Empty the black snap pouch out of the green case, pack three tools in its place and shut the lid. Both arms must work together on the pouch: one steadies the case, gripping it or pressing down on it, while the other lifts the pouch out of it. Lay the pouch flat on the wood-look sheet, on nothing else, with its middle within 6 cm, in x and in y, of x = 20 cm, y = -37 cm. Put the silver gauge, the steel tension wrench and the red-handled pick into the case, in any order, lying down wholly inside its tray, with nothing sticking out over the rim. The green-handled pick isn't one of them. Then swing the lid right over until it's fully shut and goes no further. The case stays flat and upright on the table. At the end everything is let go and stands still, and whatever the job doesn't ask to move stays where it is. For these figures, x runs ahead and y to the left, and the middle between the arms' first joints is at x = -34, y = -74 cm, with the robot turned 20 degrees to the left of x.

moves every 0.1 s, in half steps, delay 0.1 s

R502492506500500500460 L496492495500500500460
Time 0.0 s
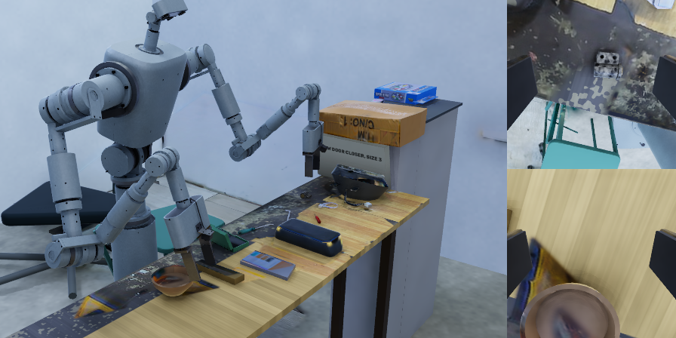C520 R467695580525596490466499406087e390685589 L555695763501600496464497407087e497675794

R499488515501500502460 L495482493499500498460
R502482518500500500468 L494478489499500498460
R504478522502500499486 L493476488502498499460
R501482521502500499495 L494476489502498499463
R502484516 L497478491499500498481
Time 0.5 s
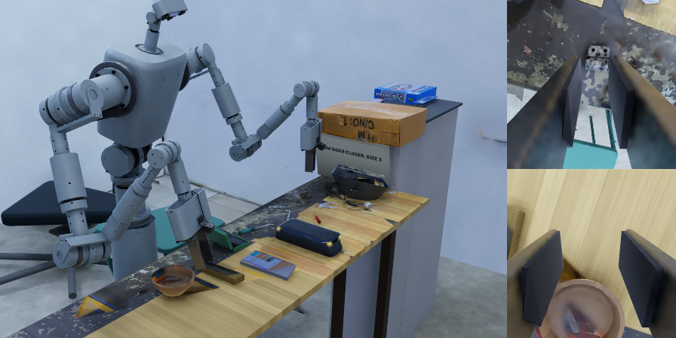C520 R468690583526596490466499406040e395684589 L553691761500600496464497407000e498674791

R500492511e509496490 L501488496
R498500507e501496491 L502494499
R495504504 L503496501
R495502504 L503496503
R497502503 L503496503
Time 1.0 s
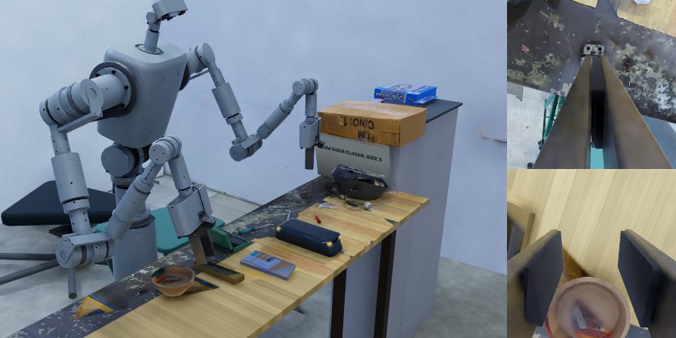C520 R469689584526596490466500406040e399684591 L552689760501600496464496407000e498674790

R497502503 L503498501
R497502503 L503498501
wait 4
R508504510503504503500e514500510
R531516540513516508500e543504542
R560528583526528512500e574504582
R575532626532532518500e595496617
R580524663530532525500e608482640
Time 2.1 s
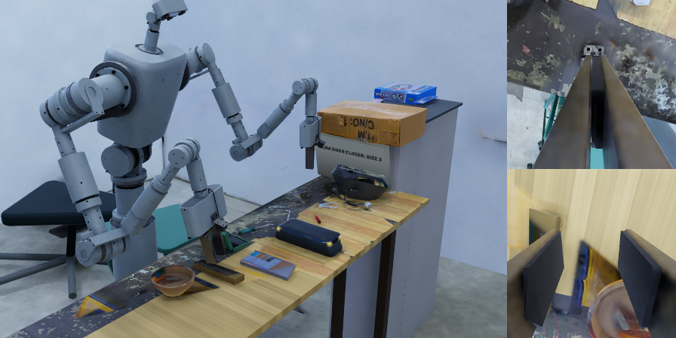C520 R479695600515599502447510416040e411682605 L552689760501600496464496407000e498674790

R574508688523530530500e607464651
R557490694515522531500e594448649
R539476679506514528500e573442633
R522470643499508522500e551448605
R510478586498504511500e527466563
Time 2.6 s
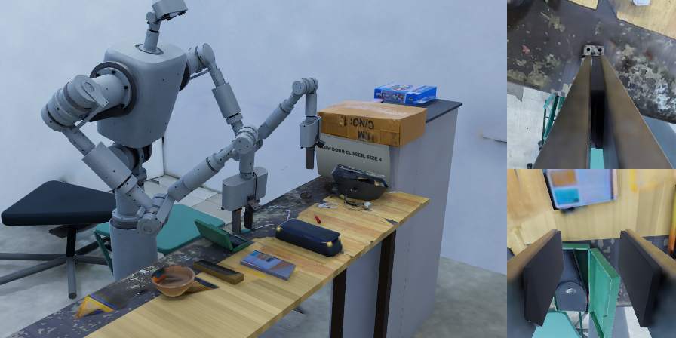C520 R492693647490599512429502430040e432673637 L552689760501600496464496407000e498673790

R505490532e509486524
R501498504
hold
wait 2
L495504493e497502497
L487516471502504499500e490506489
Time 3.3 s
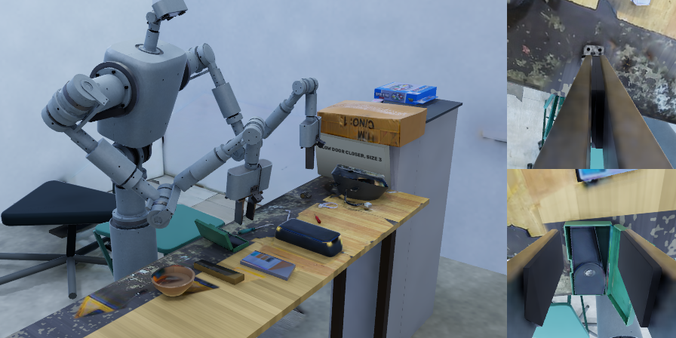C520 R492692651489599512428500430040e434670644 L552689760501600496464497407000e497674789

L475532443506508500500e480512480
L458546418508512499500e470516470
L441554396508516497500e460520466
L422558379505518496500e453522457
L404556364502522495500e444522452
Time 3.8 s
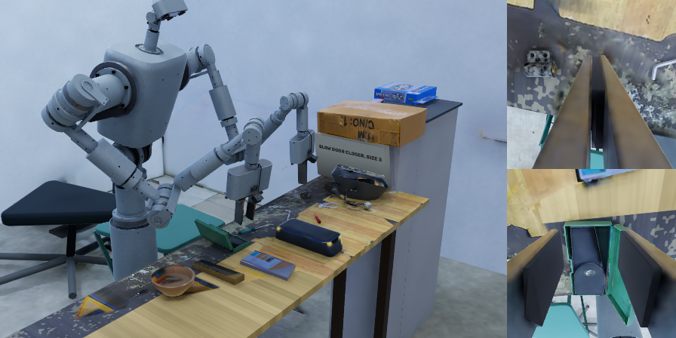C520 R492692651489599512428500430040e434670644 L540700735505600501454503411000e490678781

L388550355500524494500e441518449
L374540352497524492500e439516448
L364530358495524491500e435512449
L360516365490522491500e434510452
L364504377487520492500e438506457
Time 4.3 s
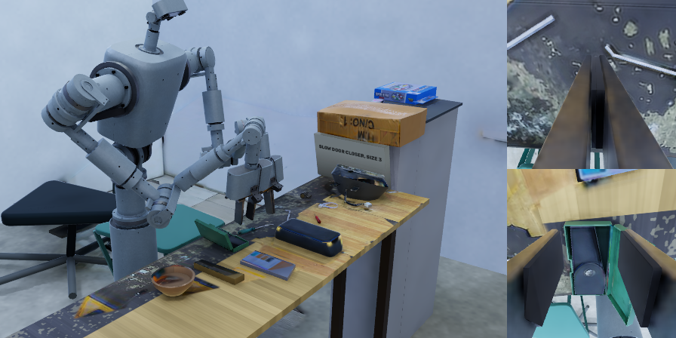C520 R492692651489599512428500430040e434670644 L507710696513599495437504423000e474681768

L375494394485520493500e444502463
L391488416487516494500e453500470
L418488438490510495500e466498476
L453492464493506498500e481500488
L481498490e492500496
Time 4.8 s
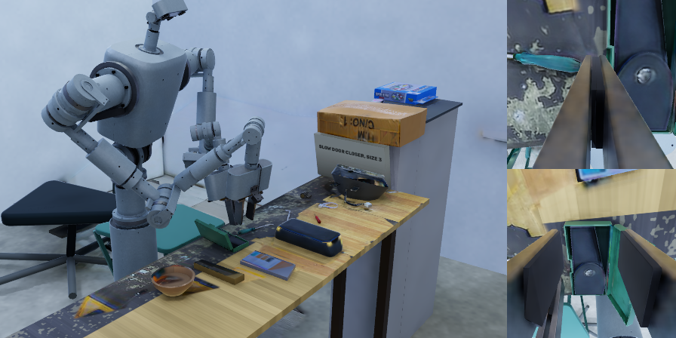C520 R492692651489599512428500430040e434670644 L482707675517597482427500431000e463682760

hold
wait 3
R496510506 L500502500
R491520512 L500504500
R490524512 L500506500
R493516509e492514473 L500504500
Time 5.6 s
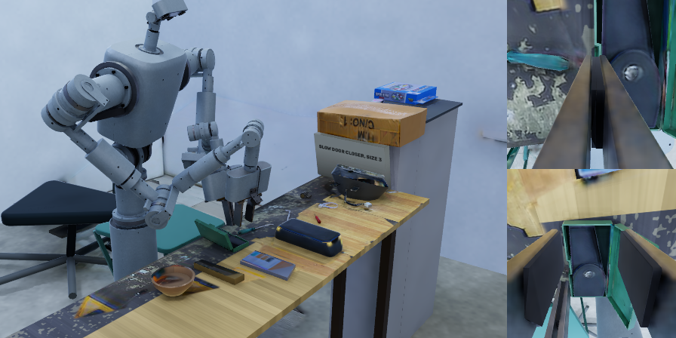C520 R491695652489599512428500430040e432671644 L481708675516597482428499431000e462682760

R493516509e492514467 L500504500
R493524505 L502506499
R491524510 L502506499e485504501
R490516508 L501504502e483504500
R493518509e492512477 L498506501
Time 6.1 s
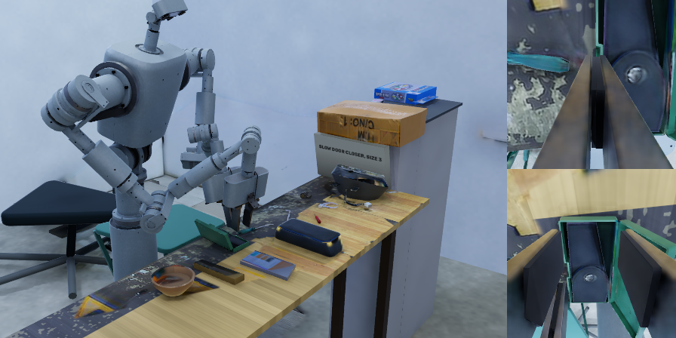C520 R489700654488599512428500430040e429675641 L482709676516597482428500431000e461682761

R491522512e490514472 L500506500
R491522505 L500504500
R492518507 L500504500
R492516507 L500504500
R494516506e493508481 L500506500
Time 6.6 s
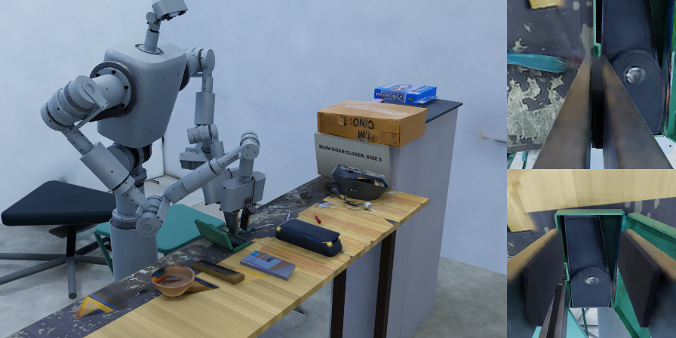C520 R487705657489599512429500430040e426677638 L481710675516597482428499431000e460683761

R496514506e497508474 L500506500
R496514501
R497512503 L500502500
R499508503 L500502500e487502498
R498508501 L501504502e485502499
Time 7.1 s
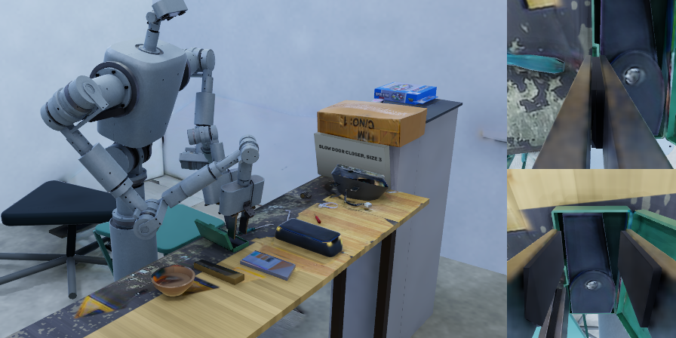C520 R487708658489599512429500430040e424679635 L482711675517597482428500431000e460683761

R498510501e500504477 L498506501
R498510501e501504472
R499508496 L500502500
R500508500 L502504499
R501508502
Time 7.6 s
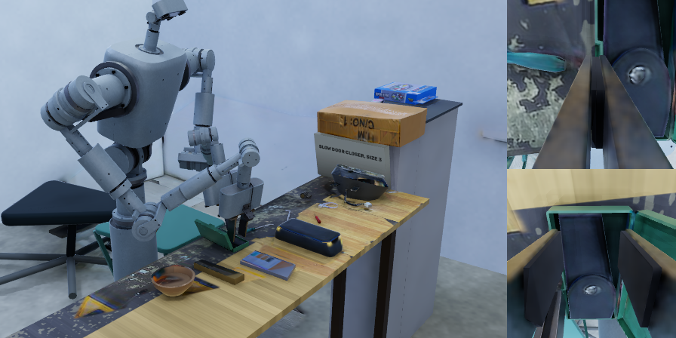C520 R487710658489599512428500430040e424680632 L482712675516597482428499431000e458683761

R498506501
R498504501e501502480 L500502500
R500504500e505502477
R501506497
R499506498 L500502500
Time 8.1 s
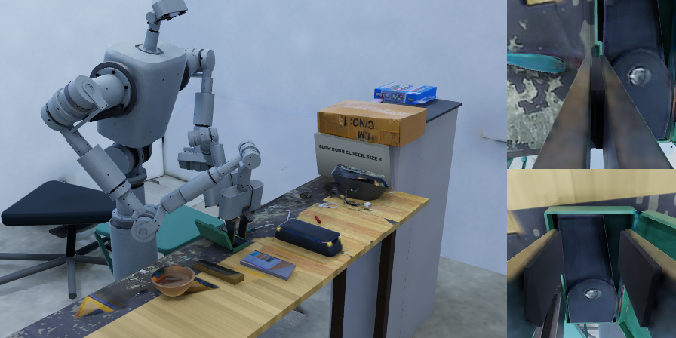C520 R486712659489599512429500430040e424680629 L482712675516597482428499431000e458683762

R500504500
R500504500 L500502500
R500504500e501500485
R500506500e502500482 L500504500e489502500
R499506498 Le487502500
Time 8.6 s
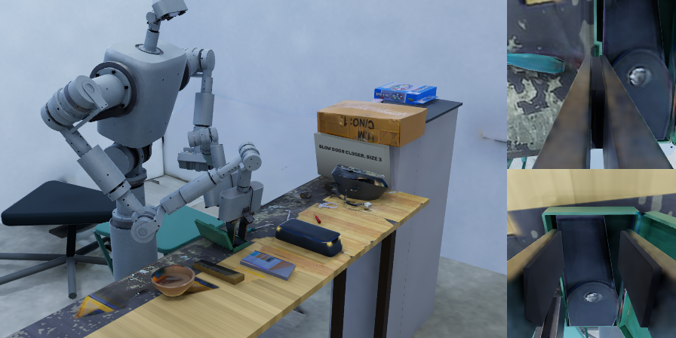C520 R486713659489599512429500430040e424680628 L482713675517597482428500431000e458684762

R499504498
R500504500
R500504500 L500502500
hold
hold
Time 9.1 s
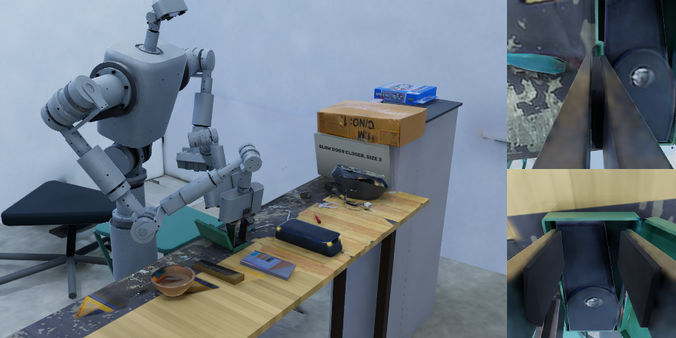C520 R487714658489599512428500430040e424680627 L482713675516597482428499431000e457684762

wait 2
L501502502
L503504501
hold
L501502502
L501504502
L500506500
L500506500
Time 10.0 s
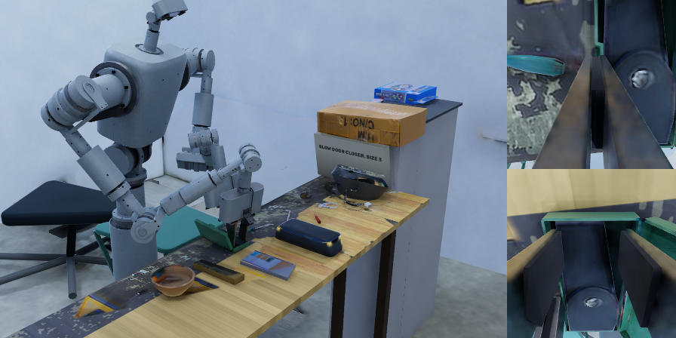C520 R487714658489599512428500430040e424680627 L482714675516597481428499431000e456684762

L501504502
L501504502
L500504500
L500500500
hold
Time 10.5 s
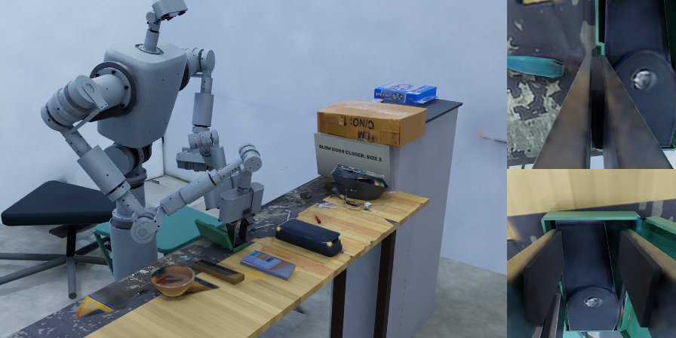C520 R487714658489599512428500430040e424680627 L482714675517597481428499431000e456684762

hold
hold
L500502500
L500504500
L500506500
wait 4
R500502500
R499502498
R497502497
R497502497
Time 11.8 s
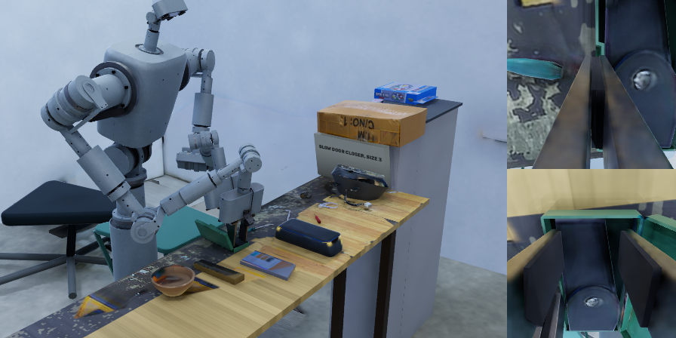C520 R486714658489599512428500430040e423680627 L482714674517597481428499431000e456684762

R499504498
R502506499
Re503500486
R500502500e503500484
R499504498
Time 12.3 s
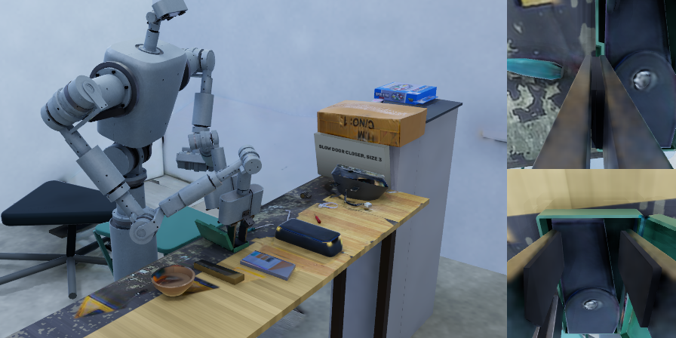C520 R486715658489599512429500430040e423681625 L482714674517597481428499431000e456684762

R499506498
R500504500
R503502501
R503504501
R500500500
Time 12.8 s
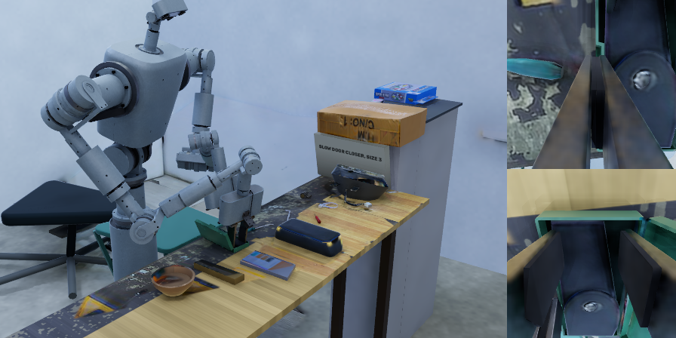C520 R486716658489599512429500430039e423681625 L482714674517597481428499431000e456684762

R500500500
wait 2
R499500498500500500493
R497500497500500500493
hold
R497500497
R496500495
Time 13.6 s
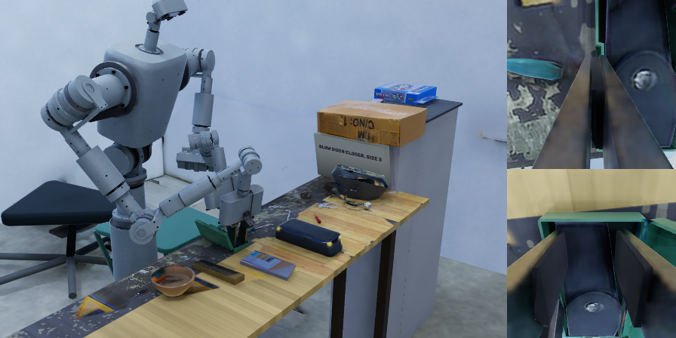C520 R486716658489599512429501430034e423681624 L482714674517597481428499431000e456684762

hold
hold
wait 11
R500494500
R500488500
R503492501500500500508
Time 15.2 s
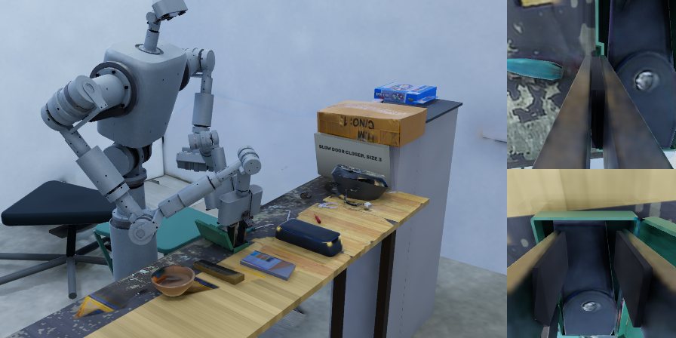C520 R485715657488599512429500430034e423681624 L482714674517597481428499431000e456684762

R505498502500500500508
R505498502
R503498503
R503498503
R503500503
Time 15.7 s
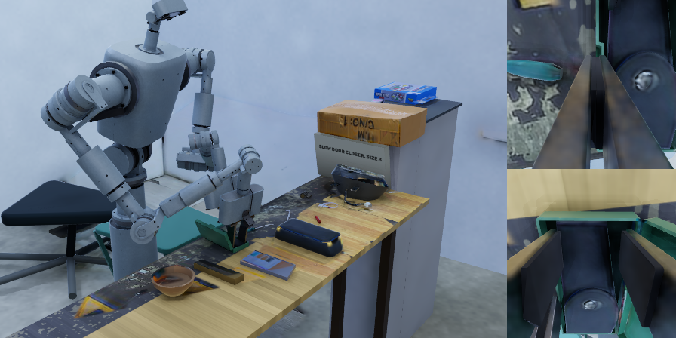C520 R486715657488599512429500430041e424680624 L482714674517597481427499431000e456684762

hold
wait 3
R502502499
R502504499500502500500
hold
R501502502
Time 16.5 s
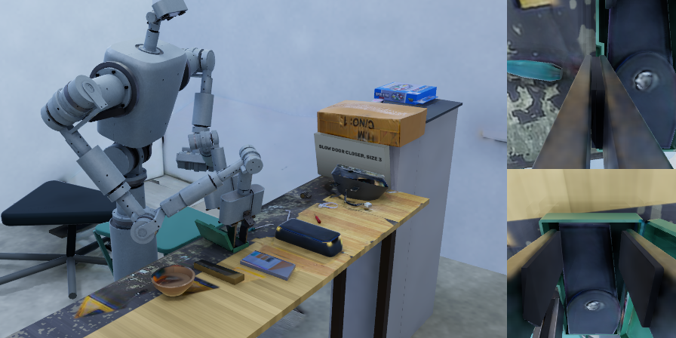C520 R487715658489599512428500431041e424680624 L482714674517597481427499431000e456684762

R501504502
R503504501
R503504501
R503504501
R500504500
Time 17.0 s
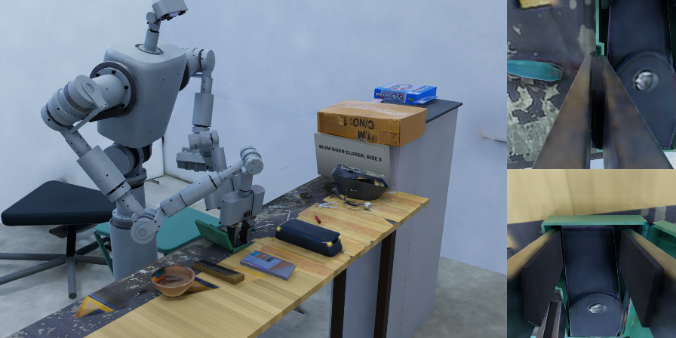C520 R487716658489599512428500431041e424680625 L482714674517597481427499431000e456684762

R500504500e500500487
R500504500e500500487
R500500500
R500500500
hold
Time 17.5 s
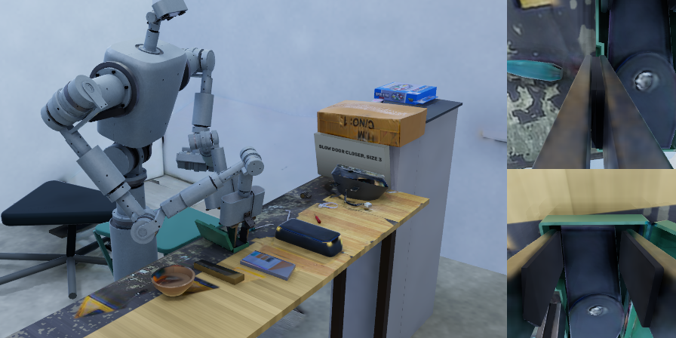C520 R487717658488599512428500431041e424680623 L482714674517597481428499431000e456684762

hold
R500502500
R500504500
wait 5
R499500498500500500493
R497500497502498499493
hold
R497500497
R497500497
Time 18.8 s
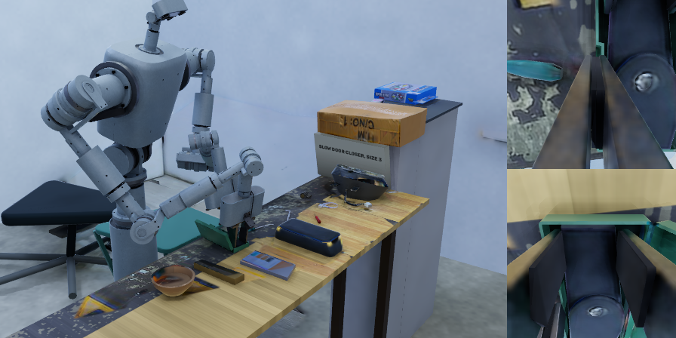C520 R487717658489599512428501430036e423681623 L482714674517597481428499431000e456684762

hold
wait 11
R500496500
R500488500
R501492502498502501506
R501496504500502500506
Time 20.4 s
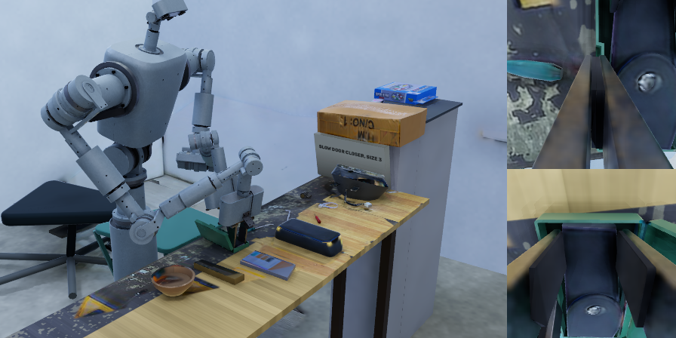C520 R486716657489599512428500431039e423681623 L482714674517597481428499431000e456684762

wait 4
R499502498
R497504499
hold
R498504501
R499506498
R499504498
R500504500
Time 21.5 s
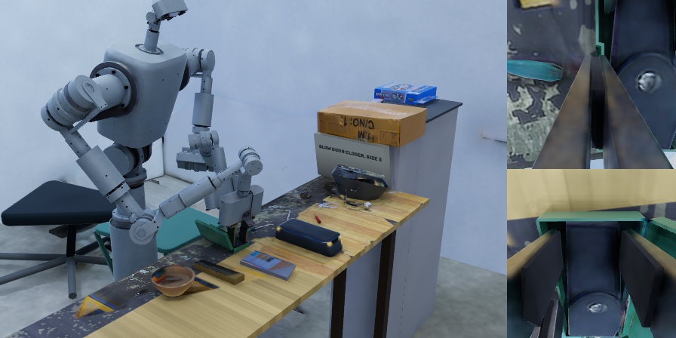C520 R486716658489599513428501431041e423681623 L482714674517597481428499431000e456684762

R500506500
R497504499
R497504499
R500504500
R500504500
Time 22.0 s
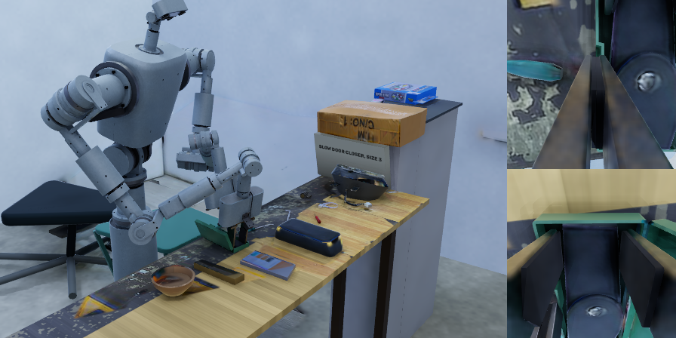C520 R486717658489599513428501431041e423681623 L482714674517597481428499431000e456684762

R499506498
R499506498
R500504500
R498504501
R498504501
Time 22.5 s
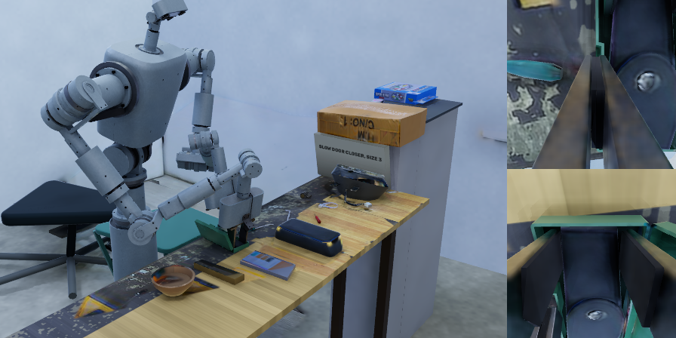C520 R486718658489599513428501431041e422681623 L482714674517597481428499431000e456684762

R500500500
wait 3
R500502500500500500495
R500502500500500500495
R500502500500500500493
R500500500500500500495
R500500500500500500495
R501500504500500500506
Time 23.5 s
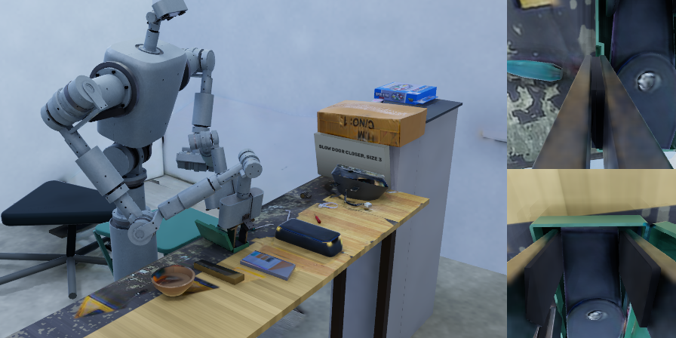C520 R486718658489599513427501431039e422681623 L482714674517597481428499431000e456684762

R504498505
R504494505
R503494503
R503490501
R500486500
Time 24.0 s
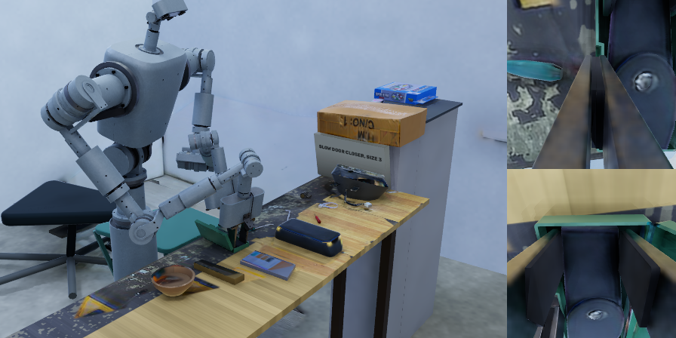C520 R487717658489599512428500431038e424681623 L482714674517597481428499431000e456684762

R500480500
R500474500
R519466481
R538458463
R548450451
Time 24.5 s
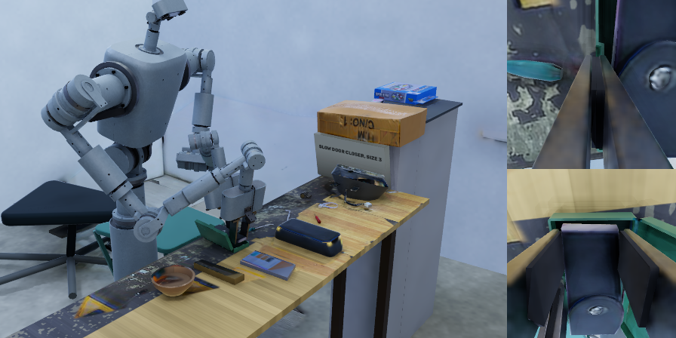C520 R490709655488599513428500430038e430677622 L482714674517597481428499431000e456684762

R552444445
R558436456
R562432467
R558436483
R552442498e551452518
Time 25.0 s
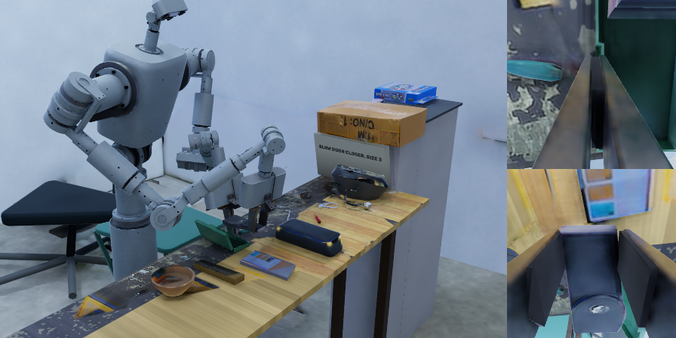C520 R504694644489599512427500431038e443667617 L482714674517597481428499431000e456684762

R530468502e526474520
R508492504
hold
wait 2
L505474490502502499540
L509448478503506501540
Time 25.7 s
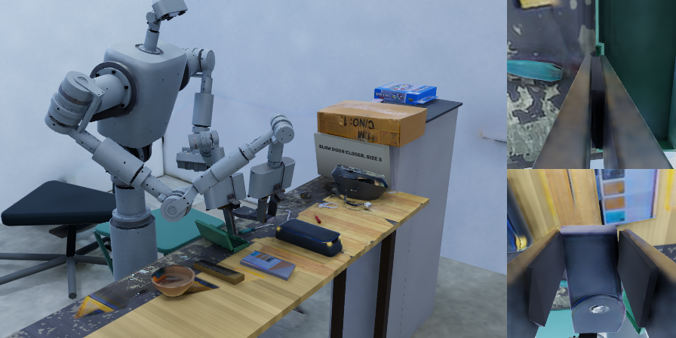C520 R509688645489599513427501431038e449661619 L482714675516597483428500431015e459682760

L516438462501506502540
L522438456500506500540
L526444459500504500528
L533448463499500498508
L535450466
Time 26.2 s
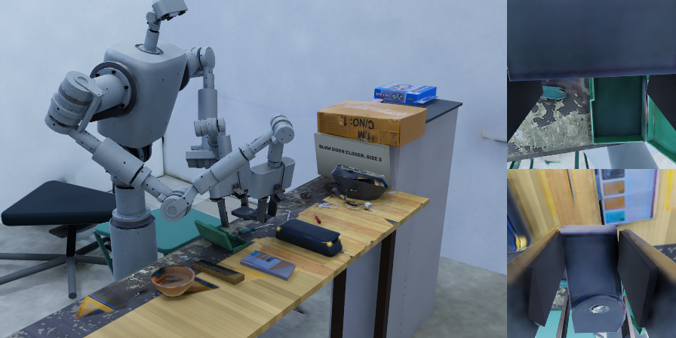C520 R509688645489599513428501431038e449661619 L487701666514598483425499434079e469675750

L532452470
L521472482499502498495
L509492495501502497495
L500500500500500500493
L500500500500500500493
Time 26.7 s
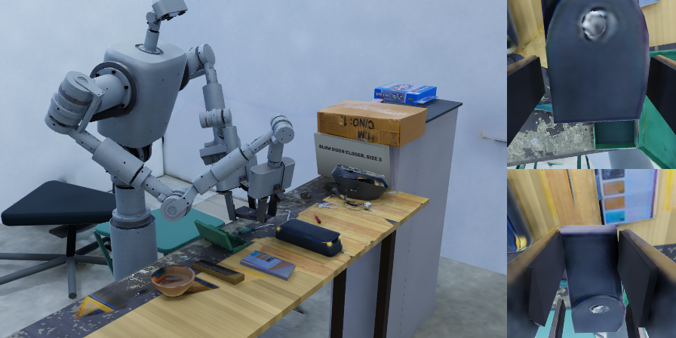C520 R509688645489599513428501431038e449661619 L492693661515597483424500435074e481667746

L500500500500500500493
L500500500500500500493
L500500500500500500493
L500500500500500500493
L500500500500500500493
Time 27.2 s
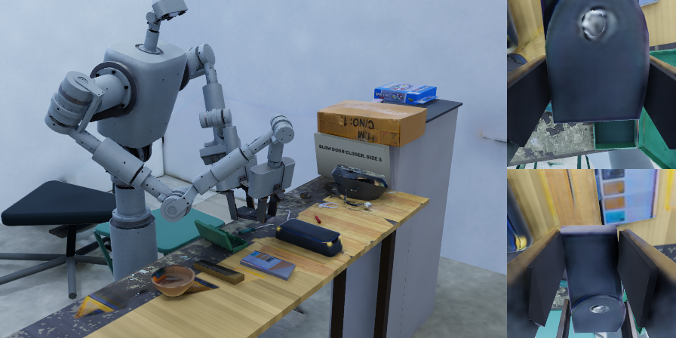C520 R509688645489599513428501431038e449661619 L492693661515597483424500435059e481667746

L500500500500500500493
L500500500500500500493
L500500500500500500493
L500500500500500500495
L500500500500500500495
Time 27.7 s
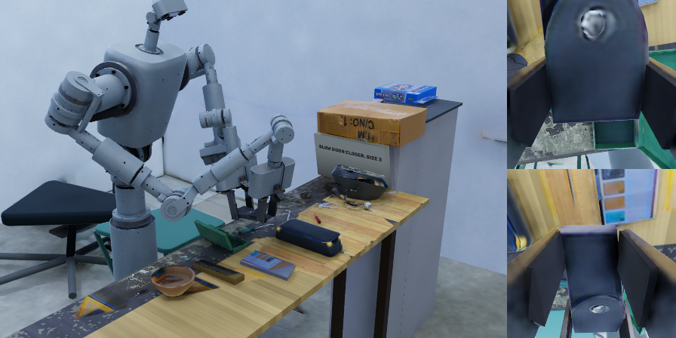C520 R509688645489599513428501431038e449661619 L492693661515597483424500435055e481667746

L500500500500500500506
hold
hold
hold
R500500500500500500517
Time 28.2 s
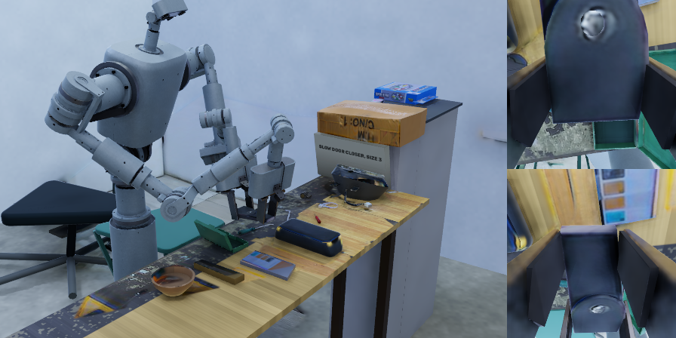C520 R509688645489599513428501431038e449661619 L492693661515597483424500435055e481667746

R499500498500500500517
hold
hold
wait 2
R503490497497492497500
R506482494493486492500
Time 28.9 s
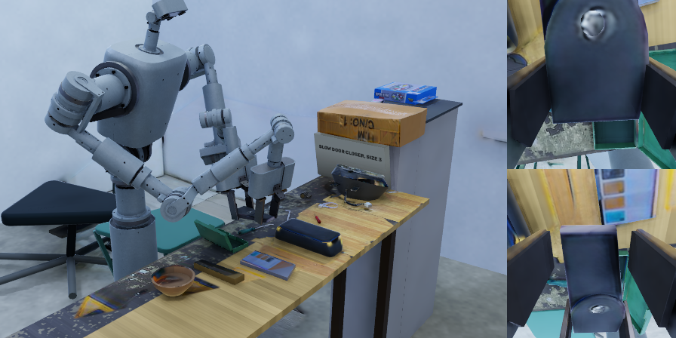C520 R509688645489599512429501429055e449661619 L492693661515597483424500435055e481667746

R513472489492484490500
R514464486493484492500
R506466481493486492495e510488503
R499470479493488492495e503496503
R498484490499494496493
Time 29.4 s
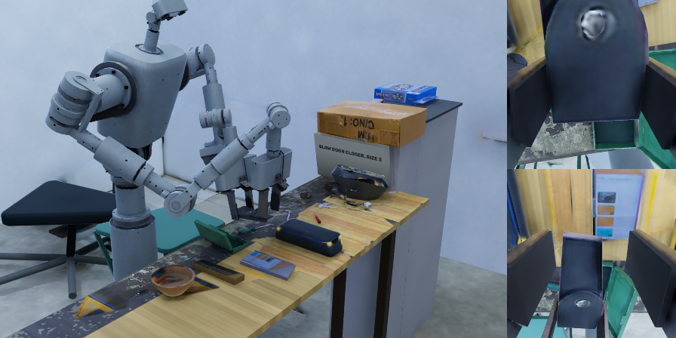C520 R511680640496600503440501420051e452658617 L492693661515597483424500435055e481667746

R499496498500498500493
R500500500500500500493
R500500500500500500493
R500500500500500500494
hold
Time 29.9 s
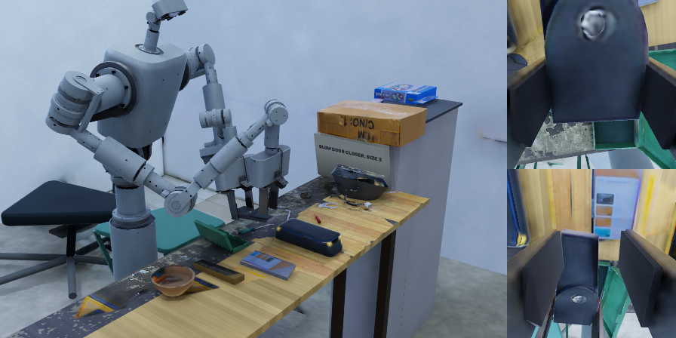C520 R511679640497600503441501419038e452658617 L492693661515597483424500435055e481667746

hold
hold
R498500488500498500500e498502494
R493498458499490498500e491508476
R486494424499480496500e485512459
R478494404498476494500e478516446
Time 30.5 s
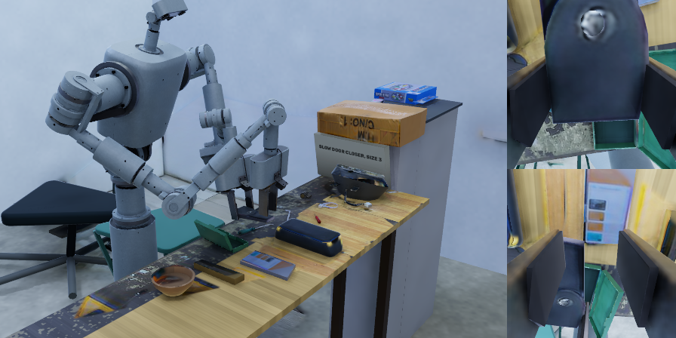C520 R509678632498600503449501414037e450659612 L492693661515597483424500435055e481667746

R475494401498476494500e476516445
R476494415497480497500e477512455
R483496447497490497500e485508471
R493500479e493504488
hold
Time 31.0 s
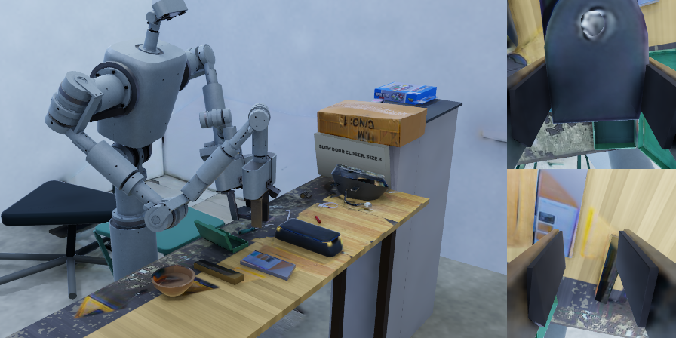C520 R504677613501600500461500408037e446662603 L492693661515597483424500435055e482666746

hold
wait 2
L511504500500494500500e504498501
L542512504503480501500e520490501
L581524513507464502500e537482504
L618530521507448502500e552474509
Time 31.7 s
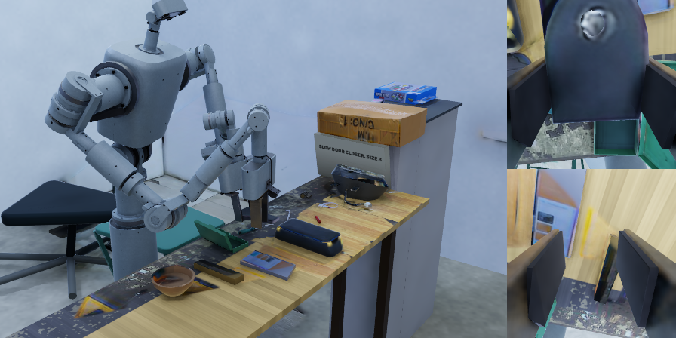C520 R504677613501600500462500408037e445662602 L500696662516598487435501424055e486664746

L645530531505436502500e564466511
L662524544505426502500e569458514
L670516554503420501500e571450515
L667506561501420502500e570446517
L655498565499424503500e566446517
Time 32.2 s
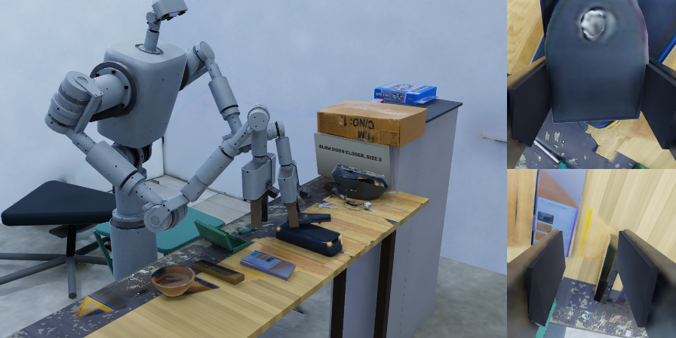C520 R504677613501600500462500408037e445662602 L542703674516599503501503400055e502654750

L635492562496430501500e557448516
L609488554496440501500e546454515
L579488542496454501500e534462511
L547490525498474501500e519478506
L517496511500492500500e507492502
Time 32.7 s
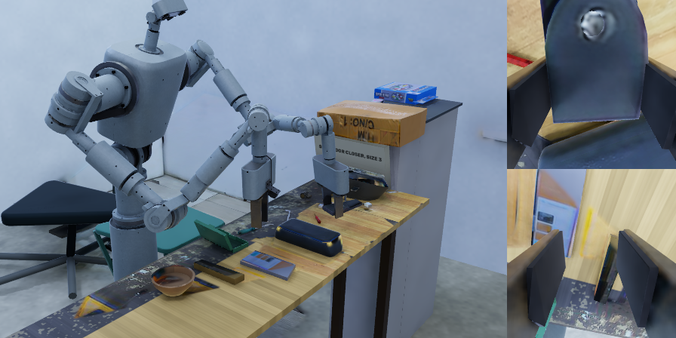C520 R504677613501600500462500408037e445662602 L568701686512599507549500413055e513643753

hold
hold
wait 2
L499512498
L500524500
L501526502
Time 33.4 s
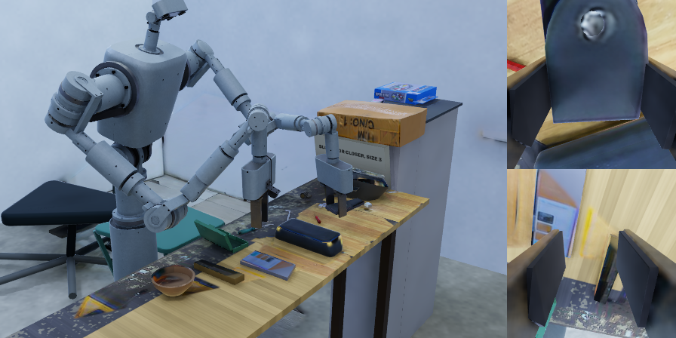C520 R504677613501600500462500408037e445662602 L569702686512599506549499413055e514643753

L500526500
L498526501
L498526501e509500512
L500526500e511498513
L503526503
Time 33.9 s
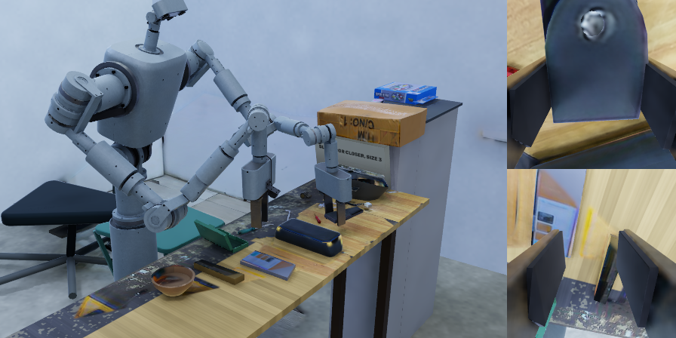C520 R504677613501600500462500408037e445662602 L568709686512599506549500413055e514644754

L501524502
L499524503
L500526500
L500526500
L498520501
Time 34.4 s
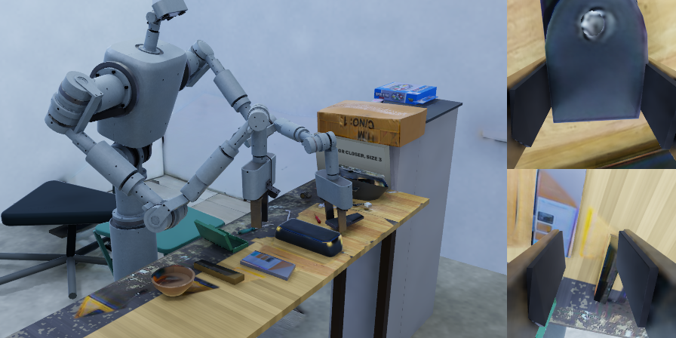C520 R504677613501600500462500408037e445662602 L570716686512599506550500413055e514645755

L499514503e507498508
L500510500e510494509
L503506501
L501502502500500500517
L501502502500500500517
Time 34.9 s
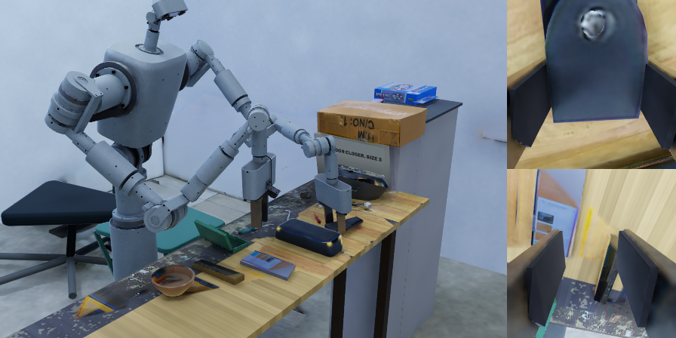C520 R504677613501600500462500408037e445662602 L569718685512599506550499413061e515644755

hold
hold
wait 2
L498492501
L499484503
L501470502
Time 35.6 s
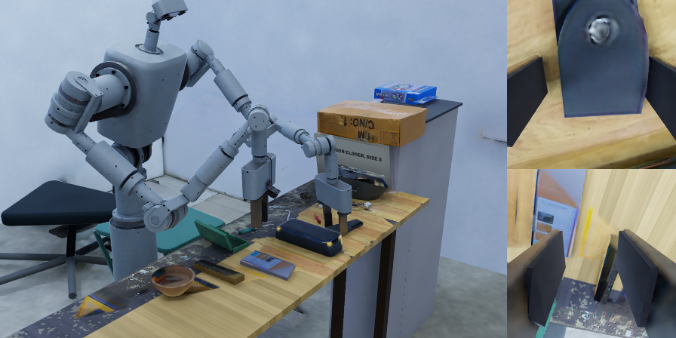C520 R504677613501600500462500408037e445662602 L569718686512599507550500413072e515644756

L502458499
L494462506500506500495
L485466516500510500495
L489484510500506500493
L499498503498502501493
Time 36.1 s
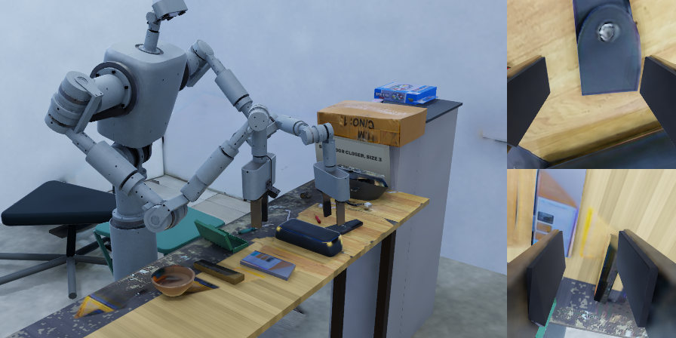C520 R504677613501600500462500408037e445662602 L567708688512599506546500411064e516644759

L500500500500500500493
L501502502500500500493
L500500500500500500493
L500500500500500500493
L500500500500500500493
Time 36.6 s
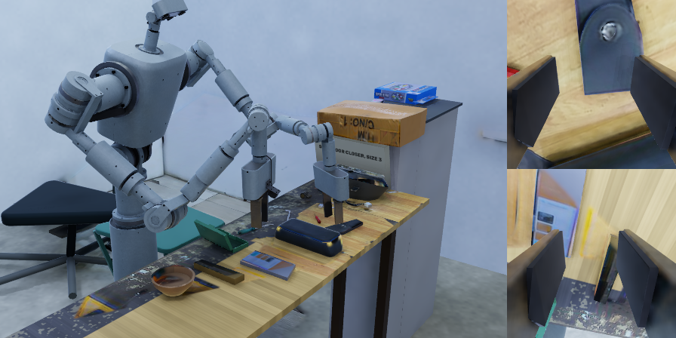C520 R504677613501600500462500408037e445662602 L567708688512599506546500411051e516645759

L500500500500500500493
L499500498500500500493
L500500500500500500493
L500500500500500500493
hold
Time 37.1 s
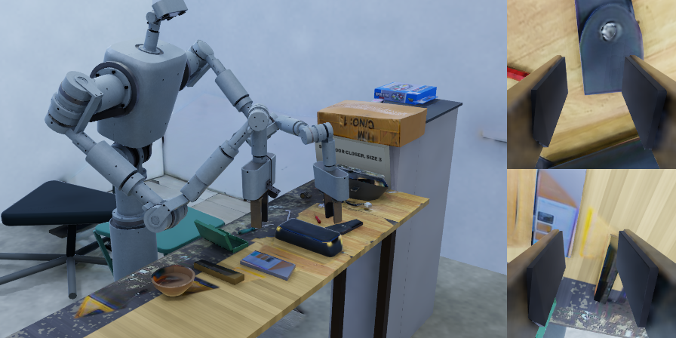C520 R504677613501600500462500408037e445662602 L567708688512599506546500411038e516645759

hold
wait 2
R498502501500498500500e496502495
R490512497502494495500e481512483
R477522495505490492500e461528467
R461532499507486489500e441536453
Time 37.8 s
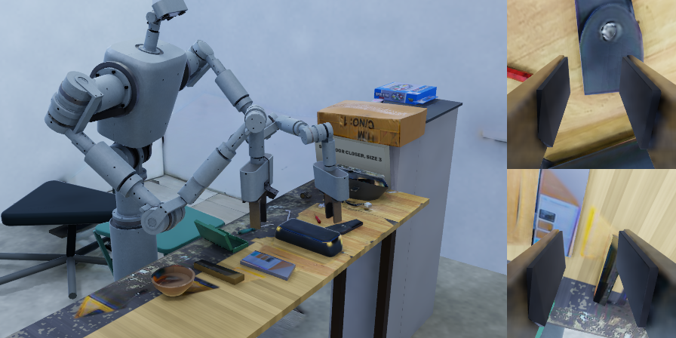C520 R502679614504600503466504406037e440665598 L567708688512599506546500411037e516645759

R444538505507480489500e425542444
R424542513509476490500e410542439
R408542522509472490500e399538437
R392540530509470495500e395532438
R381536536511470500500e397522444
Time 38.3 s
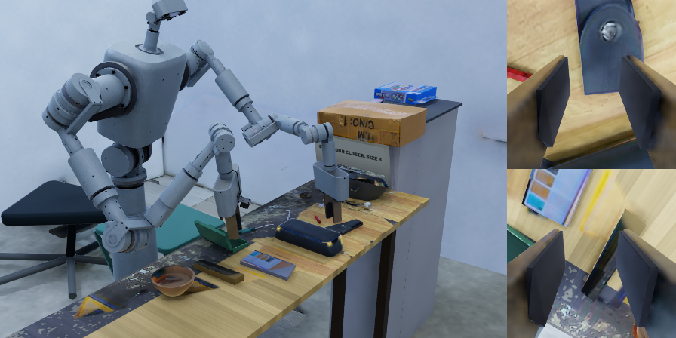C520 R481689620513598514491515402037e418674584 L567708688512599506546500411037e516645759

R378532540511472502500e401516450
R386526539510476505500e415508458
R406516529508482505500e436502470
R444510516503490503500e462500482
R479504506e487500492
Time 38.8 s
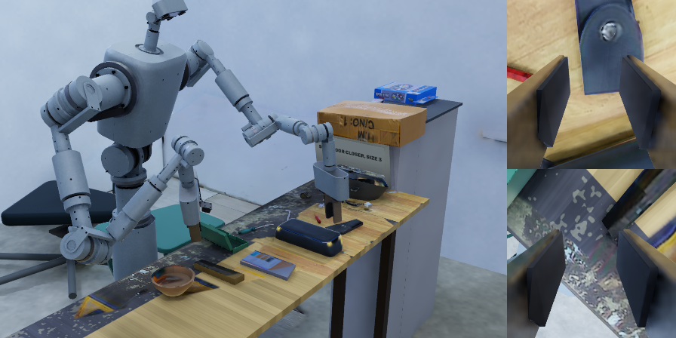C520 R457694628507597524509523403037e400677575 L567708688512599506546500411037e516645759

R494500502
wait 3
L501500502500502500500e501500502
L497500503501508502500e500504506
L494502506501514502500e500508511
L493504511501520502500e500512517
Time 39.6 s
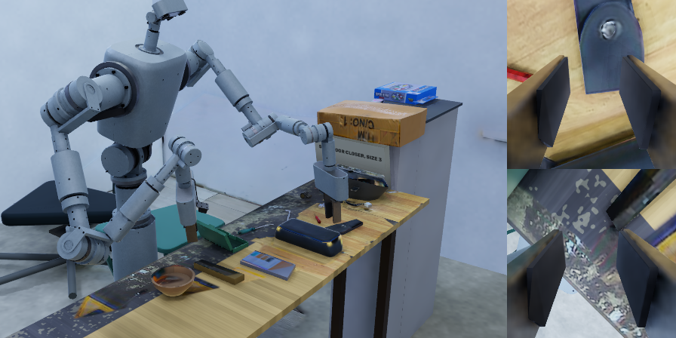C520 R455694629506597524510523403037e398677574 L567708689512599505540500409037e516646760

L491506516501526504500e501514521
L487506517501532504500e501518527
L484506521501538504500e501520532
L481508524503542503500e500522534
L478510527503546503500e498522537
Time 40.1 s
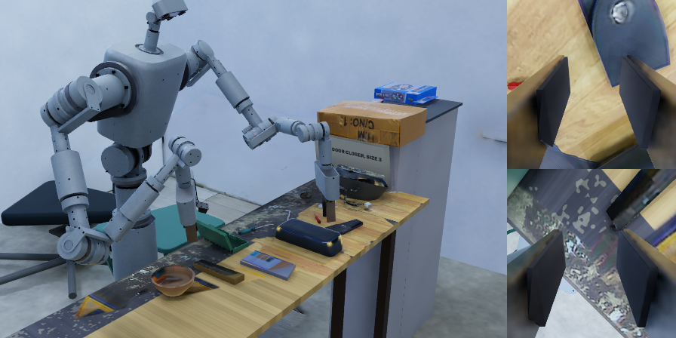C520 R455694629506597524510524403037e398677574 L563710694510599504508503400037e516650767

L474510528501548504500e498524541
L471508532501550504500e496524542
L470508534504554505500e496524542
L466508536504556505500e496522542
L464508536501556504500e494522547
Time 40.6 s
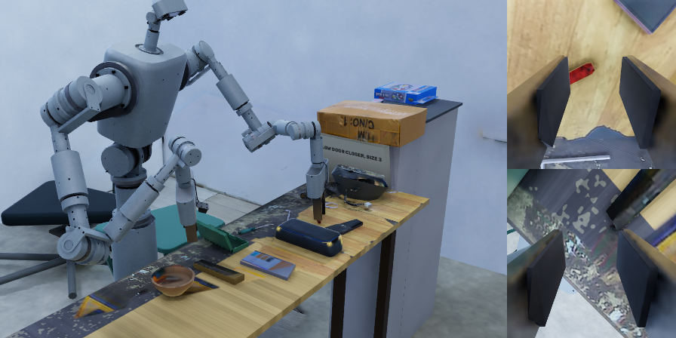C520 R455694629506597524510524403037e398677574 L556711701508600501462504408037e516656777

L462508537501558504500e494522547
L459508538504558505500e493520545
L458506536502556506500e492518543
L460504536501554504500e490516544
L459504538501552504500e490516544
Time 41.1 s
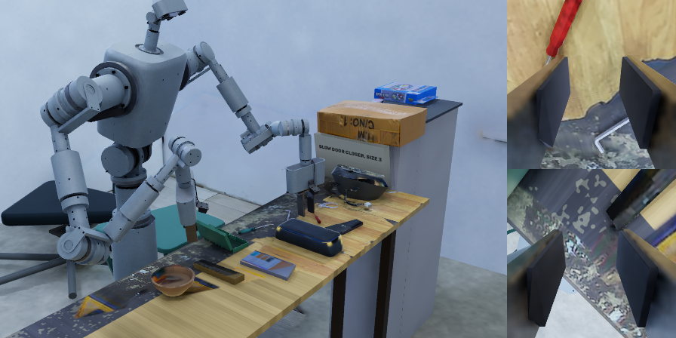C520 R455694629506597524510524403037e398677574 L545713710504600500419503442037e514661789

L460502536501550504500e491514541
L463502533501546504500e492512537
L464502530501540504500e491510535
L468500529501536502500e492508531
L475500524499532503500e493506528
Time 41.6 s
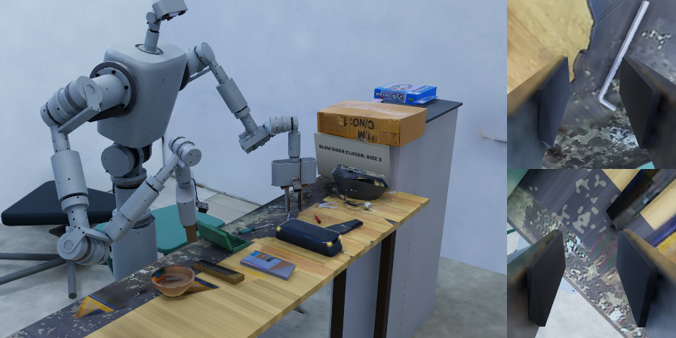C520 R455694629506597524510524403037e398677574 L534713720501600499401501487037e512664799

L479502518499524503500e495506521
L484500514501518502500e497504514
L490500508501510502500e498502507
L497500503e499500504
hold
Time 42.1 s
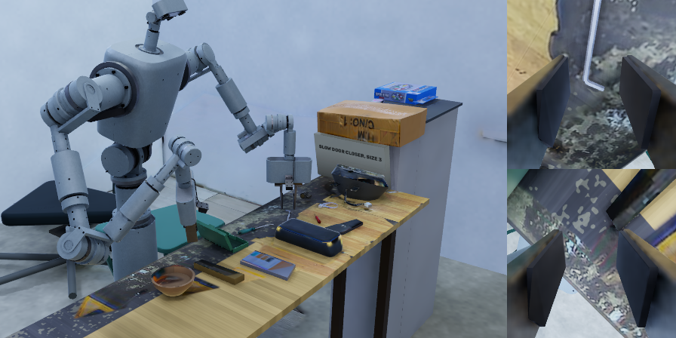C520 R455694629506597524510524403037e398677574 L530713723499600499400499500037e511665803

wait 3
L500510506
L500520513
L500518513500498500500
L500516506e478520497
L500518500e476522492
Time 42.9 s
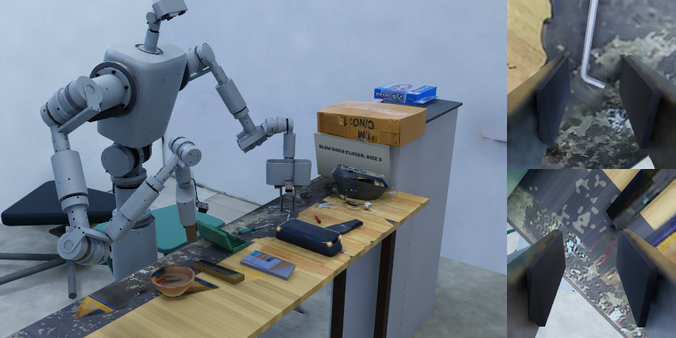C520 R455694629506597524510524403037e398677574 L530716726500600500400500500037e509666805

L497516497
L498510501
L500504500
L500502500
L500502500500500500495e489510493
L500502500500500500495e489510493
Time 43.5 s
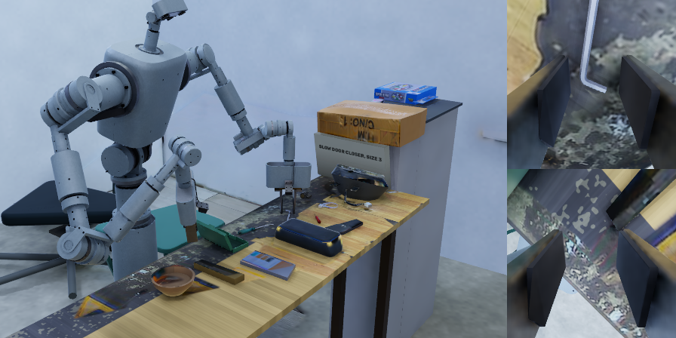C520 R455694629506597524510524403037e398677574 L531719725500600499400500500033e506669804

L497502499500500500493
L498502501500500500493
L498502501500500500493
L500500500500500500493
L500500500500500500493
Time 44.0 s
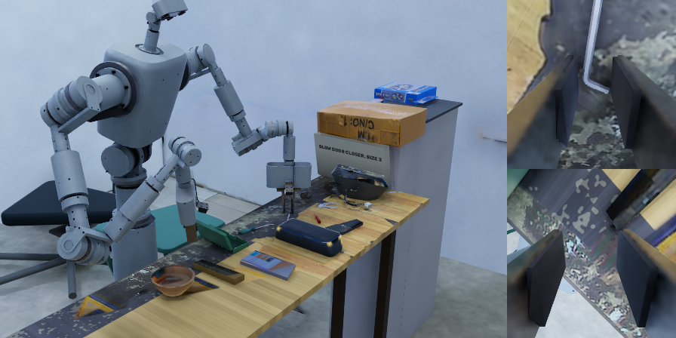C520 R455694629506597524510524403037e398677574 L531719725500600499400500500021e505670804

L500500500500500500493
L498502501500500500493
L498502501500500500495
L500500500500500500495
L492476495502496499506
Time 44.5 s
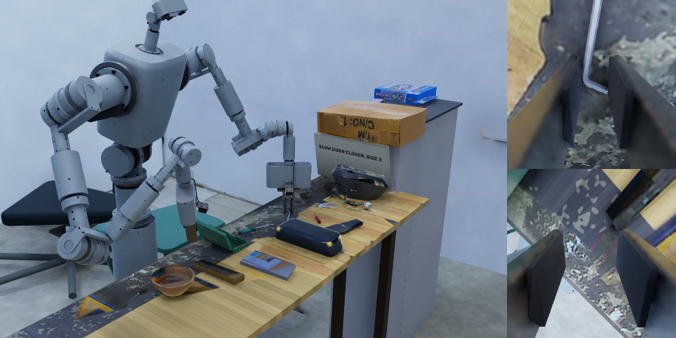C520 R455694629506597524510524403037e398677574 L531719725500600499400500500019e505670802

L486452490500492500500
L473440473498486501500
L463438467500478500500
L459436462498478501500
L457436462498478501500
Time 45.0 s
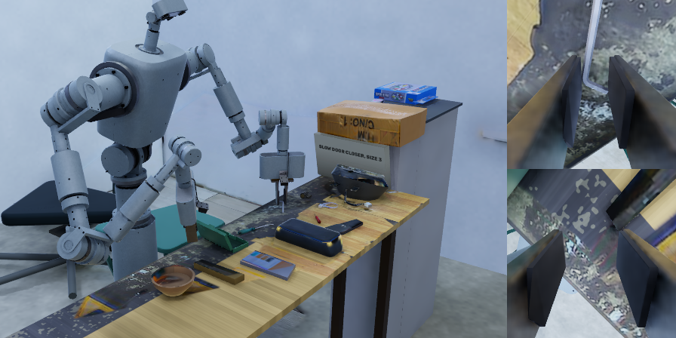C520 R455694629506597524510524403037e398677574 L522705720499600500401499483019e504671792

L462444465499482498500e479506429
L468452469499484498500e478504433
L481472481498490501500
L495492493
hold
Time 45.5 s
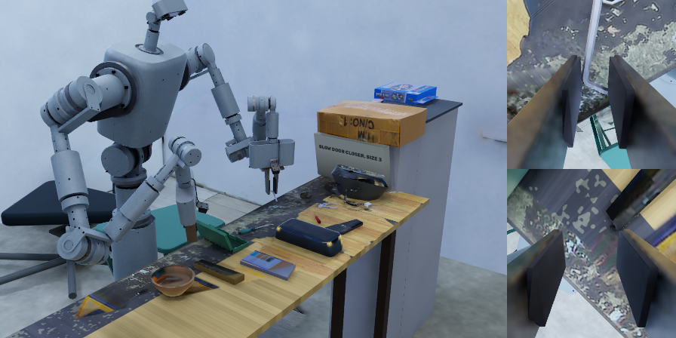C520 R455694629506597524510524403037e398677574 L515695714500600500404500472019e499672778

hold
L481516483501496502500e487508488
L429552438504486505500e450524454
L367580391504476505500e404534417
L323582364503470503500e374532397
L311560360500472500500e365518396
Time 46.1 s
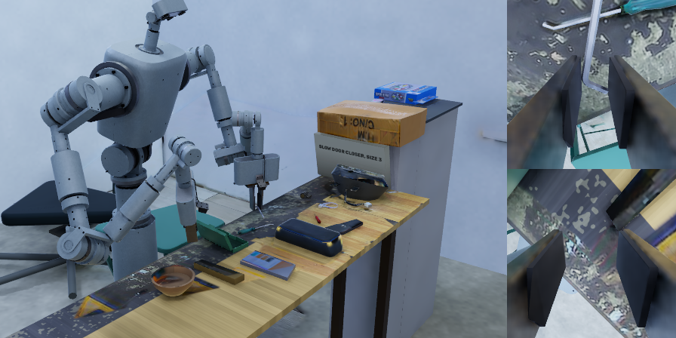C520 R455694629506597524510524403037e398677574 L497707697498600502410499457019e488675769

L338530380497478497500e381504411
L394508425497486497500e423496445
L458500471e472498480
L492500495
hold
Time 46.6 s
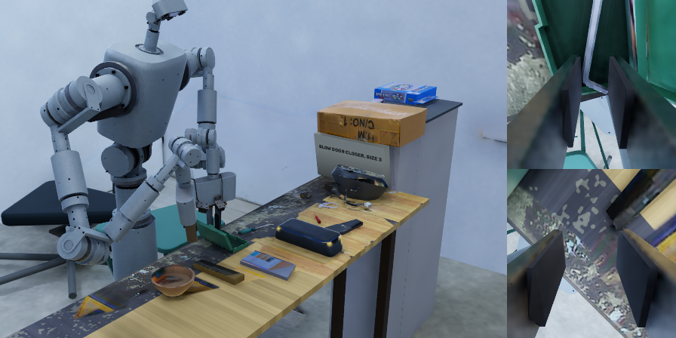C520 R455694629506597524510524403037e398677574 L467713676499600500417499444019e466677752

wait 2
L502510495
L505518490498502501500
L504516494
L503514501
L499512503
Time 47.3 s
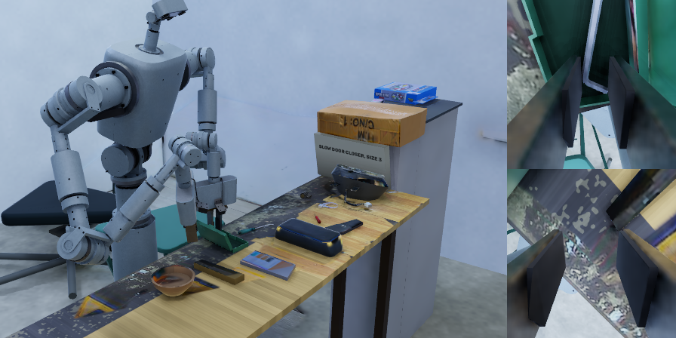C520 R455694629506597524510524403037e398677574 L468716674499600499417499445019e466677752

L498510501
L496510499e483504500
L494510500e480504499
L494508502
L498504501
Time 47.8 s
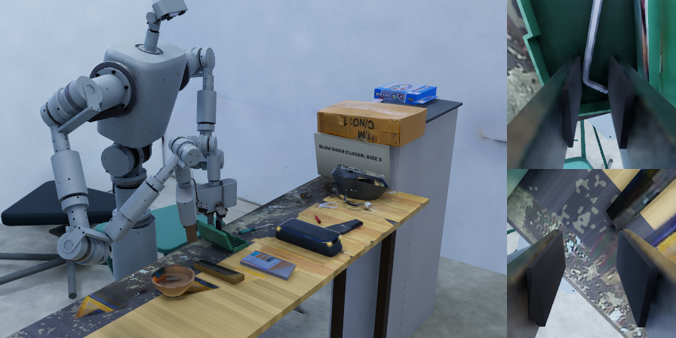C520 R455694629506597524510524403037e398677574 L468718675500600499417500444019e464678753

L498502501502500499514
L498500501502500499507
hold
hold
hold
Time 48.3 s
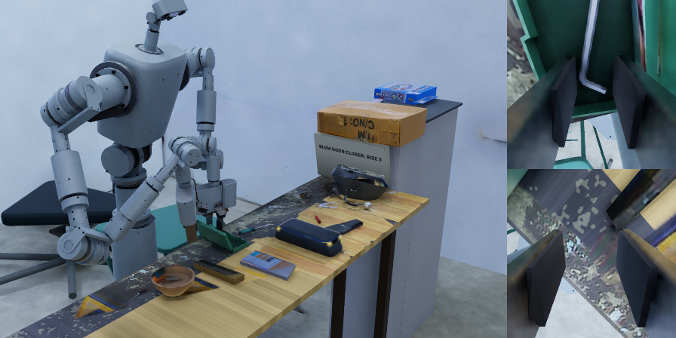C520 R455694629506597524510524403037e398677574 L468718675500600499417500444026e464678753

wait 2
L500494500
L500488500
L501476497
L499466498
L514456510498492501525
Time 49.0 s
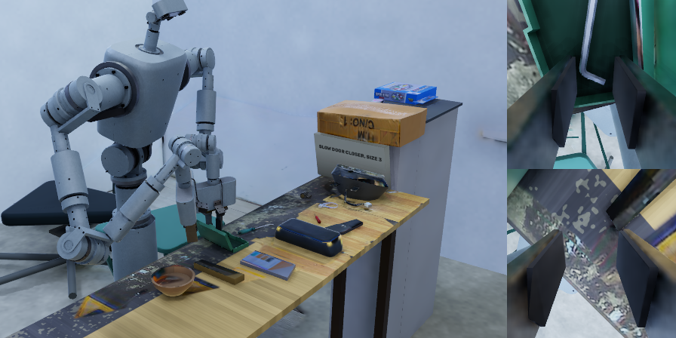C520 R455694629506597524510524403037e398677574 L467715675500600501417500444026e465677752

L533448522498482501525
L544438527500476500508
L549430529500474500500
L547436525497476499500
L540444524497478499500
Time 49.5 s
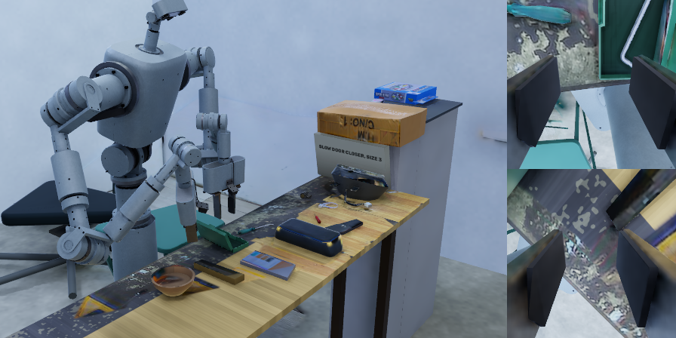C520 R455694629506597524510524403037e398677574 L478698683500600500430500428051e470674750

L522470513500488500500
L506492500e515494499
hold
hold
hold
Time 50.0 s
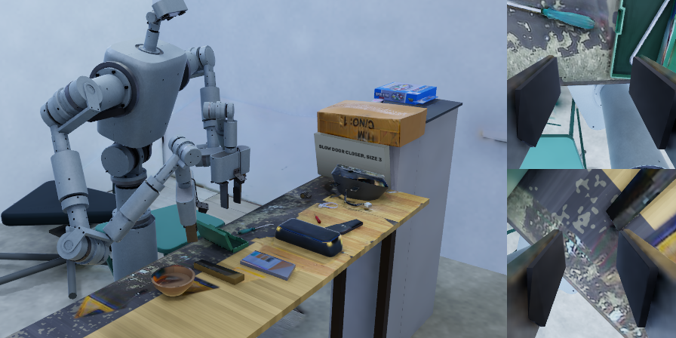C520 R455694629506597524510524403037e398677574 L481693684499600499435499424051e474673750

hold
L510508505500496500500e505502507
L541524519503486501500e517506524
L583544540506474504500e535510543
L622558560506462504500e548512563
L649562584505452502500e558510577
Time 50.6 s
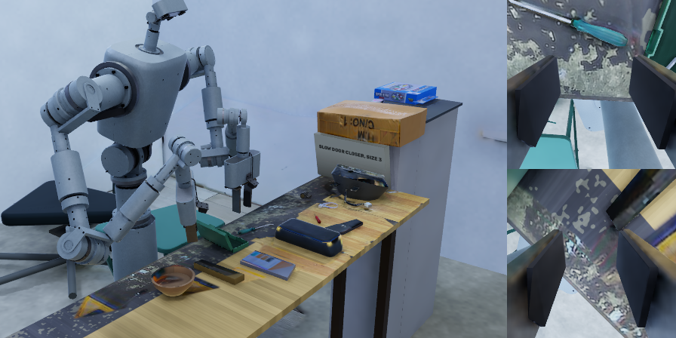C520 R455694629506597524510524403037e398677574 L497702691497600502450500414051e481674759

L670558607505446502500e562506588
L680548622504442499500e562498590
L679534631501442496500e558494592
L664518632498446494500e552488585
L640506624498452494500e543486572
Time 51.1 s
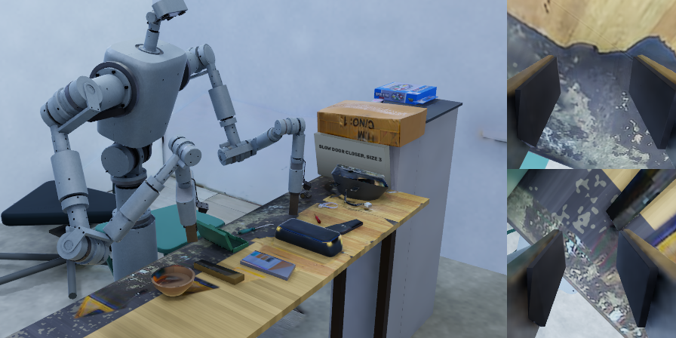C520 R455694629506597524510524403037e398677574 L544714723497600501500501400051e494675780

L606498600498464494500e530488555
L561496559499480496500e518492532
L523496522499494498500e507496512
L503498503
hold
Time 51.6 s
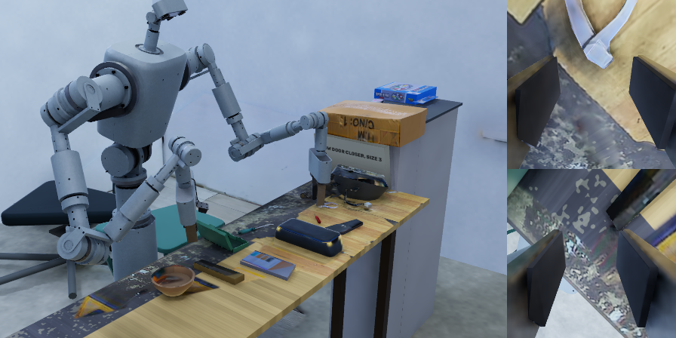C520 R455694629506597524510524403037e398677574 L559714738500600500518500402051e500673790

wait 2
L503512497
L506522494
L503516497
L500514500
L500516500
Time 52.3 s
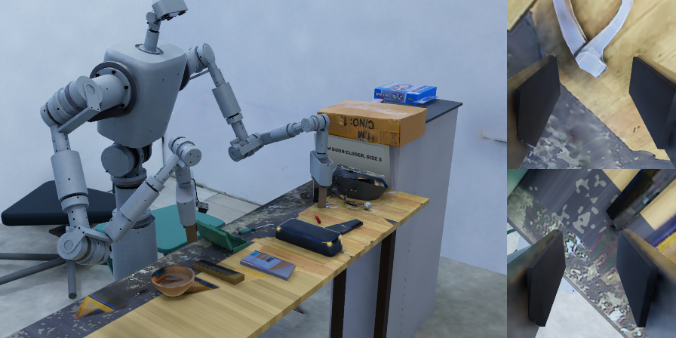C520 R455694629506597524510524403037e398677574 L561717737501600499518499402051e500673790

L500514500
L500510500
L500504500
L500502500
L500502500500500500495
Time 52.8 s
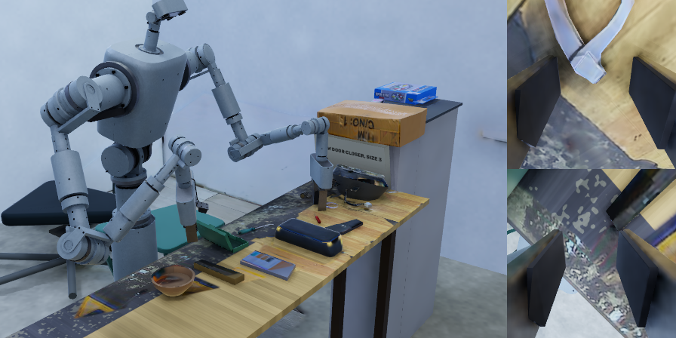C520 R455694629506597524510524403037e398677574 L561719736500600499518499402051e499673790

L500500500500500500495
L500500500500500500493
L500500500500500500493
L500500500500500500493
L500500500500500500493
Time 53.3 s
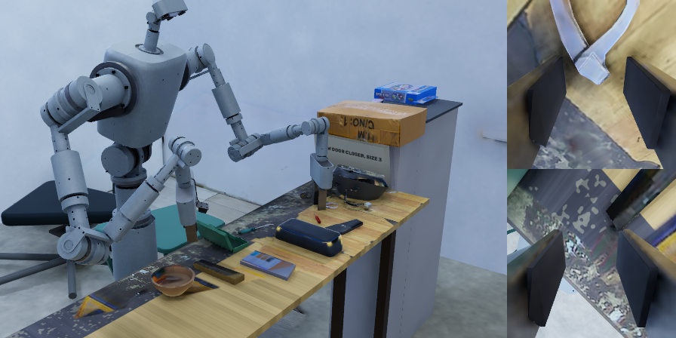C520 R455694629506597524510524403037e398677574 L561719737500600500519500402040e499673790

L500502500500500500493
L499502498500500500493
L500500500500500500493
L496502499501500502493
L497498499500500500493
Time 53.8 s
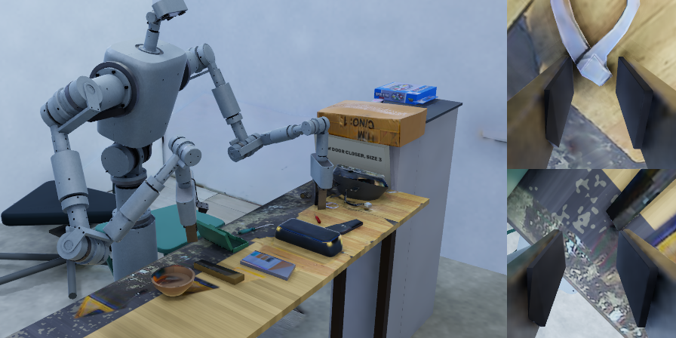C520 R455694629506597524510524403037e398677574 L561719737501600500518500402031e499673790

L499500498500500500495
L500502500500500500495
L490472497500504500506
L477444495500510500500
L463432486497516499500
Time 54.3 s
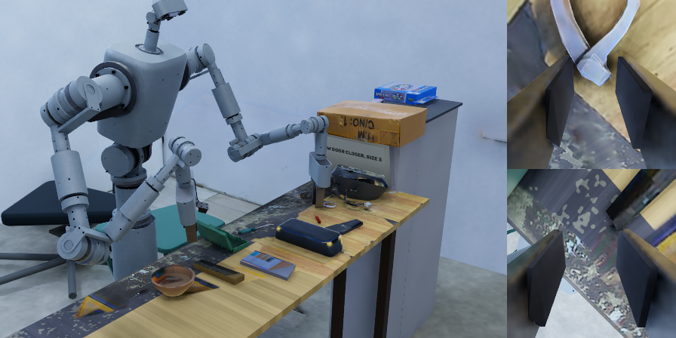C520 R455694629506597524510524403037e398677574 L557714737499600500515501401031e500673789

L449430482497522499500
L445430482500524500500
L445430482500524500500
L444430480499524498500
L444430480499524498500
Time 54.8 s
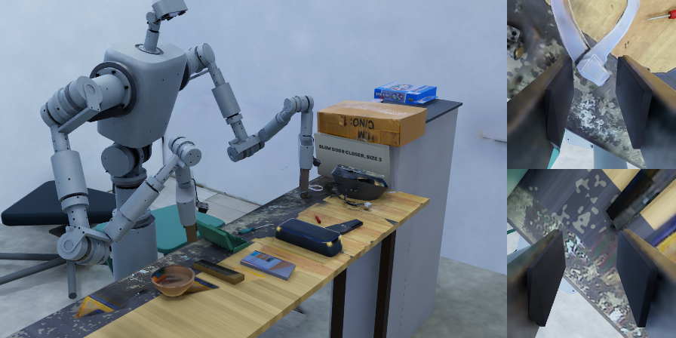C520 R455694629506597524510524403037e398677574 L542695733499600501493501400031e500671784

L445430482497526499500
L446428481497524499500
L451436482500520500500
L455444482500520500500
L477470489497512499500
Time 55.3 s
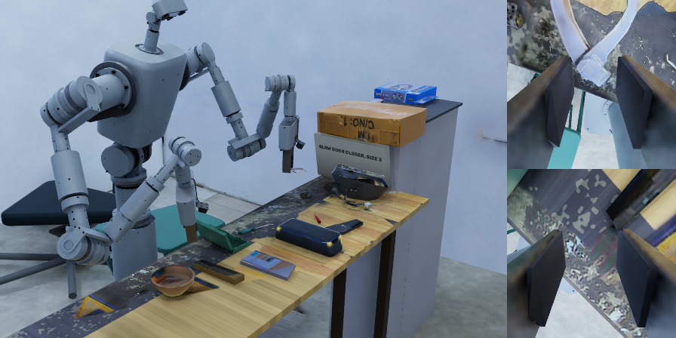C520 R455694629506597524510524403037e398677574 L527677729499600501471501404031e502668775

L496494495
hold
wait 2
L494508483501502502500e497500492
L474532439501510504500e483504476
L443564389502520506500e466510459
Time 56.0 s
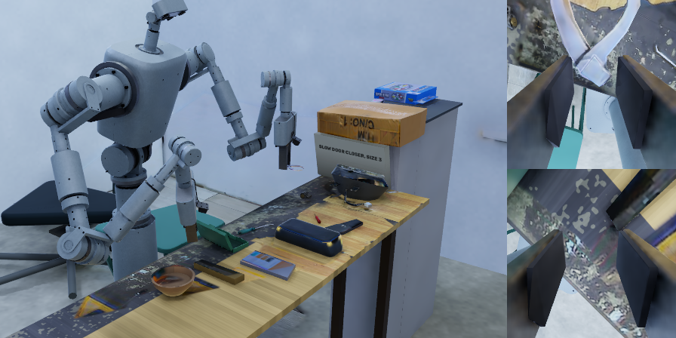C520 R455694629506597524510524403037e398677574 L525678722499600499467499406031e499668769

L409588354504528505500e450512444
L380600339503534503500e440510434
L359602338501536502500e435508432
L354596355499536498500e434502435
L366580380499532496500e439498441
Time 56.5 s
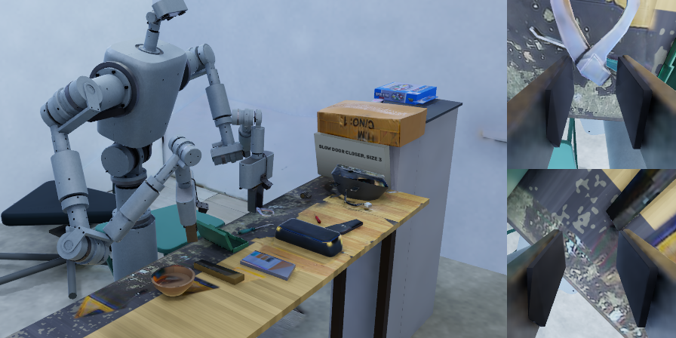C520 R455694629506597524510524403037e398677574 L493704680498600500440499420030e487670755

L392558411499524496500e451496454
L433532450499514496500e471496472
L475512484e488500491
L495502498
hold
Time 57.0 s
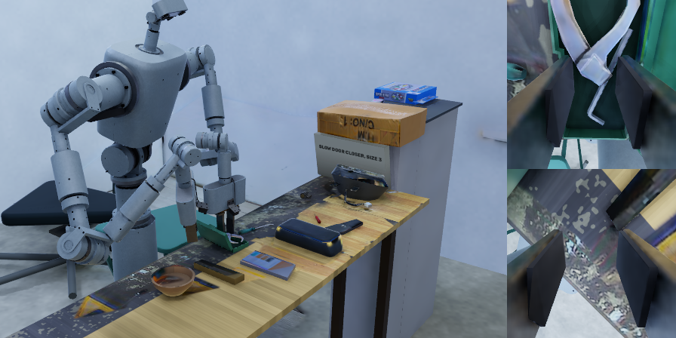C520 R455694629506597524510524403037e398677574 L477713667500600500430500428030e478669747

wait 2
L496510499500504500500
L492518501500508500500
L495516504
L499512503
L500510500e481508500
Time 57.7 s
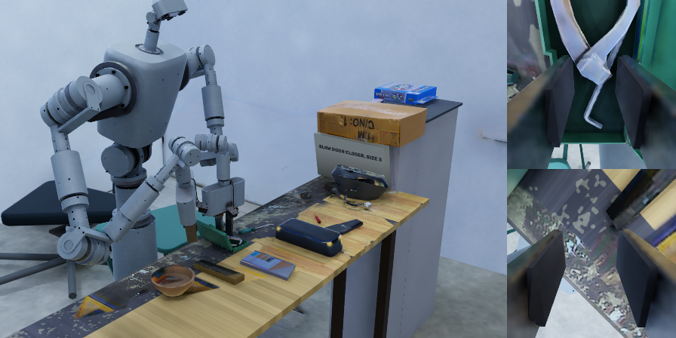C520 R455694629506597524510524403037e398677574 L476715667500600499428499430030e477670748

L500508500e479510501
L500506500
L506504498
L506504498
hold
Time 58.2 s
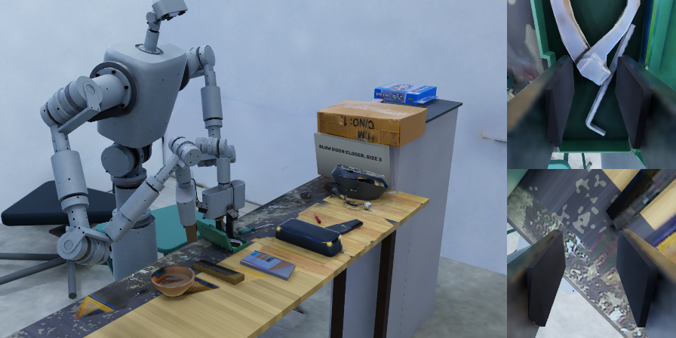C520 R455694629506597524510524403037e398677574 L477717667500600500428500431030e475671748

L502502499500500500514
L500500500501500502507
Le491504499
Le490504502
hold
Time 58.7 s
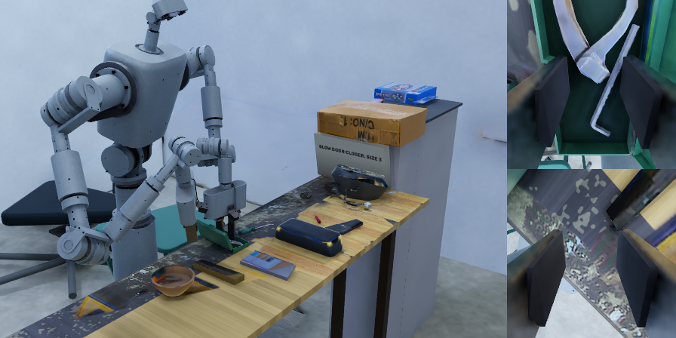C520 R455694629506597524510524403037e398677574 L477717666500600500428500431038e476671747

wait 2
L500494500
L500488500
L502476499
L502466499
L523450511499508498495
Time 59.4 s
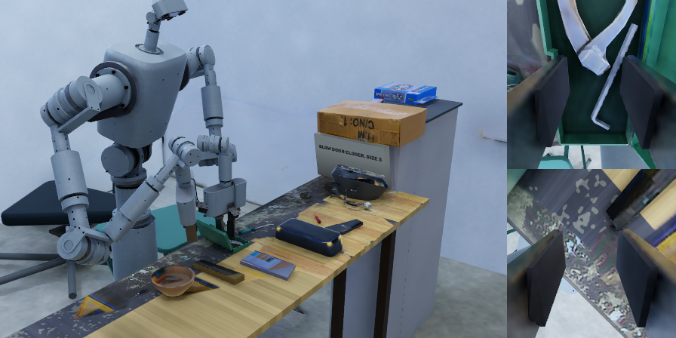C520 R455694629506597524510524403037e398677574 L477713667499600501428499430038e479669747

L544438522499516498495
L554428527498520501493
L560420531498522501493
L565418532499520498500
L565418532499520498500
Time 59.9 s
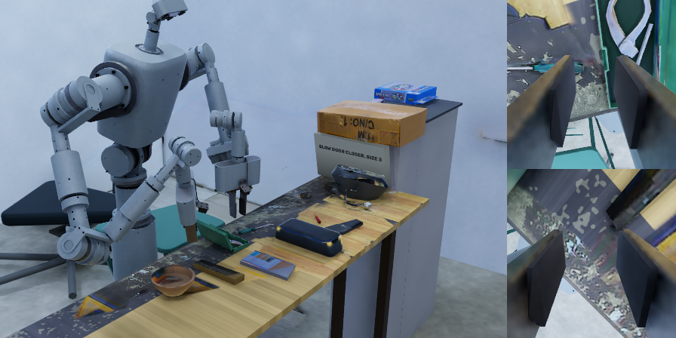C520 R455694629506597524510524403037e398677574 L489695674499600500417499444028e488663747

L557424528498520501500
L551432524498518501500e561456510
L528462513499508498500e543470508
L511488502
hold
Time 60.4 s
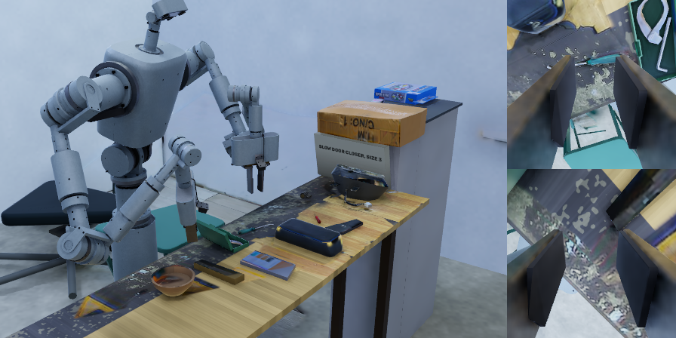C520 R455694629506597524510524403037e398677574 L501680680500600499410500456027e501655749

hold
L505506502e502502506
L524520508501506502500e508506516
L548536517501510504500e515510531
L571552526501510504500e521514546
L589564536501514502500e525516559
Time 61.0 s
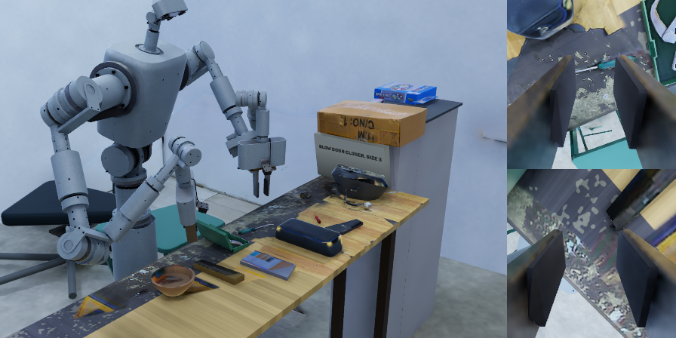C520 R455694629506597524510524403037e398677574 L510687682498600499407498463027e504656755

L603570550501516502500e526516567
L612572562501516502500e526514572
L614570569500516500500e525510574
L613564576499514498500e524508572
L604556577501512497500e519506565
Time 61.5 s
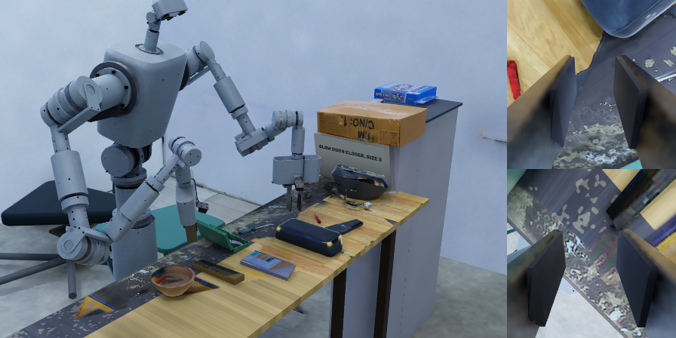C520 R455694629506597524510524403037e398677574 L537704696497600499402497479027e510659771

L588546573501512497500e516502556
L565532557501508496500e509502543
L538518535501504497500e505502526
L513506512e503500508
hold
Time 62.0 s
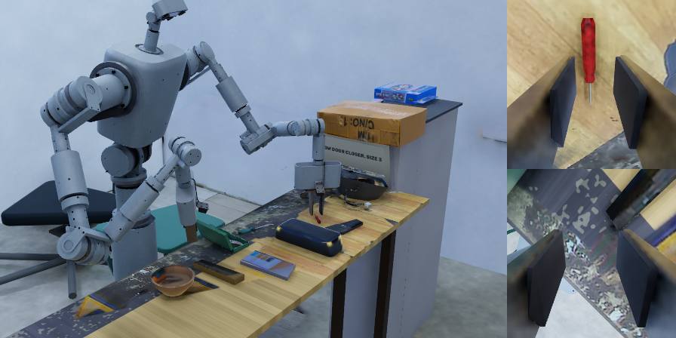C520 R455694629506597524510524403037e398677574 L555713710500600500401500487027e513660783

hold
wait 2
L503512503500498500500
L504524505500494500500
L502518506
L501514502
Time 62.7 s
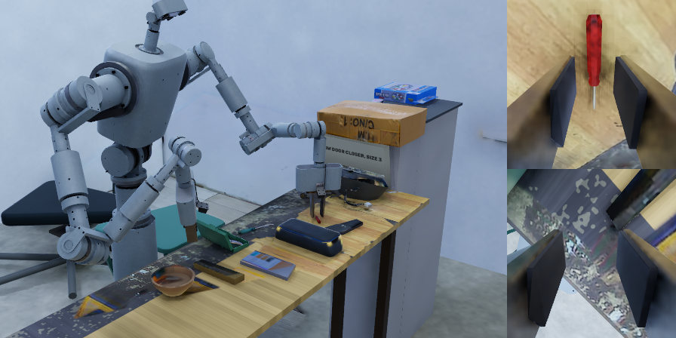C520 R455694629506597524510524403037e398677574 L555716711500600499401500485027e513661783

L500516500
L501512502
L501510502
L500506500
L500502500
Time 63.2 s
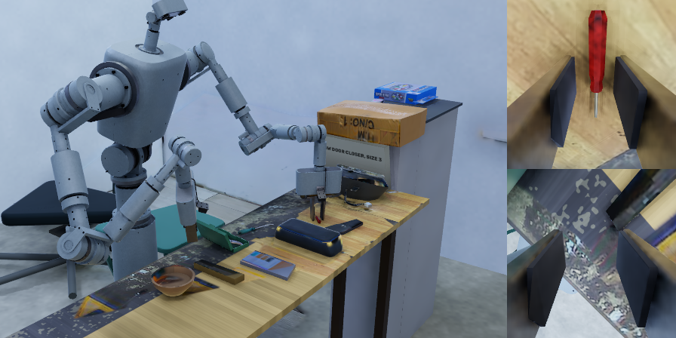C520 R455694629506597524510524403037e398677574 L556719711500600499401500484027e512662784

L500502500500500500495
L500502500500500500495
L500500500500500500493
L500500500500500500493
L498502501500500500493
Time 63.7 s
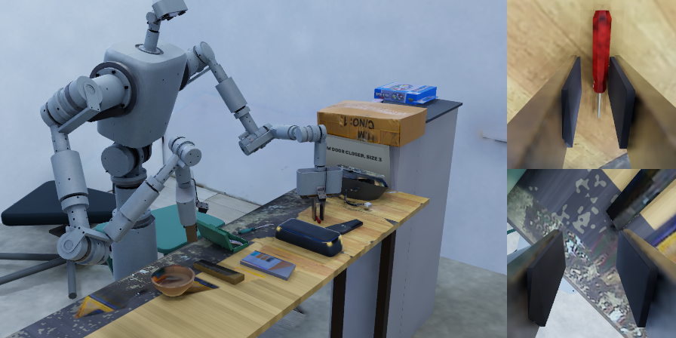C520 R455694629506597524510524403037e398677574 L556719711500600499401500484018e512662784

L500500500500500500493
L499500498500500500494
L500500500500500500495
L498500501500500500495
L498500501500500500495
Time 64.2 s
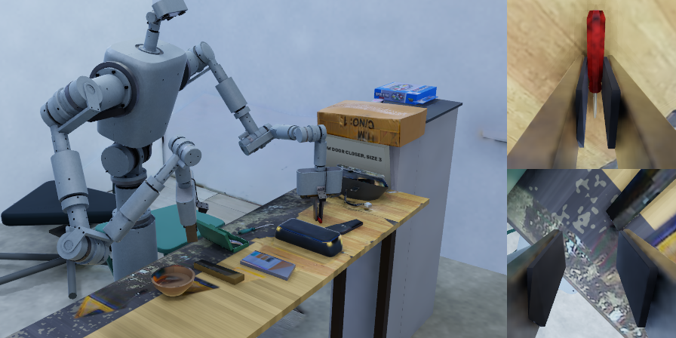C520 R455694629506597524510524403037e398677574 L556719711500600499401500484009e512662784

L500500500500500500495
L492476503500496500506
L484452508500492500500
L471442513498484501500
L458436519498476501500
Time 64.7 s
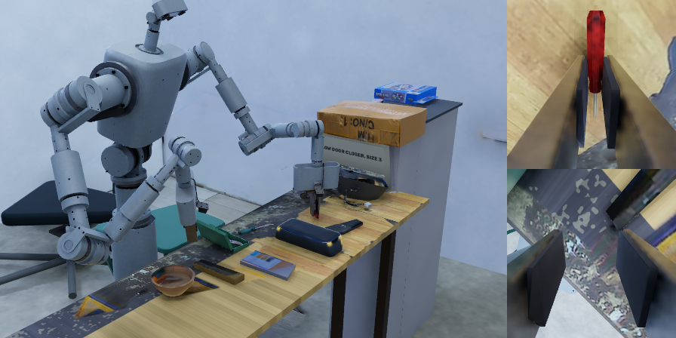C520 R455694629506597524510524403037e398677574 L552711713500600500403500477009e511663784

L452436521499476498500
L452438521499476498500
L460446519498480501500
L465454515498484501500
L481474507500490500500
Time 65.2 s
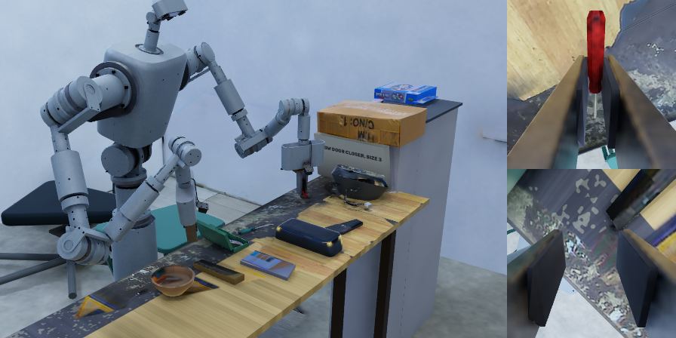C520 R455694629506597524510524403037e398677574 L540695720500600500410500456009e508666784

L497494499
hold
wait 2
L491506493e495504498
L470520475503496501500e486510484
L440536451503490503500e471516468
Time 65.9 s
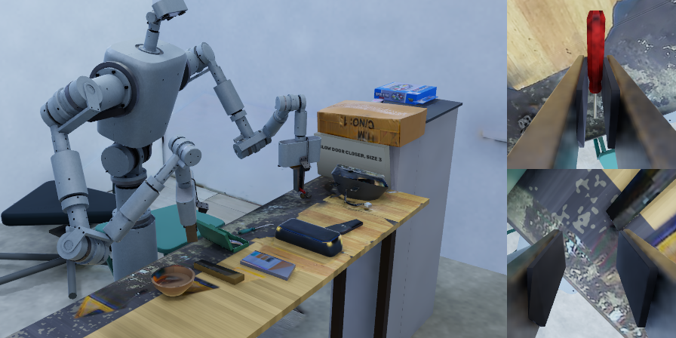C520 R455694629506597524510524403037e398677574 L537696718499600500411500453009e505667780

L413548429503486503500e458522455
L390554418505484502500e449524446
L372552410504482501500e440524439
L360544406503482501500e432520435
L356534407500482500500e428516435
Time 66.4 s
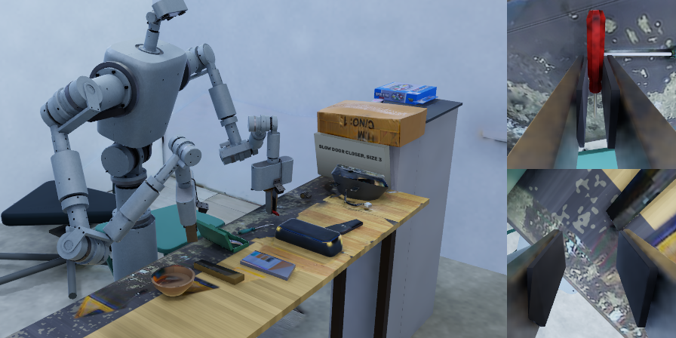C520 R455694629506597524510524403037e398677574 L507709695498600504421500438009e492672767

L361524414497482497500e430512440
L370512423495484498500e436506446
L392504437495488498500e445502454
L419500453497490499500e457498464
L452498473497494499500e475498479
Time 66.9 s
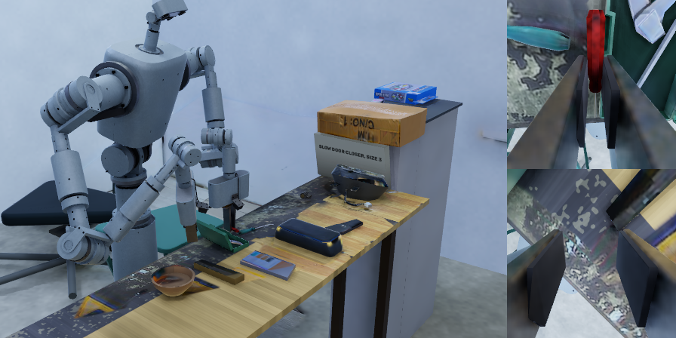C520 R455694629506597524510524403037e398677574 L476713677500600501432500427009e477674755

L481498490e492500495
L495500498
hold
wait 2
L500508500500494500500
L502518499500488500500
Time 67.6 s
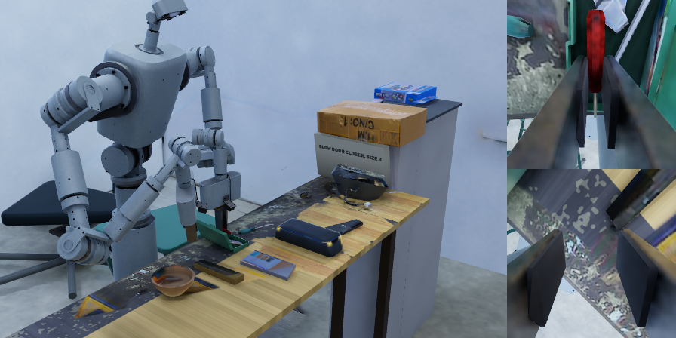C520 R455694629506597524510524403037e398677574 L473713675500600499434500425009e474675753

L500516500500492500500
L498512501
L500508500e483506500
L500508500e480506499
L497508503
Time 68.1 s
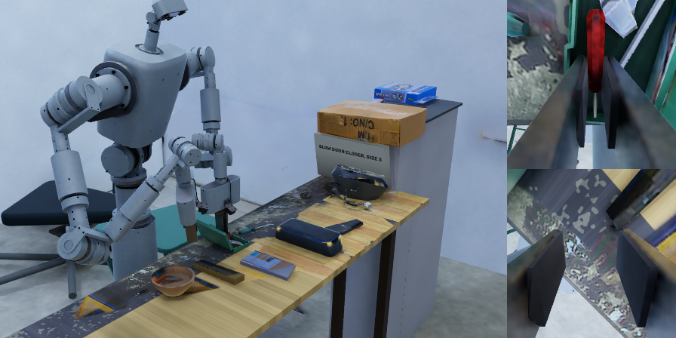C520 R455694629506597524510524403037e398677574 L474717675501600499437500423009e472676754

L500506506
L500504506
L499502504
L501500502500500500514e489502498
L500500500500500500507e488502496
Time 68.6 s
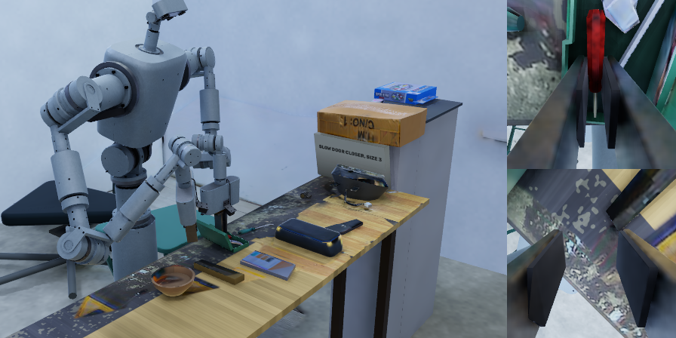C520 R455694629506597524510524403037e398677574 L474717676501600499436500423018e471677754

hold
hold
hold
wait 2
L500494500
L500486500
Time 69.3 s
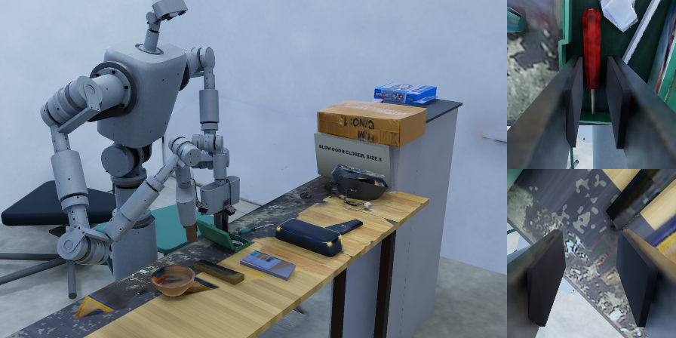C520 R455694629506597524510524403037e398677574 L473717676500600499436500423017e470677754

L500476500
L499468498
L523456511500502500512
L545446524500504500512
L560436530498504501518
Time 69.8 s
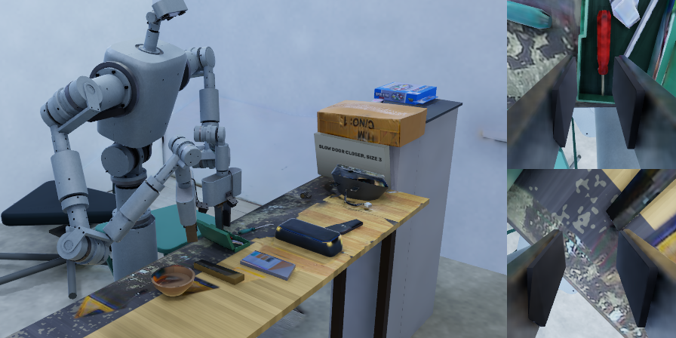C520 R455694629506597524510524403037e398677574 L477707679500600500435500424029e473675752

L567430531498504501515
L569428533500504500519
L568428535500506500516
L570428534497504499519e575464509
L570428534499504498515e583458513
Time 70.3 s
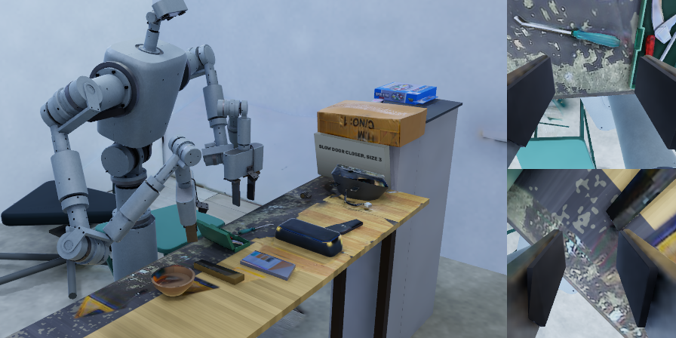C520 R455694629506597524510524403037e398677574 L495688688498600499431499427073e485668752

L565434532499504498515
L556442526499504498512
L531468514e538476510
L508494504e520490510
hold
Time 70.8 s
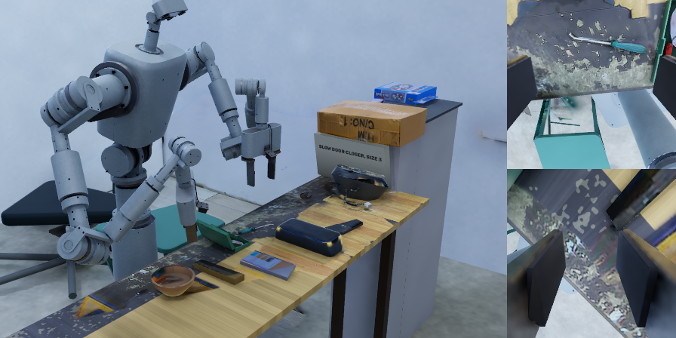C520 R455694629506597524510524403037e398678574 L507676694500600500429500429088e498661753

hold
hold
R503506509502500499495
R507512521504500499495
R504512524503500497493
R504512524503500497493
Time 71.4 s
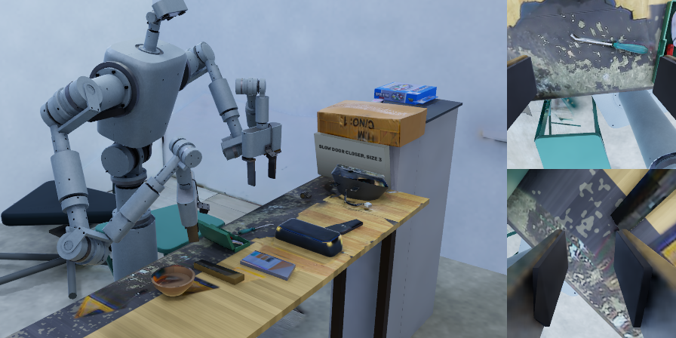C520 R456696632508596526510525404030e397678575 L507676694500600500429500429088e499660754

R504512524503500497493
R504512524502500499493
R504512524502500499493
R506512523503500497493
R504512524503500497493
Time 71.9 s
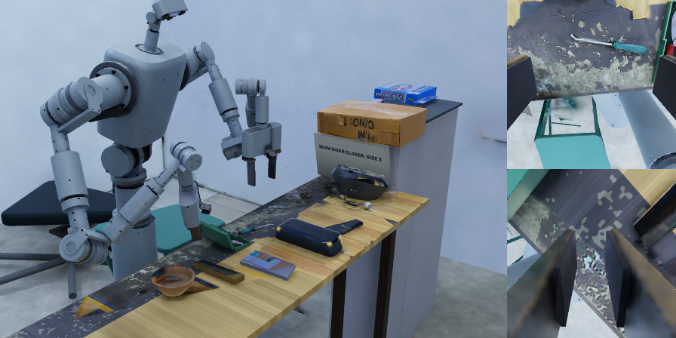C520 R458699638510595528510527404018e396680578 L507676694500600500429500429088e499661754

R504512524503500497493
R504514524504500499494
R504514524504500499495
R507512525503500497495
R505508519501500497495
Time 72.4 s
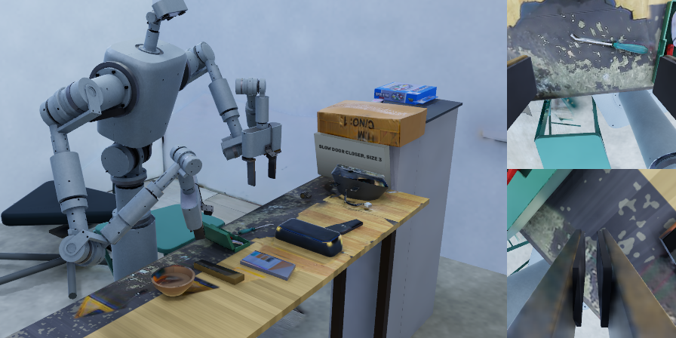C520 R460702644513594531511529405005e393682581 L507676694500600500429500429088e499661754

R502508518502500499500
R506510523503502497500
R507512525
R505510526504500499500
R507500521500498500500
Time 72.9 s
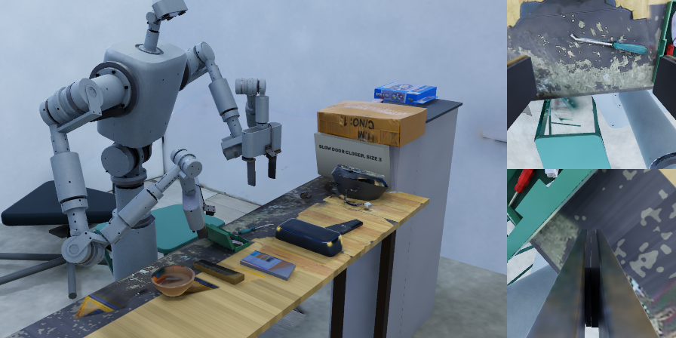C520 R462705651516593533511532406000e394684585 L507676694500600500429500429088e499661754

R509494514497498503500
R514490514497500503500e535504526
R513490512497500503500e535502526
R514490514497500503500
R513492512497500503500
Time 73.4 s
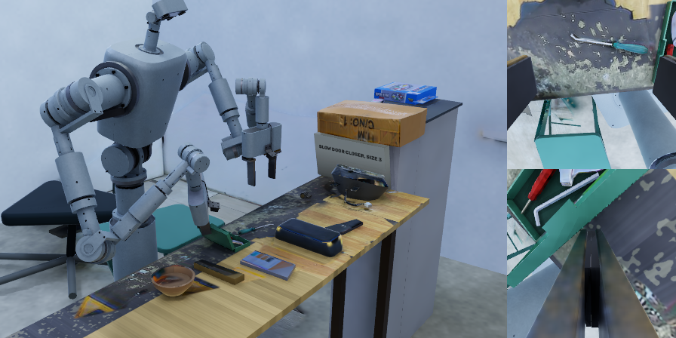C520 R464703654512595530510529405000e401684590 L507676694500600500429500429088e499661754

R514492514497498503500
R514494516497498503500
R517496517495498504500
R519496519495500504500
R520498520495500504500
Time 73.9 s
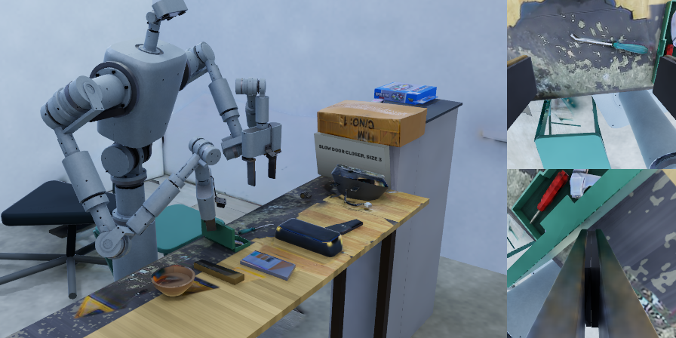C520 R468702658508596526510526404000e411683595 L507676694500600500429500429088e499661754

R519502519496498506500
R516502515496498506500
R514506516494498506500
R515510518494498506500
R516510515493498505500
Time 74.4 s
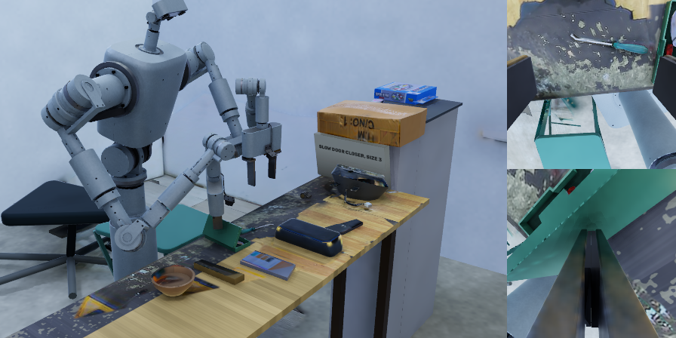C520 R473704663502598521510521403000e419681601 L507676694500600500429500429088e499661754

R514508514493500505500e519498536
R513508512494500506500e515498537
R506504511
R505506507497498503500
R506510506495498504500
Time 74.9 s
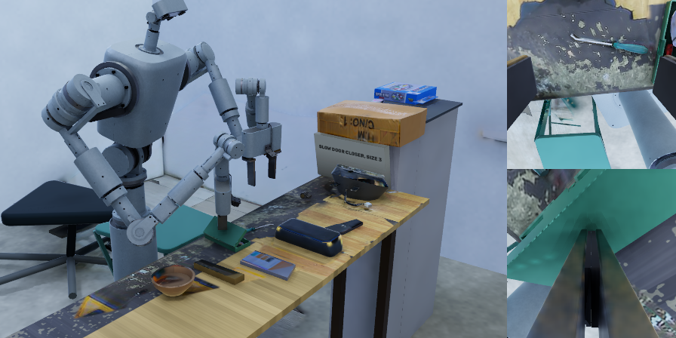C520 R475706665497599516510517402000e424680608 L507676694500600500429500429088e499661754

R506510506495500504500
R506508506496500506500e506500528
R506508506496498506500e504502528
R505508507
R504506505497500503500
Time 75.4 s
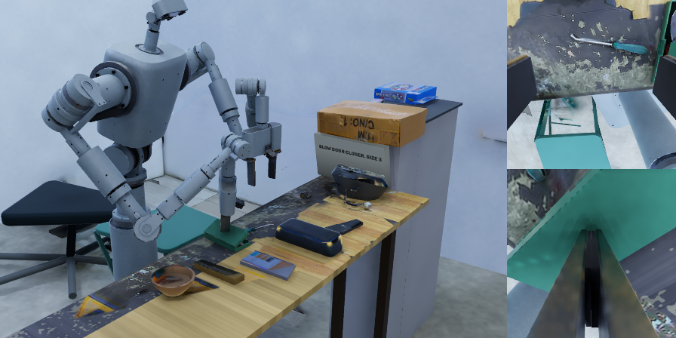C520 R477708667493599512510513401000e426679612 L507676694500600500429500429088e499661754

R501504504
R503504503498498501500
R503506501497498503500e499502522
R503506501e499502526
R500504506499500503500
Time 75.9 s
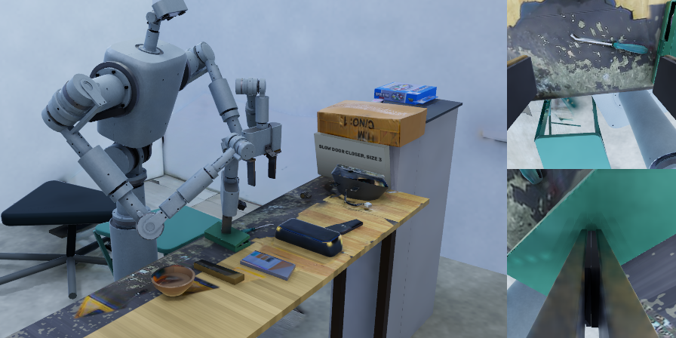C520 R478710667491599509510510401000e427679615 L507676694500600500429500429088e499661754

R501504502497500503500
R501504502
R501504502496500501500
R503504501
R503504501499498503500e500500517
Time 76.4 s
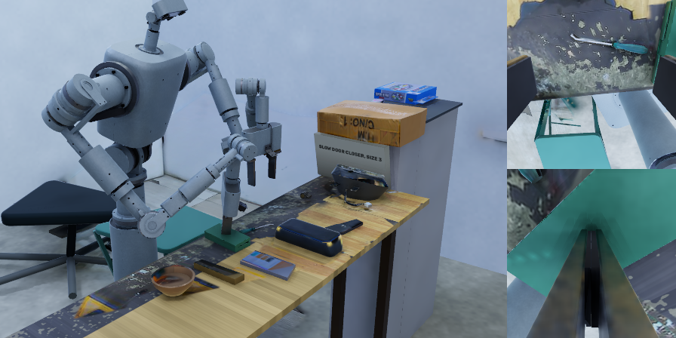C520 R478711668488599507510508401000e428679617 L507676694500600500429500429088e499661754

R501504502e499502520
R499502504499500503500
R501502502
R503504501
R500506500499500503500
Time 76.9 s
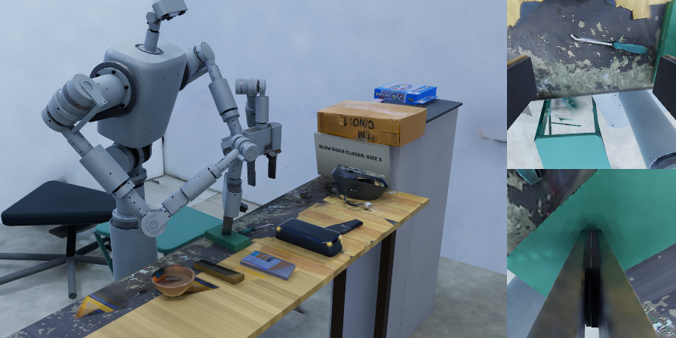C520 R478712668486599506511507401000e428679620 L507676694500600500429500429088e499661754

R500506500
hold
Re495502510
Re495502510
hold
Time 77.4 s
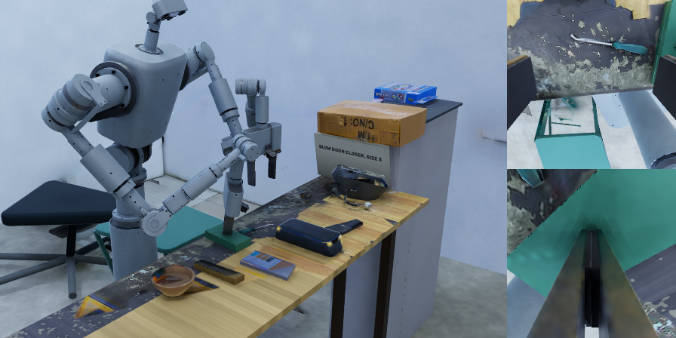C520 R478712669486599505511507401000e428678621 L507676694500600500429500429088e499661754

hold
hold
R491468493501500497516
R484436485504500494516
R475424473512500487540
R462422460517500483540
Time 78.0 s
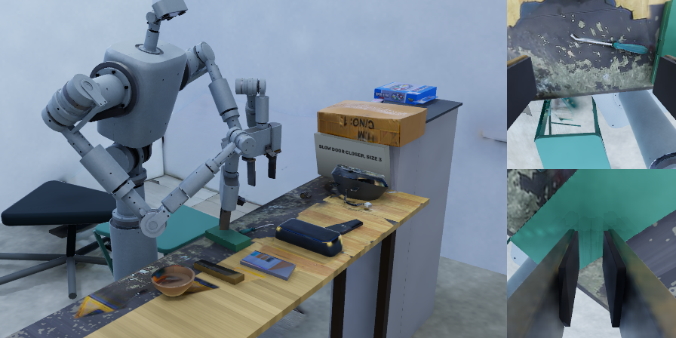C520 R475701665491599510512511401034e427679619 L507676694500600500429500429088e499661754

R462430459515500484540
R466438465514502484534
R482468481507502491518
R496494495
hold
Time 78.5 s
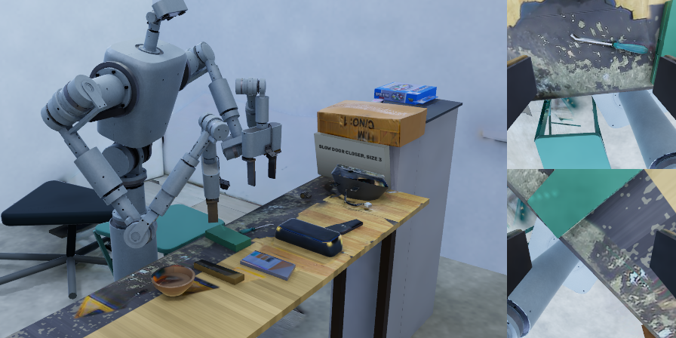C520 R468689658501598519513519403088e423681614 L507676694500600500429500429088e499661754

hold
hold
hold
hold
hold
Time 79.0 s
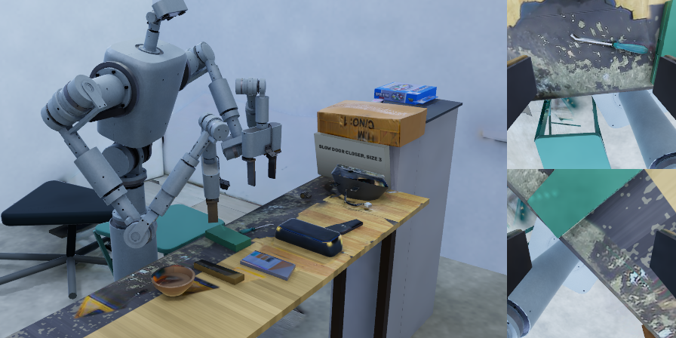C520 R468689658501598519513519403088e423681614 L507676694500600500429500429088e499661754

hold
hold
hold
hold
hold
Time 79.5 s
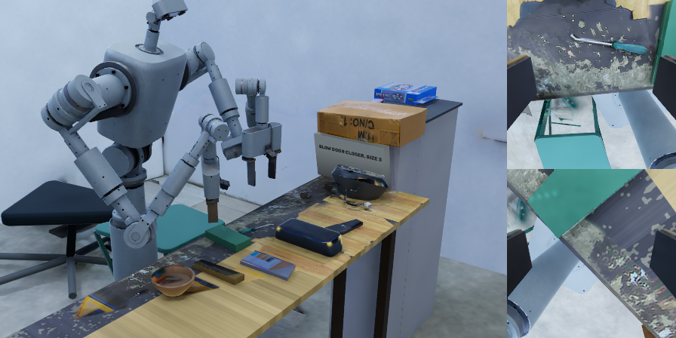C520 R468689658501598519513519403088e423681614 L507676694500600500429500429088e499661754

hold
hold
hold
hold
hold
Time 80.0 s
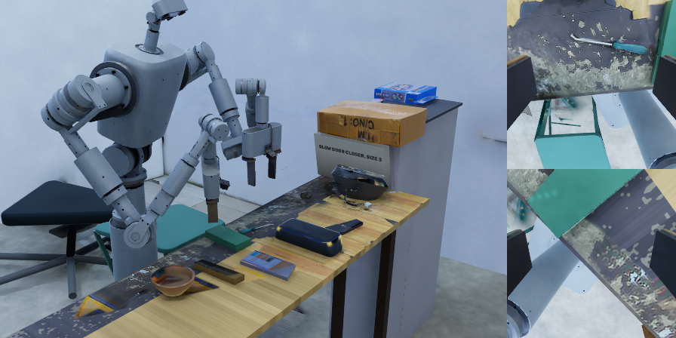C520 R468689658501598519513519403088e423681614 L507676694500600500429500429088e499661754

done
